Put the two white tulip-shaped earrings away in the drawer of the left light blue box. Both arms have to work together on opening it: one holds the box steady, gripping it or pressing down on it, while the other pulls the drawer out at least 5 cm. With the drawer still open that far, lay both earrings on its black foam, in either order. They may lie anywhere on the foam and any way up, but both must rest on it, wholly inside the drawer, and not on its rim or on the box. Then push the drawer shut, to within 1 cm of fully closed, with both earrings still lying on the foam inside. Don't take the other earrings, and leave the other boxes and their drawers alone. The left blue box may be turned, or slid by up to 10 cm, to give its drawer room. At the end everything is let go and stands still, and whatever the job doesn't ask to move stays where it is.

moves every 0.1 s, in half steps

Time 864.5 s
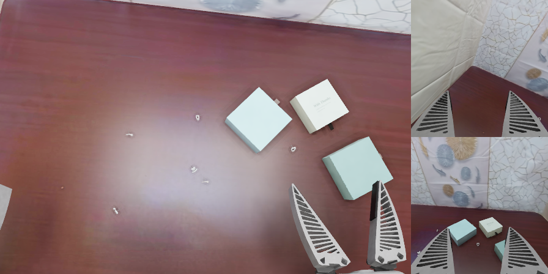C578 R554611257496538592600498505119e542566096 L422610252494536593593469518119e447566091

R495504512502492494486 L530504509500508502493
R493506526505484486486 L557510517500514506493
R493506534505480482494 L569512521500516506500e428518503
R490504536505480482486 L567510521500516506493e420524508
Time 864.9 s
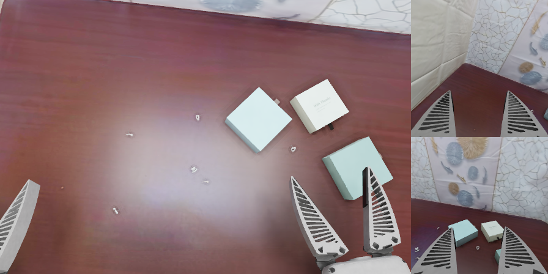C578 R553612261489537592598490516099e548572099 L433612255501537593595472511110e440568091

R491508534505480482485 L573508523500520508492
R491508532505480484494 L569510523500518508500
R491506534507480484486 L569512523500518508493
R490504536507480482485 L569512521500518508493
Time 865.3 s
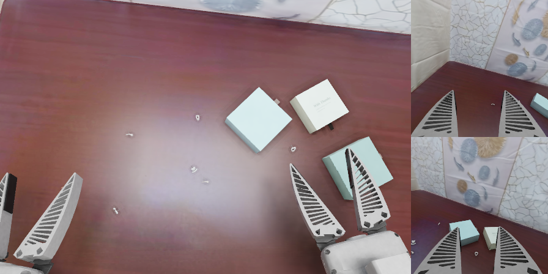C578 R551615267480536591593478529076e558580105 L447614260511537592597477498098e431575096

R492504536507482482494 L569512521500516506500
R492502536507480482487 L567512523500516506492
R491504534507480482486 L567512523500516508492
R491504534507480482494 L567510523500516508500
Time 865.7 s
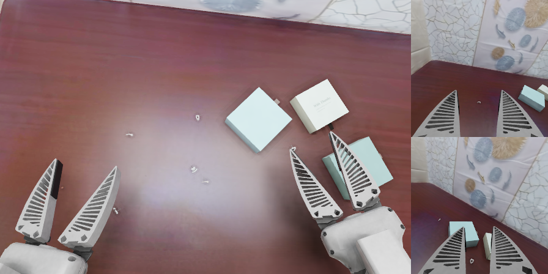C578 R549617274472536589585467540057e567585112 L462616263520539590597481487088e426584104

R493502534507480482489 L565510523500518508492
R492502536507480482489 L565510525500518508492
R493502534507480482495 L567510525500516508500
R493502534507480482492 L565510525502516508493
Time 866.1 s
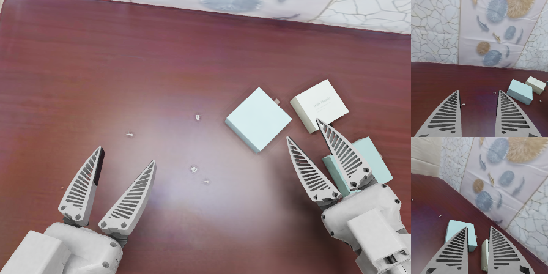C578 R547618280464536586575456550043e576589121 L476619268529540587596485475078e423593116

R493502534507480482492 L565510525502516508493
R495502534507482482500 L565510525500516508500
R495502532507482482495 L563510527500516508492
R491502530507480482494 L563510527500516508492
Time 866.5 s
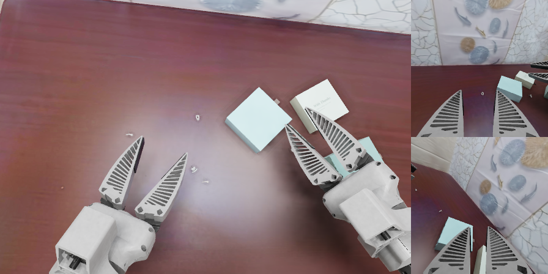C578 R546620285457538582562446557032e584590130 L490621272537542583593490464066e422600129

R489502530505480482500 L565510525500518508500
R489504530505480482500 L565508527502518506493
R487504529507478484500 L567508527502516506493
R489504528507480484500 L567510525500516508500
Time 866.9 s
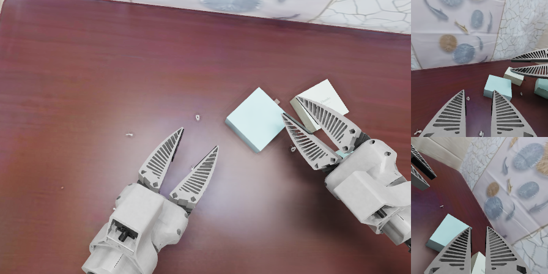C578 R544621291451541577546437563030e591590140 L505624275545544577588493452057e423606144

R489504528507480482496 L565508527500516508492
R487504527505480482496 L565506529502516508492
R489504528505480482500 L565506527502516508500
R489504530507480482500 L565508527500516506493
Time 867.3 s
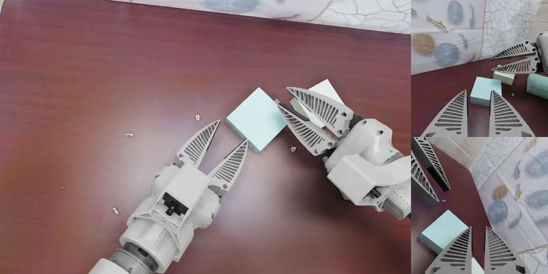C578 R542623296446544571530431566026e597589150 L519626280552547571582497442047e425608160

R489504530507478482500 L565508529500516506493
R491502528507480484500 L567508527500518506500
R493500528507480482500 L554518538500512504500
R491502526505478482500 L540530550502506504500
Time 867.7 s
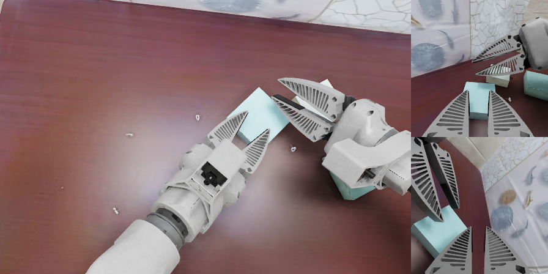C578 R540624301441549564512426567026e601587161 L530631286556550566576500435041e428608173

R495500526507480482500 L538528548
R495498530509478480500 L523512527
R493500528507472476500 L510498510
R497496530509472474500 L504496502
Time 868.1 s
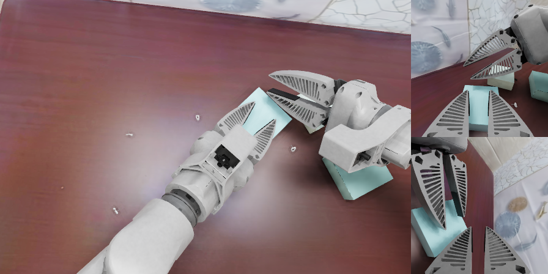C578 R538627305438556555490424564026e604584174 L534634290556550566575501434041e430607177

R499490532511472474500 L504496500
R497492528511470474500 L504496500
R499488530511470474500 L504496500
R501496524509478482500 L504496500
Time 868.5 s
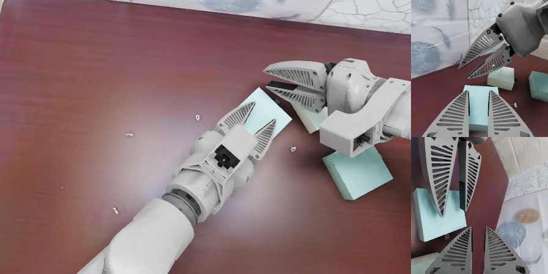C578 R537628309438563546464425555026e604581188 L534634290557550566575501434041e430607177

R501500520506488490500 L504498500
R498510508504492492500
R496512504502492494500
R496512502502492496500
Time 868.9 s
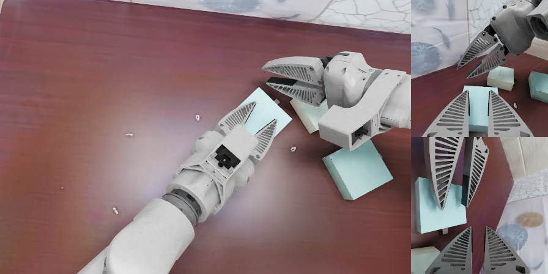C578 R537630310439566544457426551026e602581193 L534634290557550566575501434041e430607177

R498508504502494496500
R496508502502494496500
R496510502500494494500
R498510502500496496500
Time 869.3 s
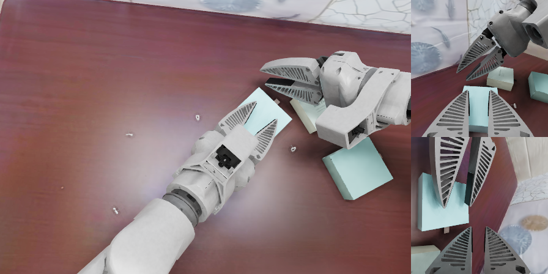C578 R537632311439567542453427549026e601581195 L534634290557550566575501434041e430607177

R498504502
hold
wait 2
L494506502
L490516502
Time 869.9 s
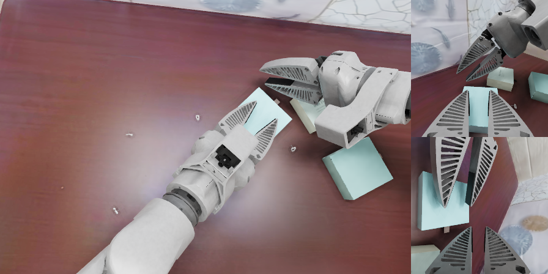C578 R536632311439567542452427549026e601581195 L534634291557549566575501434041e430607177

L490518502
L496516496
L498512496
L498514498
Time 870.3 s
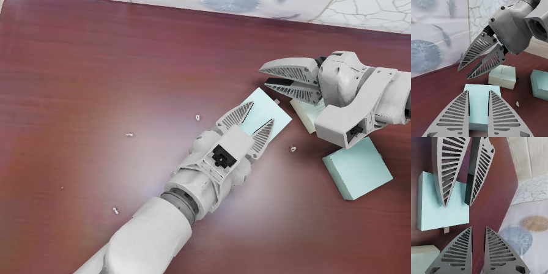C578 R536632311439567542452427549026e601581195 L533636291557549566575501434041e429607177

L498514498
L498514496
L498514496
L496514496
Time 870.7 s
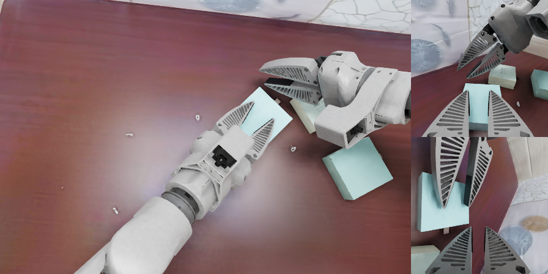C578 R536632311439567542452427549026e601581195 L534636291557548566575501434041e429607176

L496514496
L496514496
L492514498
L488514501
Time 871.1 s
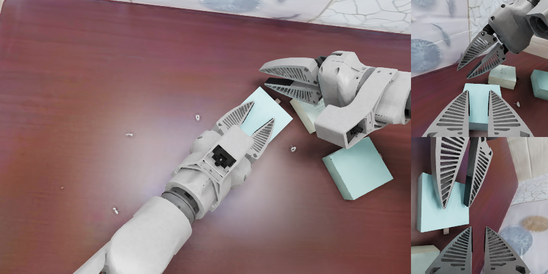C578 R536632311439567542452427549026e601581195 L534636292558548566575501434041e428607177

L479516511
L469516519
L463516524
L461516524
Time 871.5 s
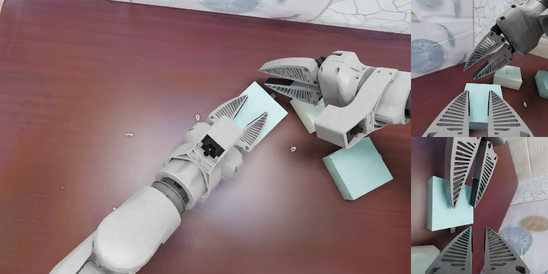C578 R536632311439567542452427549026e601581195 L530636295558548566575500434041e426607178

L461514526
L461512526
L463512522
L469512519
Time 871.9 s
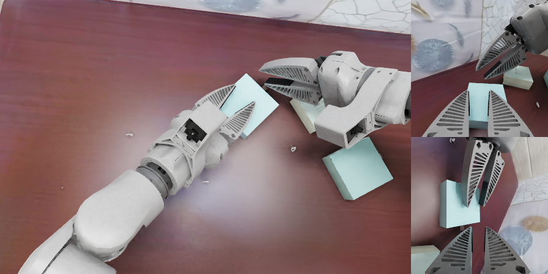C578 R536632311439567542452427549026e601581195 L524636300558548566575501434041e423606181

L473516515
L482516509
L482516507
L480516509
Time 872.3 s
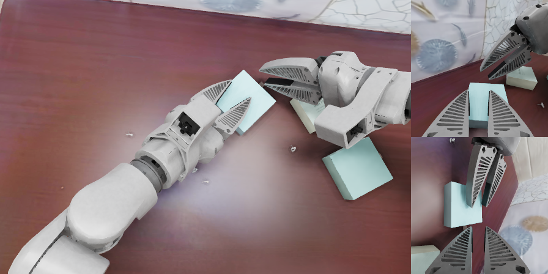C578 R536632311439567542452427549026e601581195 L522636302558548566575501433041e422605182

L478514509
L480512509
L480514507
L480514507
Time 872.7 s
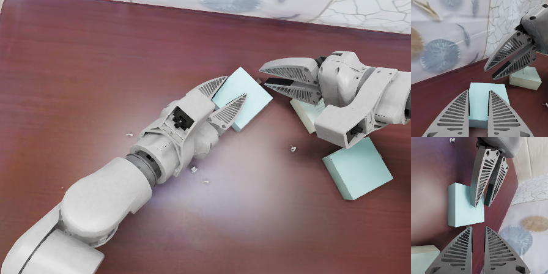C578 R536632311439567542452427549026e601581195 L520636304558548566575501434041e421605183

L484516505
L486516501
L488514499
L488514499
L488514499
L488514499
L488514499
L488516499
L488516499
L488514499
L488514499
L488514499
L488514499
R514510497490496492500 L488514499
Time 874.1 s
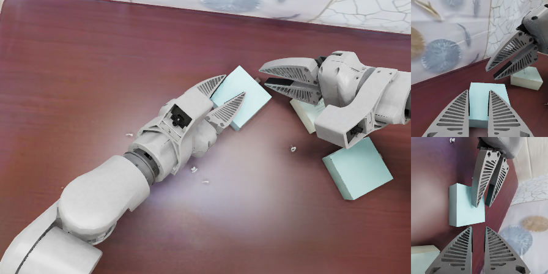C578 R537634310440569540451428550026e600581196 L520636305558548566575501434041e421605183

R528520495479494485500 L488514499
R514516511486498489500 L488514499
R495512520 L488514499
R492518508 L488514499
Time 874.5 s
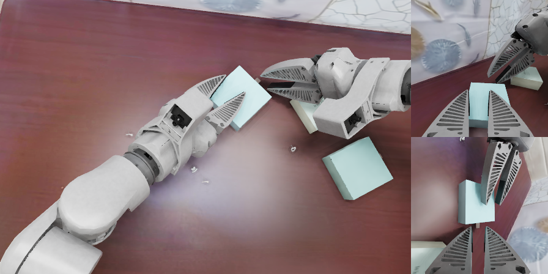C578 R538638311443575533446435554026e597580203 L520636305558548566575501434041e421605183

R492516508498500500495 L488514499
R490516508498500500495 L488514499
R490512508 L488514499
R494510504 L488514499
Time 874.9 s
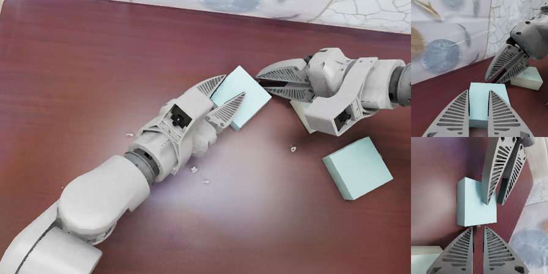C578 R537641312443576533446436554021e595582204 L520636305558548566575501434041e421605183

R496508504 L488514499
R496508504 L488514499
R494508504 L488514499
R494506504 L488514499
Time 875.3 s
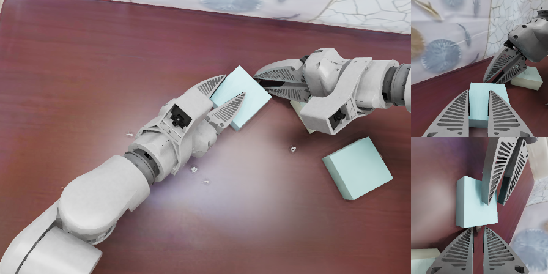C578 R536643313443576533446436554021e594582205 L520636305558548566575501434041e421605183

R496506504500500500496 L488514499
R496506504 L488514499
R498504502500500500492 L488514499
R500500500500500500493 L488514499
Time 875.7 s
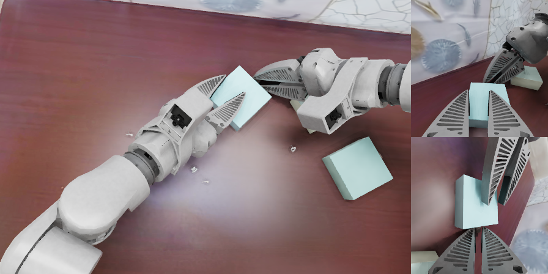C578 R535644313443576533446436554011e593583205 L520636305558548566575501434041e421605183

R500500500500500500495 L488514499
R500500500500500500495 L490514500
R500500500500500500495 L490514498
R500500500500500500495 L490514498
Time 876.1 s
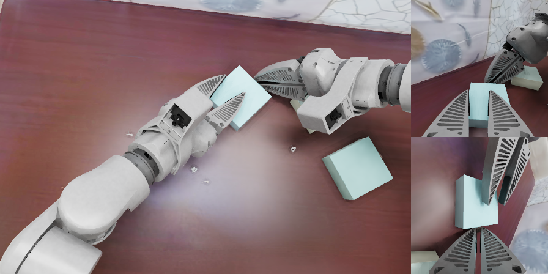C578 R535644313443576533446436554008e593583205 L520636305558548566575501434041e421605183

R500500500500500500495 L490516500
R500500500500500500495 L490516500
R500500500500500500506 L490516498
L490514498
L490512500
L490512500
L490512498
L490512498
L490512498
L490514498
R504500502 L490514498
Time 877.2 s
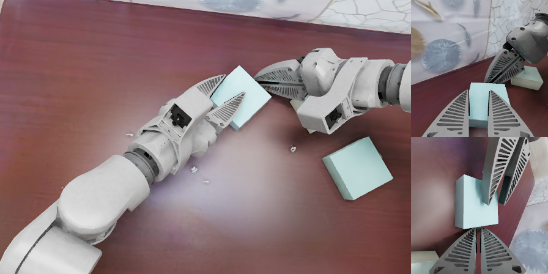C578 R535644313443576533446436554008e593582206 L520636305558548566575501434041e421605183

R506500506 L490514500
R513500515 L490514500
R521500521 L490516498
R525500525 L490516498
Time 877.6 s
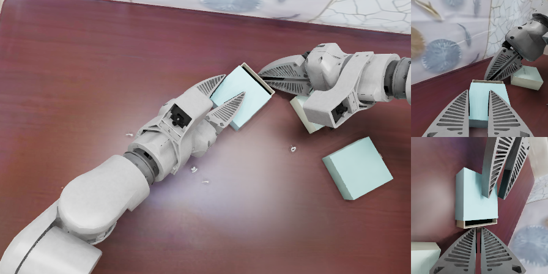C578 R538644316443576533446436554008e592581209 L520636305558548566575501434041e421605183

R527498527 L490514498
R527498525 L490514498
R523498523 L490516500
R519500519 L490514500
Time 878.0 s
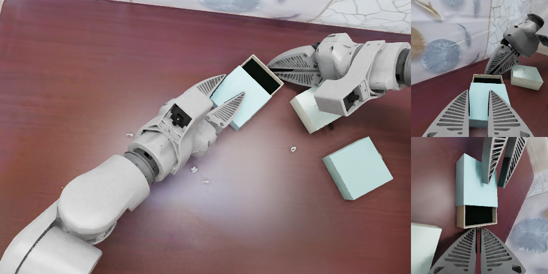C578 R542644320443575533446436554008e589579214 L520636305558548566575501434041e421605183

R512500511 L490514498
R510500508 L490514498
R510500508 L490514498
R510500510 L490514498
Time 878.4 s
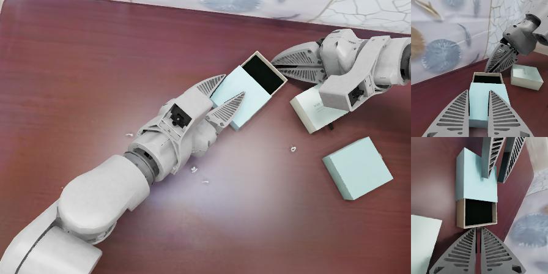C578 R544644322443576533446436554008e588578217 L520636305558548566575501434041e421605183

R510500508 L490514498
R510500508 L490514498
R510500508 L490514498
R508500506 L490514498
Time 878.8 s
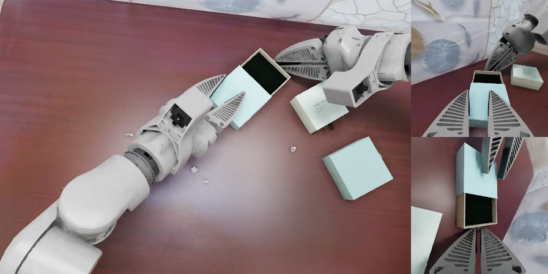C578 R546644324443576533446436554008e587576219 L520636305558548566575501434041e421605183

R504500504 L490514498
L490514498
L490514498
L490514498
L490514498
L490514498
L490514498
L490514498
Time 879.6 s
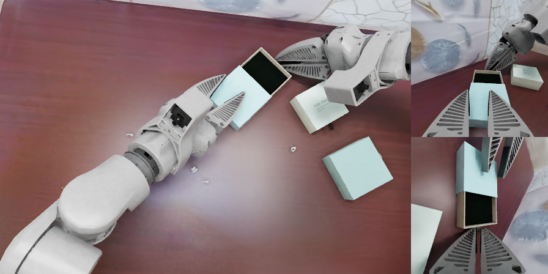C578 R546644324443576533446436554008e587576220 L520636305558548566575501434041e421605182

R500500500500500500514 L479494477496496502500
R500500500500500500509 L470474457496494502500
L479482467
L476504459498494502496
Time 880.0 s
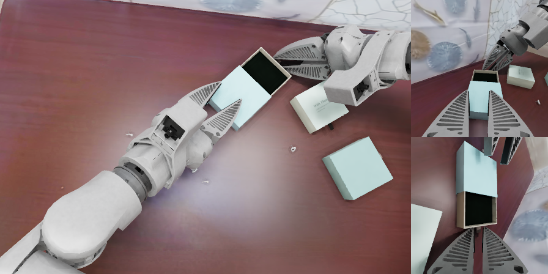C578 R546644324443576533446436554017e587576220 L517632299556549567576500436041e420606178

L466514444498490502500
L465518428498490502500
L474518453496494502500
L474516453496494502500
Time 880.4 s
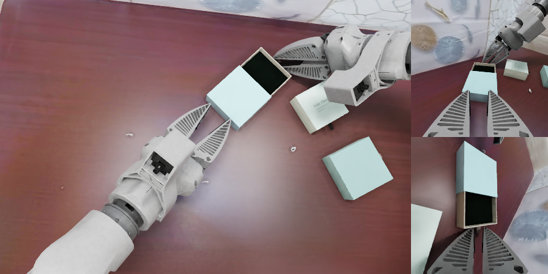C578 R546644324443576533446436554017e587576220 L512634289552549569580500440038e419607166

L467512442498492502500
L465518428498490502500
L476514453498494502500
L478512451498494500500
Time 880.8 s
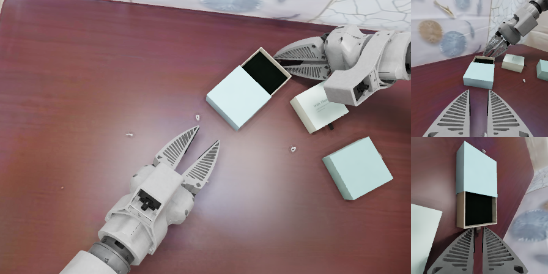C578 R546644324443576533446436554017e587576220 L507635278549550572583500444038e417606153

L470510445500492500500
L471512439498492502500
L476512451498494502500
L482510461498496502494
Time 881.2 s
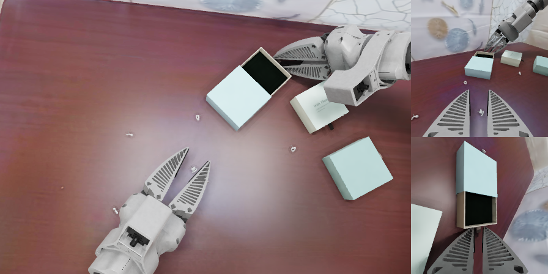C578 R546644324443576533446436554017e587576220 L502637269545551573585500447036e415603141

L483512467500496502494
L483510473
L487510477498496500500
L487506483
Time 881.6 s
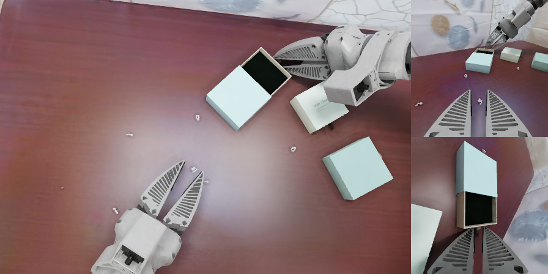C578 R546644324443576533446436554017e587576220 L500638264544551574586500449032e414601135

L491504486
L491504488
L488504489500498502500
L488504491
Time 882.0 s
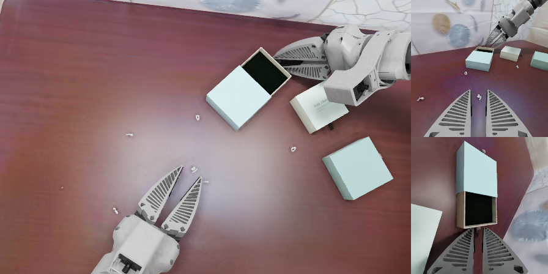C578 R546644324443576533446436554017e587576220 L499639261543551574586500450032e413599132

L490504490500496502500
L490502492
L496500494
L496500500
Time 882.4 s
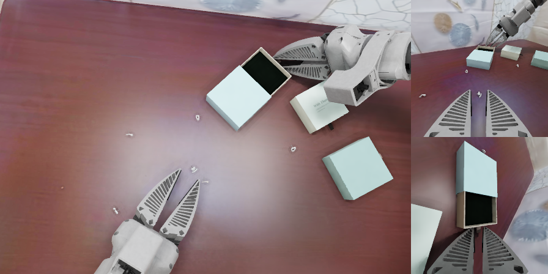C578 R546644324443576533446436554017e587576220 L499639260542552575587500451032e413599130

L496500500
L496500500
L496500500
L496500500
L496500500
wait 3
L502502504
L504504508502500500500
L506506508
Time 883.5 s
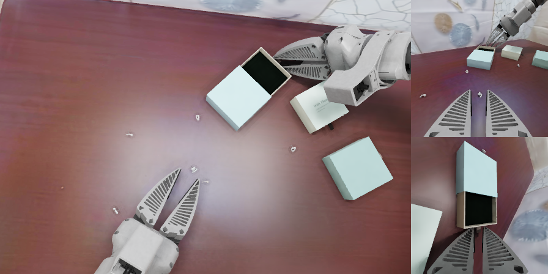C578 R546644324443576533446436554017e587576220 L499640261542551575587500451032e413599130

L506506510
L506506510502502498500
L506504510
L508506508
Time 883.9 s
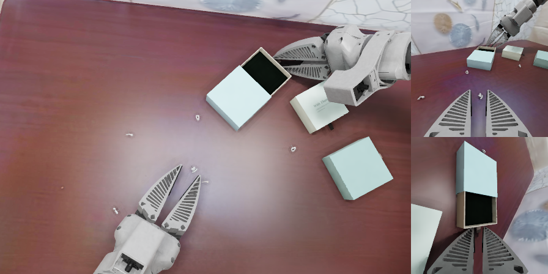C578 R546644324443576533446436554017e587576220 L499641263542550576587501451032e413599131

L510504508
L512504509
L512506507502502498495
L510508506502502498495
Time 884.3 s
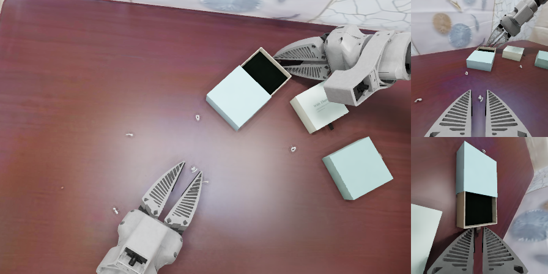C578 R546644324443576533446436554017e587576220 L500642264542549576587501451028e414600133

L508508504
L506508502
L506510500
L506510500
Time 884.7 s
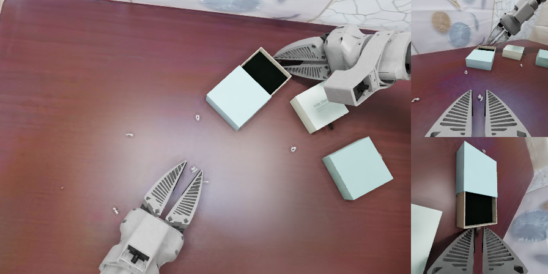C578 R546644324443576533446436554017e587576220 L501643265542549576587501451027e414600133

L504510500
L504510500
L504512500
L502512500
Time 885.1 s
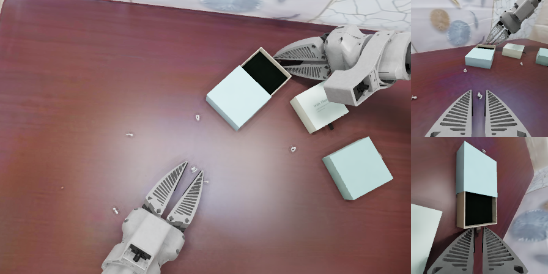C578 R546644324443576533446436554017e587576220 L501645265543549576587501451027e414600133

L502512500
L502512500
L500500500
L500500500500500500500
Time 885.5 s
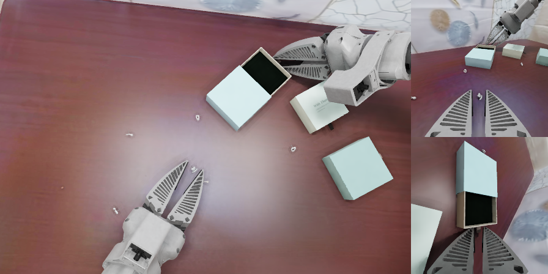C578 R546644324443576533446436554017e587576220 L501645265543548576587501451027e414600133

hold
hold
L500504500500500500495
L500504500500500500495
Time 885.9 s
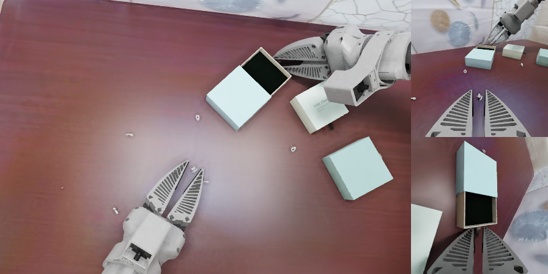C578 R546644324443576533446436554017e587576220 L501645265543548577587501451023e414600133

L500502498500500500495
L500502498500500500495
L500502498498500500495
L500502500498500500495
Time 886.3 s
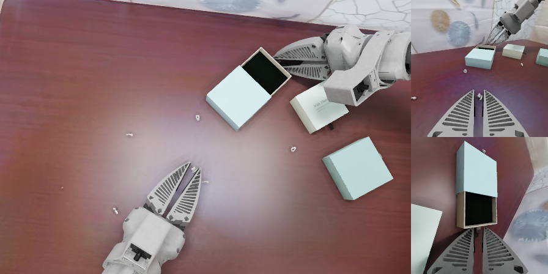C578 R546644324443576533446436554017e587576220 L501645265543548577587501451015e414600133

L500502500500500500495
L502502500500500500495
L500502500500500500495
L500502500500500500495
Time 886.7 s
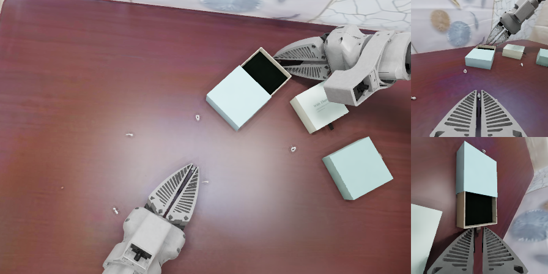C578 R546644324443576533446436554017e587576220 L501645265543548577587501451005e414600133

L500502500500500500495
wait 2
L500504498
L500504498498500500509
hold
L498504498
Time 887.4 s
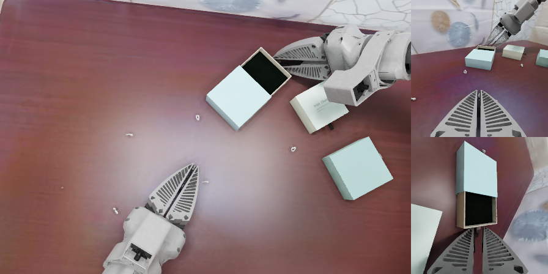C578 R546644324443576533446436554017e587576220 L501645266543547577587501451003e414600133

L498504498
L500504498
L500504498
L500504496
L500504496
L500504498
L500504498
L500504496
L500504496
L500504498
L500504498
L500504496
L500504496
L500504498
L500504498
L500504498
L500504496
L500504496
L500498498
L500492498
L502460498
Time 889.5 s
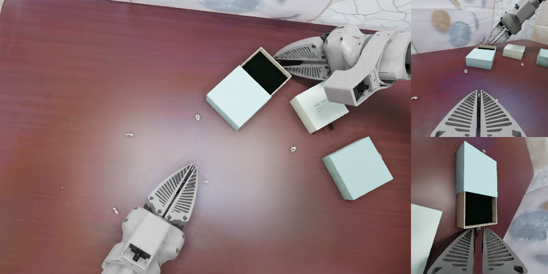C578 R546644324443576533446436554017e587576220 L501644265542549576587501451003e414600134

L504428502
L519430527502504500500
L530448549
L520466539
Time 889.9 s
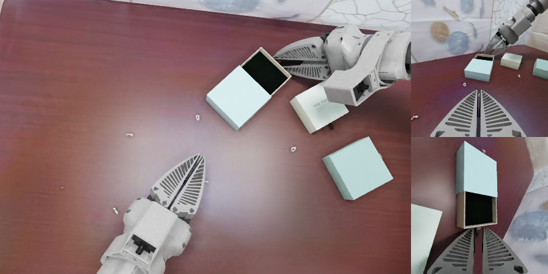C578 R546644324443576533446436554017e587576220 L504633270544549576586501450003e418604141

L522482545502502500500
L534496556500504500500
L539492566500506500500
L543490566
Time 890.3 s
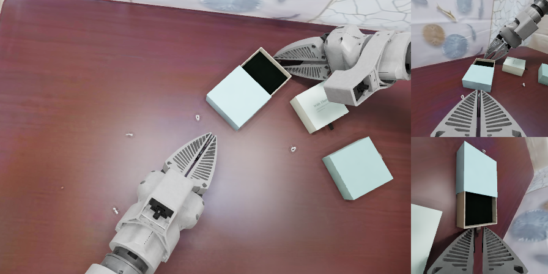C578 R546644324443576533446436554017e587576220 L510633280545549574585501448003e423607154

L543490568500504500500
L543492566500506500500
L543490566502506498500
L543490566502506498500
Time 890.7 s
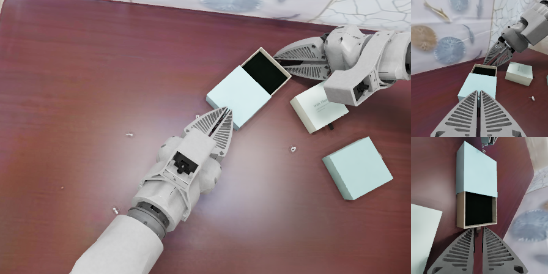C578 R546644324443576533446436554017e587576220 L518634293547550573584501445003e429608169

L545488564
L545486566502504500500
L547486566500506500500
L545486566500506498500
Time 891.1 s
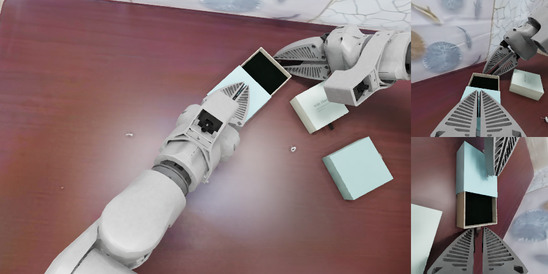C578 R546644324443576533446436554017e587576220 L526634305549551571582501443003e434606183

L543488566
L539490562502504498500
L536490554
L522490539
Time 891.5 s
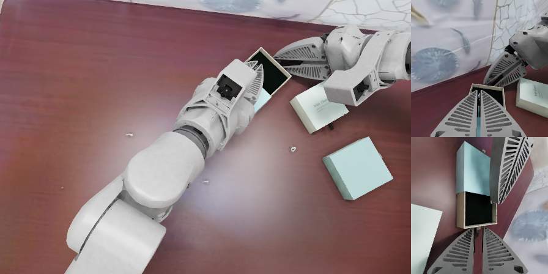C578 R546644324443576533446436554017e587576220 L532634316550551570581501441003e438603193

L517500525502504498500
L515510517
L511512515
L509508512
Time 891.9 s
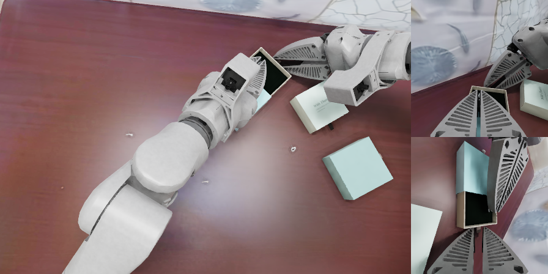C578 R546644324443576533446436554017e587576220 L534637319551551569580501440003e439601196

L510504510
L506504506
L504504504
L504504502
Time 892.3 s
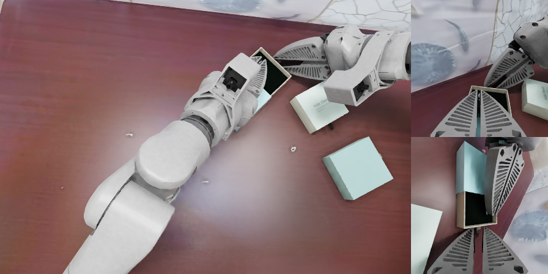C578 R546644324443576533446436554017e587576220 L535639320552550569580501440003e439601196

L504506500
L502506500
L502506500
hold
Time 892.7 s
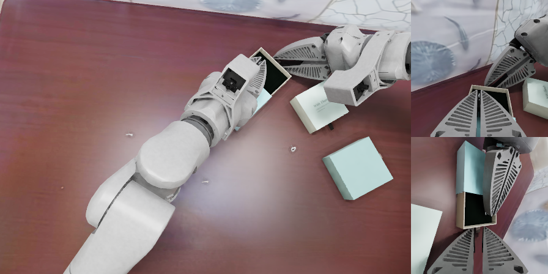C578 R546644324443576533446436554017e587576220 L535640320552550570580501440003e439601196

hold
hold
hold
L502502498500500500514
L500500498500500500513
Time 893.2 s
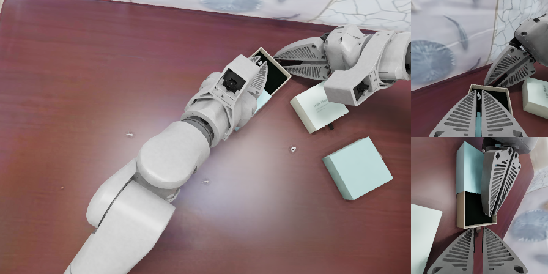C578 R546644324443576533446436554017e587576220 L535640320552550569580501440011e439601196

L500498500500500500507
hold
hold
hold
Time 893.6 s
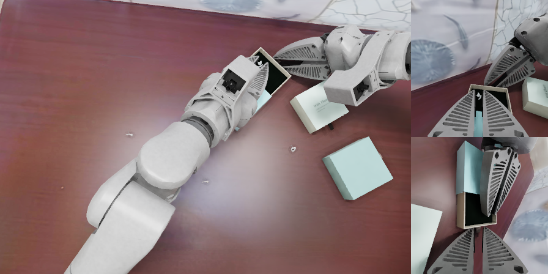C578 R546644324443576533446436554017e587576220 L535640320552550569580501440015e439602196

L496468494500500500513
L492440490500500500513
L475450471502494500511
L458474456504490498506
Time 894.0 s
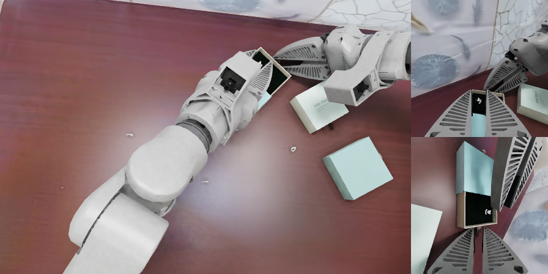C578 R546644324443576533446436554017e587576220 L532631316550549571581501442029e438603193

L452494448502490498500
L450502446500490500500
L446502444502488500500
L447502442502486500500
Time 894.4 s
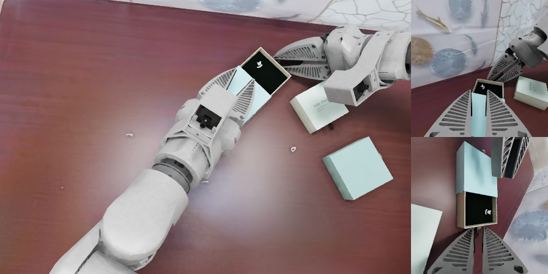C578 R546644324443576533446436554017e587576220 L522630305545547576586501449030e435607179

L468504463500492500500
L470504463500494498500
L456500454502490498500
L446498446504486500500
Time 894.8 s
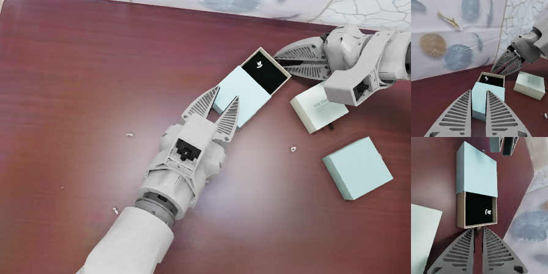C578 R546644324443576533446436554017e587576220 L515630297540546579589501454030e433609166

L468500465502492500500
L472500463500494498500
L458496456502490498500
L448498446502488500500
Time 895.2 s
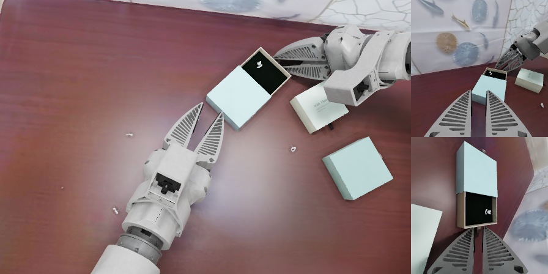C578 R546644324443576533446436554017e587576220 L507629288536545582592500460030e431608154

L468500465502492500500
L468500465500494500500
L456498456498492502500
L446500448498492502500
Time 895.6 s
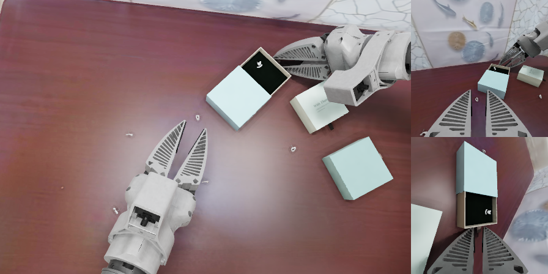C578 R546644324443576533446436554017e587576220 L500629280532545583593501464030e428606143

L466504464
L468504465496496502500
L456500454494494502500
L446504444492494504500
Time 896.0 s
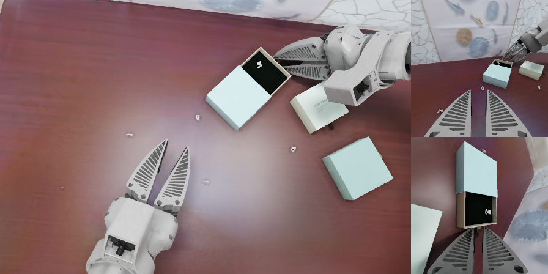C578 R546644324443576533446436554017e587576220 L492629272529548583595500467030e425603133

L466506464496496504500
L468506465494498504500
L456504454492498504500
L450506444490498504500
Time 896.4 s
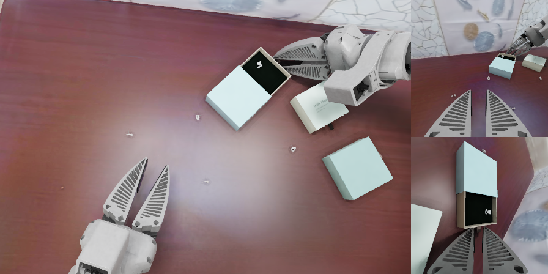C578 R546644324443576533446436554017e587576220 L483630264525552581595501470030e421599126

L474508461492498502500
L474508461492498502500
L460506450490498502500
L455506442488498503500
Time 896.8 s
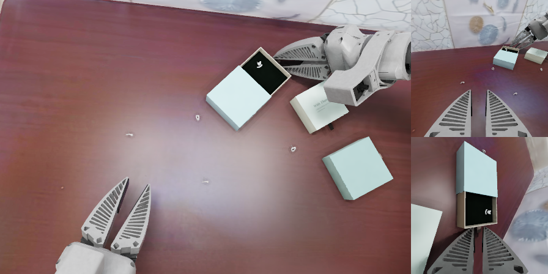C578 R546644324443576533446436554017e587576220 L476631255523558578596501471030e418594118

L476506461492500502500
L474506463492500502500
L464504456492498502500
L466504454490498502500
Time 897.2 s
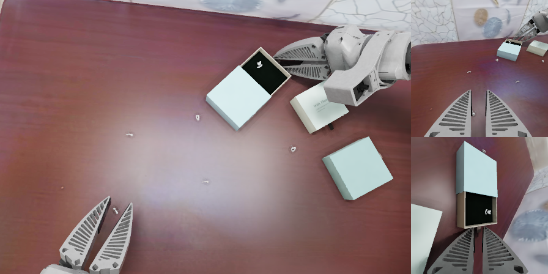C578 R546644324443576533446436554017e587576220 L469632247521562575596501473030e416588112

L476506459492500502500
L485504475e505480476
L493512488498500500500e511488482
L492516496
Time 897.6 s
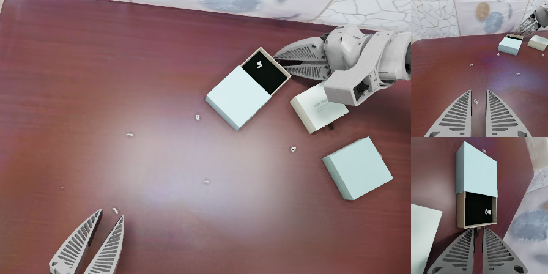C578 R546644324443576533446436554017e587576220 L466634243520565573596501473030e416584107

L492520494498498500500
L498516494e506498496
L496512498498500500500
L496510498
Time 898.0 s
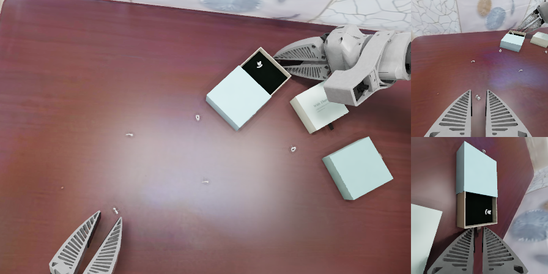C578 R546644324443576533446436554017e587576220 L464637242520566573596501473030e416583106

L498510498
L498510498498500500500
L498510498
L498508498
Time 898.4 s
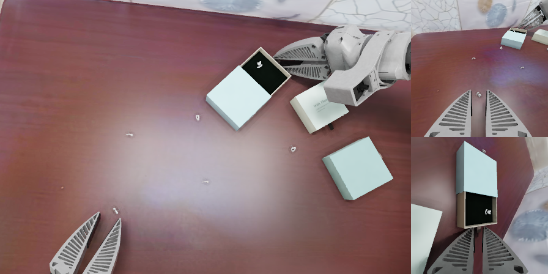C578 R546644324443576533446436554017e587576220 L464639241519567572596501473030e416582105

hold
hold
hold
hold
L502502504
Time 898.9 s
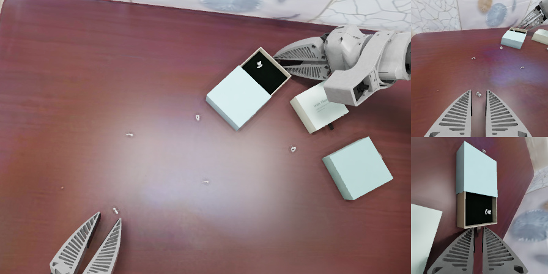C578 R546644324443576533446436554017e587576220 L464639241519567572596501473030e416582105

L504504508
L503504512
L504504508
L504504506
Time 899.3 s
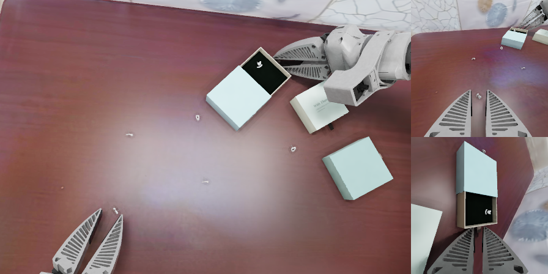C578 R546644324443576533446436554017e587576220 L464640243520566572596501473030e417584106

L504506508
L504508510
L502504506
L502504506500500500496
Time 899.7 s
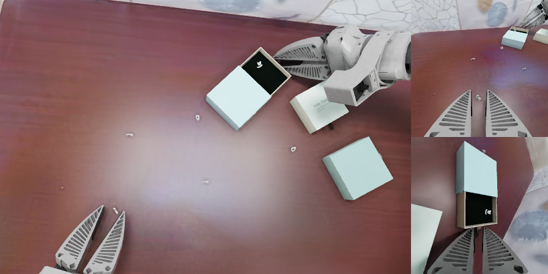C578 R546644324443576533446436554017e587576220 L465641244520566572596501473030e417586108

L504508508
L504508508
L502508506
L502510504
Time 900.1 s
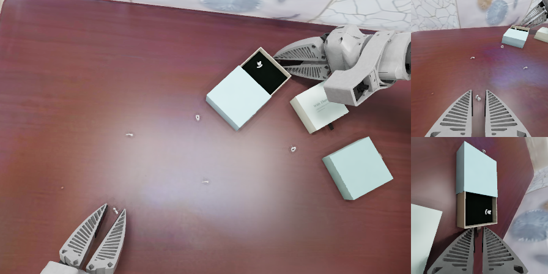C578 R546644324443576533446436554017e587576220 L465643245520567572596500473027e418587109

L502510504e512500497
L500508504e512500495
L500510502
L500510500
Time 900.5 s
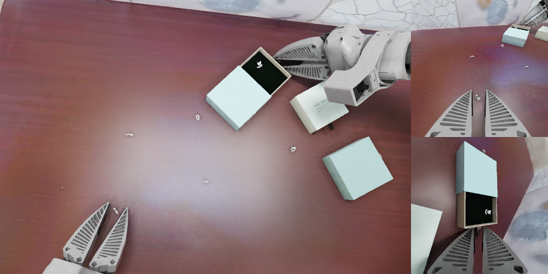C578 R546644324443576533446436554017e587576220 L466645246520566572596500473027e419587108

L498510500
L496510502
L498510500
L500500500
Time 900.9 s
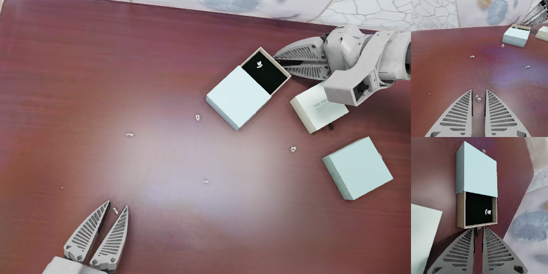C578 R546644324443576533446436554017e587576220 L465645246520566573596500473027e419586108

L500500500500500500500
hold
hold
L500502500500500500495
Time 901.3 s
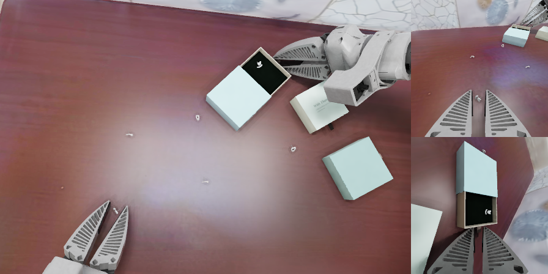C578 R546644324443576533446436554017e587576220 L465645246520566573596500473026e419586108

L500502500500500500495
L500500498500500500495
L500500498500500500495
L500502500500500500495
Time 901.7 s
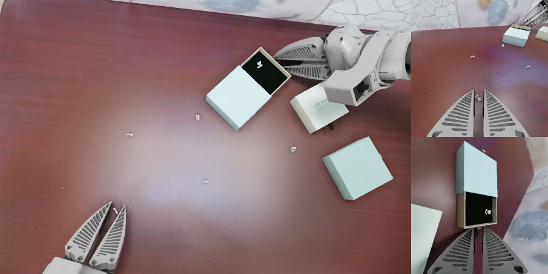C578 R546644324443576533446436554017e587576220 L465646246520566573596500473017e419586108

L500500500500500500495
L500500500500500500495
L500500500500500500495
L500500500500500500495
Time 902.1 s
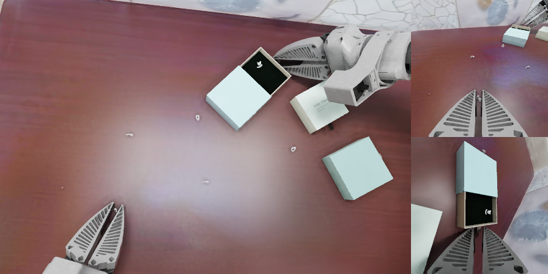C578 R546644324443576533446436554017e587576220 L465646246520565573596500473010e419586108

L500500500500500500495
L500500500500500500495
L500500500500500500495
L500500500500500500495
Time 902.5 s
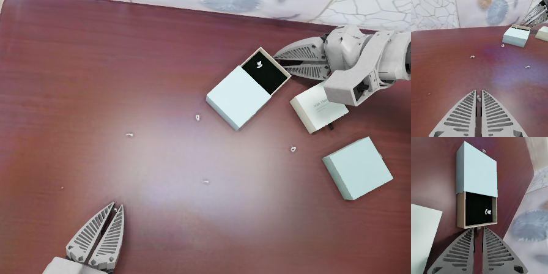C578 R546644324443576533446436554017e587576220 L465646246520565573596500473009e419586108

L500500500500500500509
hold
hold
hold
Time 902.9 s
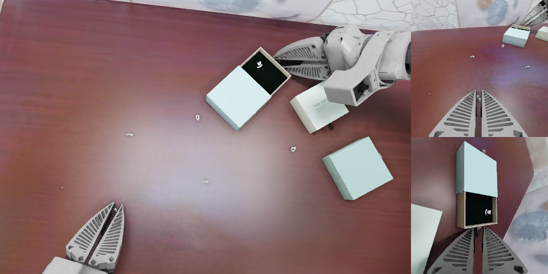C578 R546644324443576533446436554017e587576220 L465645246520565573596500473009e419586108

L500494500
L500490500
L500456500
L502424500
L517428523504502500500
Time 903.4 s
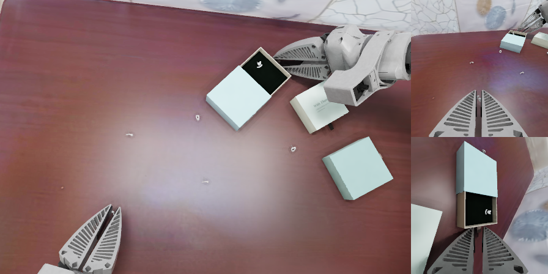C578 R546644324443576533446436554017e587576220 L467637246521566572596499473009e420589111

L534450542510502498500
L522470537508500500500e519528533
L526486537508500500500
L544492546510502496500
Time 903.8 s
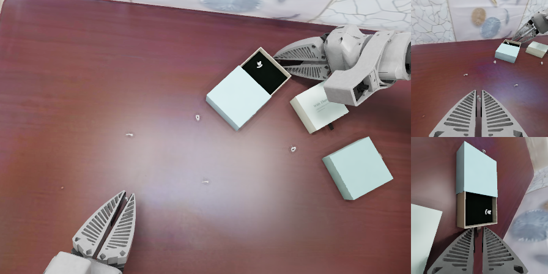C578 R546644324443576533446436554017e587576220 L474632253523562575596500471009e423595118

L550492556514502497500
L528492537510500498500
L528492537508500498500
L542492546510502498500
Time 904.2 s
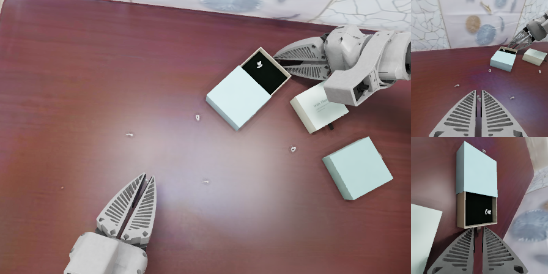C578 R546644324443576533446436554017e587576220 L483631261525556579595500470009e426598123

L550490556514502497500
L528490539510500498500
L532492535508502498500
L544492546510504498500
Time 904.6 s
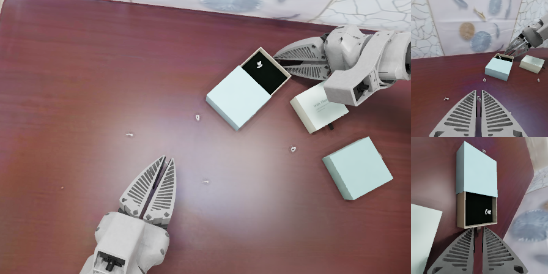C578 R546644324443576533446436554017e587576220 L491631268527551582595500468008e429601128

L552490556510504498500
L532490537508502498500e523512529
L532490537506504498500e519512531
L546494546506508498500
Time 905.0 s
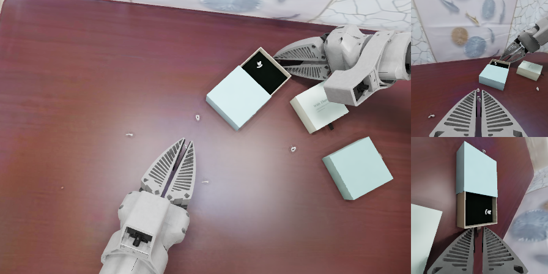C578 R546644324443576533446436554017e587576220 L499630276531547583594500465008e433604135

L554492554506510498500
L534490536504506498500
L534490536504508500500
L550496544502512500500
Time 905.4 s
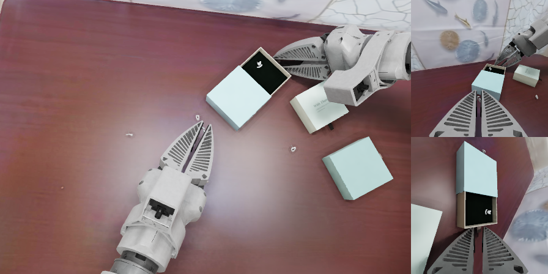C578 R546644324443576533446436554017e587576220 L508630284536545582591501460008e435607145

L556496553502514500500
L534494536502508500500
L534496536500510502500
L548500542498516502500
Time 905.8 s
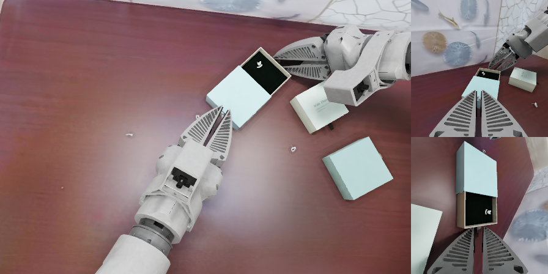C578 R546644324443576533446436554017e587576220 L517631291543545578588501452008e436609158

L556496555498518502500
L530494537500510502500
L530494537500510502500
L546500544498514502500
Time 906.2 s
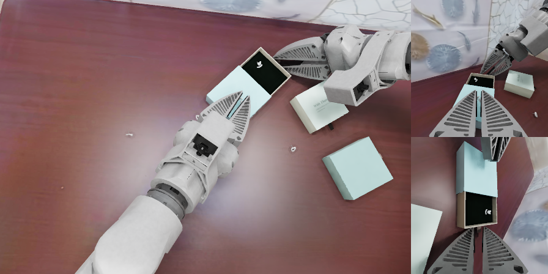C578 R546644324443576533446436554017e587576220 L526631299550547573582500443008e437608171

L552498554498516504500
L530494537498510502500
L530494537500510502500
L540502542498514502500
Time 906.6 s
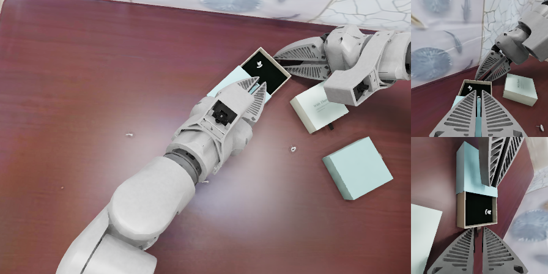C578 R546644324443576533446436554017e587576220 L534633306556549567577500436008e438606185

L542498546500514502500
L528492537502508502500
L519502525
L519512517500504500500
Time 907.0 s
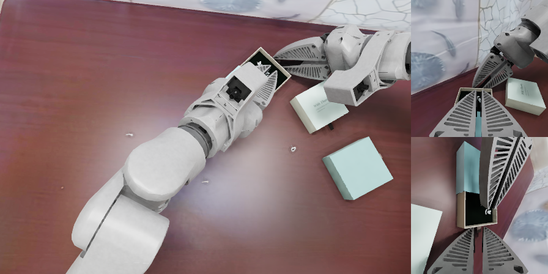C578 R546644324443576533446436554017e587576220 L539635312558550564574500432008e439602193

L515516513
L511510513
L508506508
L504504506
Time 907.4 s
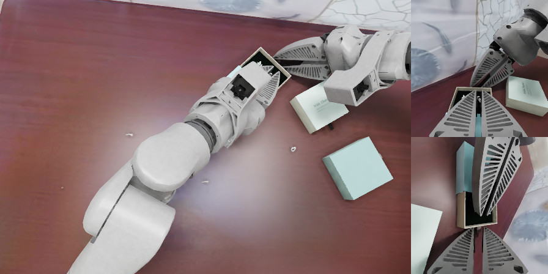C578 R546644324443576533446436554017e587576220 L541638313559551563573500431008e440602195

L502506506e490498508
L500506506e490498508
L496508508
L498504506
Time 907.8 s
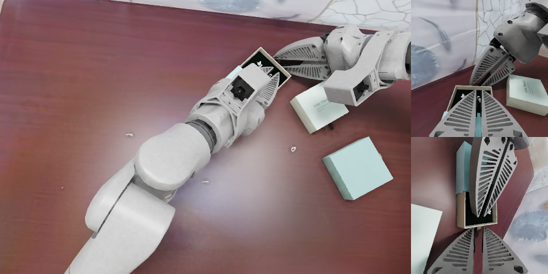C578 R546644324443576533446436554017e587576220 L541640314559550563573500431008e439602196

L500502504
L500502504
hold
hold
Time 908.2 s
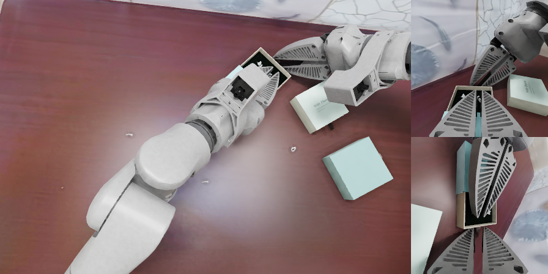C578 R546644324443576533446436554017e587576220 L541640314559550563573500431008e439602196

hold
hold
L498500500500500500514
L498500500500500500509
hold
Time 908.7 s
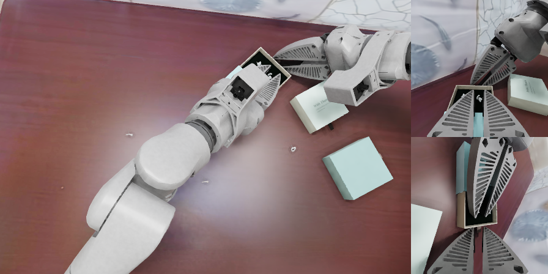C578 R546644324443576533446436554017e587576220 L541640314559550563573500431018e439602196

hold
hold
hold
L496470496500500500516
L490442490500500500516
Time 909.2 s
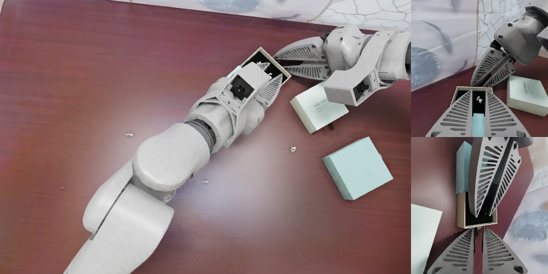C578 R546644324443576533446436554017e587576220 L541637313559550563573500431028e438602195

L469454477502502500515
L451478470502504500508
L447500466
L465504474
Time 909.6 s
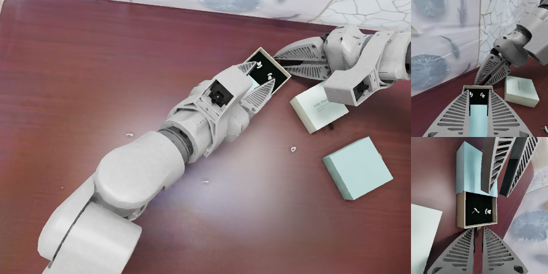C578 R546644324443576533446436554017e587576220 L533631309560549563572501430038e432603192

L473508477498502500500
L475510479
L477512481
L483510483500502502500
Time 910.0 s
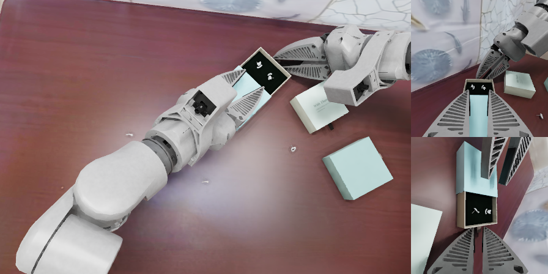C578 R546644324443576533446436554017e587576220 L528632305561549562571501430038e428604188

L485508487
L486506489
L490504492
L492502492500502498500
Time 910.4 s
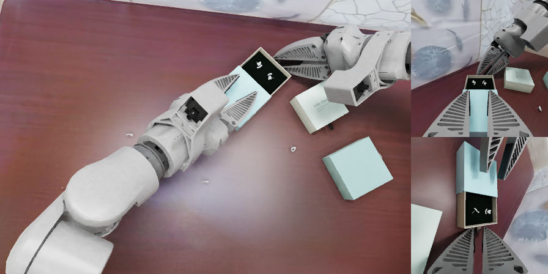C578 R546644324443576533446436554017e587576220 L525633304561550562571501429038e426604186

L492502492
L490502492
L496502494
hold
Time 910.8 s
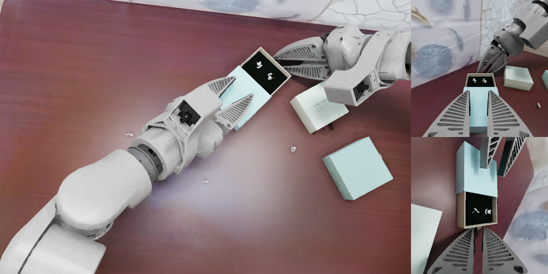C578 R546644324443576533446436554017e587576220 L524633303561549562570501429038e424605185

hold
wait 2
L500504496
L498512496
L496518498498500500500
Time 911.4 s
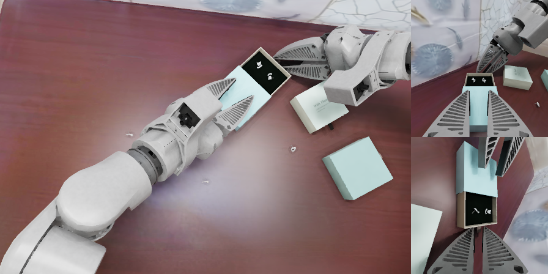C578 R546644324443576533446436554017e587576220 L524635302562549561570501429038e424605184

L498516498
L500512500
L500510500
L500510500
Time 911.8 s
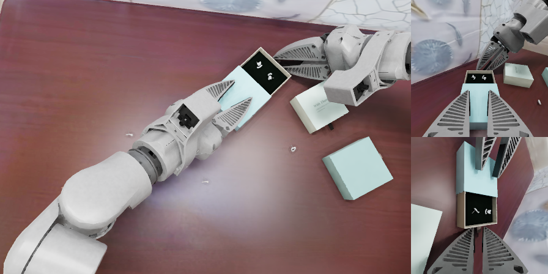C578 R546644324443576533446436554017e587576220 L524636302562549561570501429038e424605184

L500510500
L498512498
L498510498
L496512498
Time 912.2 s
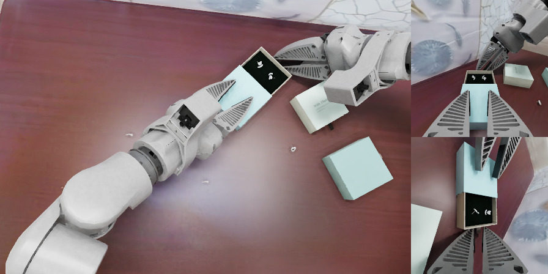C578 R546644324443576533446436554017e587576219 L524636302562549561570501429038e424605183

L496512498
L496512498
L496512498
L496512498
L496512498
L496512498
L496512498
L496512498
L496512498
L496512498
R492500492 L496512498
R487500485 L496512498
R481502477 L496510498
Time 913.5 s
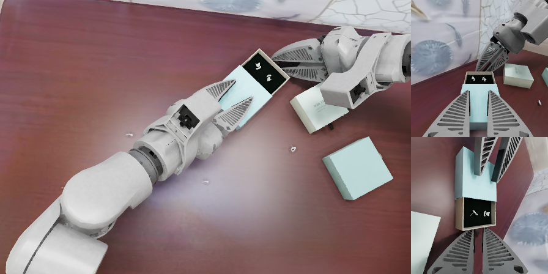C578 R544643323443576533445436554017e588577217 L524636302562548561570501429038e424605183

R479504473 L496510498
R475506469 L496510498
R477508471 L496510498
R485506477 L496510498
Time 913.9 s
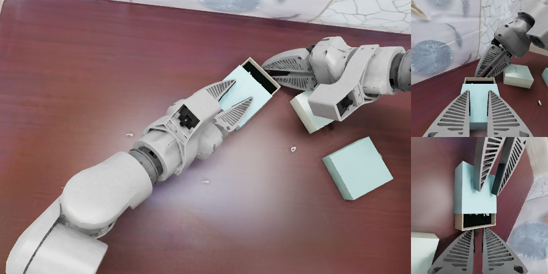C578 R539643318443576533445436554017e591581211 L524636302562548561570501429038e424605183

R491504482 L496510498
R491502486 L496510498
R491504486 L496510498
R493502488 L496510498
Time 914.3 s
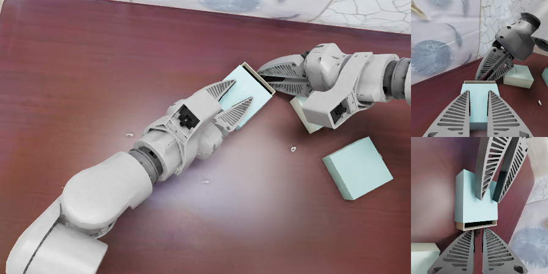C578 R537644315443576533445436554017e592582207 L524636302562548561570501428038e424605183

R492502490 L496510498
R494502492 L496510498
R494500492 L496510498
R494500492 L496512498
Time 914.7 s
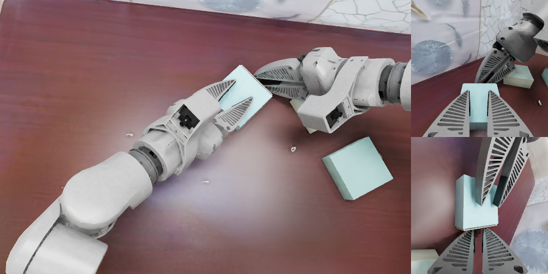C578 R535644313443576533445436554017e593583206 L524636302562548561570501428038e424605183

R496500494 L496512498
R500500496 L496510498
L496510498
L496512498
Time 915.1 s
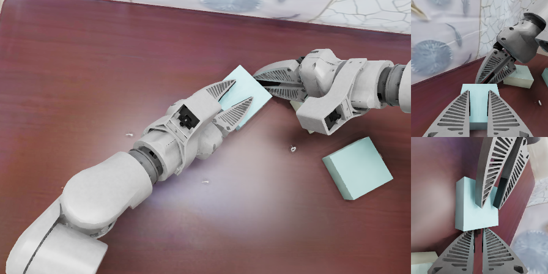C578 R535644313443576533445436554017e593583205 L524636302562548561570501428038e423605183

L496512498
L496512498
L496512498
L496512498
L496512498
R508488494 L490486492
R517474489 L485462483
R518460493500500500508 L471456471498500500506
R516456497500500500508 L464468464500500500506
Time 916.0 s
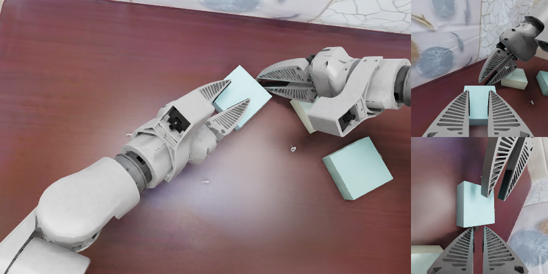C578 R537638311443575532446436554021e596581204 L520629299562549561570500429042e422605182

R514456503502500500505 L466484462
R510470504 L479494473
R505476512500500498522 L491500488
R503474520500500498522e509478516 L498504494
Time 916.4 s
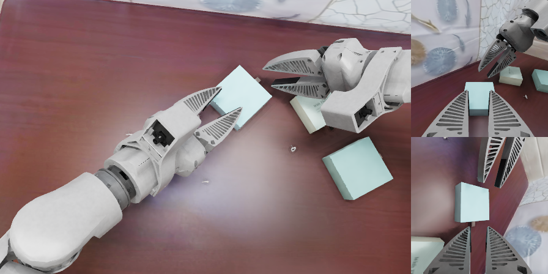C578 R538632311443576532445436554038e598579204 L517628295562549561570501429043e419605178

R501476522502500500512e509476516 L498504498
R509476522
R505484516
R502490510
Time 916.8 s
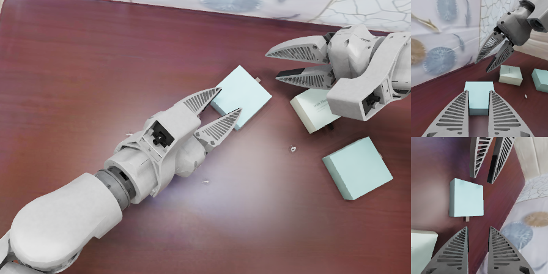C578 R540628315444575533446436554044e599576207 L517628294562549561570501429043e419605178

R498492506
R496492506e508486508
R498492506e508482508
R505484512
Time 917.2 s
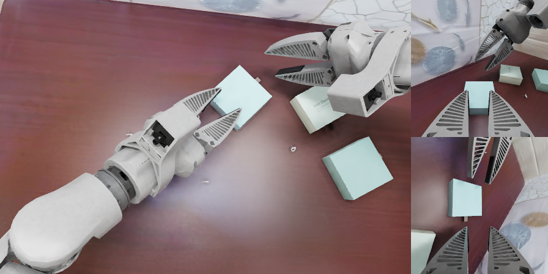C578 R539627316443575533446436554044e599574208 L517628294562549561570500429043e419605178

R504490510
hold
hold
R498502498
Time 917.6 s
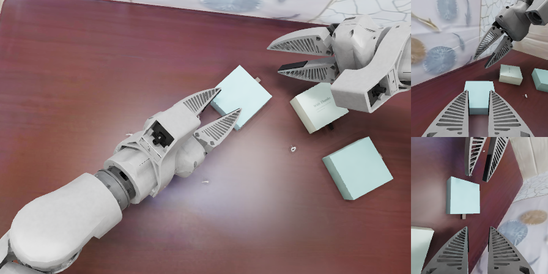C578 R540626317443575533446435554044e599573209 L517628294562549561570500429043e419605178

R496502498
hold
hold
hold
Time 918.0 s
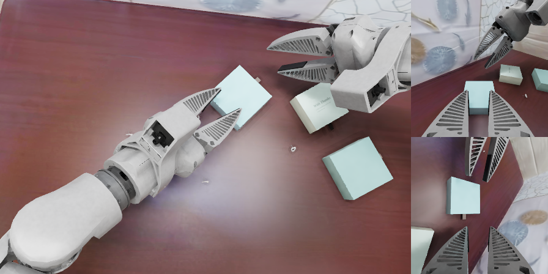C578 R540626317443575533446435554044e599573209 L517628294562549561570500429043e419605178

hold
hold
hold
hold
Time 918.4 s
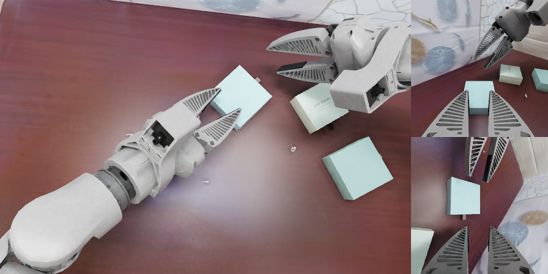C578 R540626317443575533446436554044e599573209 L517628294562549561570500429043e419605178

hold
hold
hold
hold
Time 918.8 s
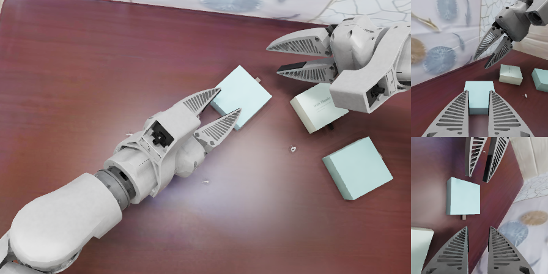C578 R540626317443575533446436554044e599573209 L517628294562549561570500429043e419605178

done
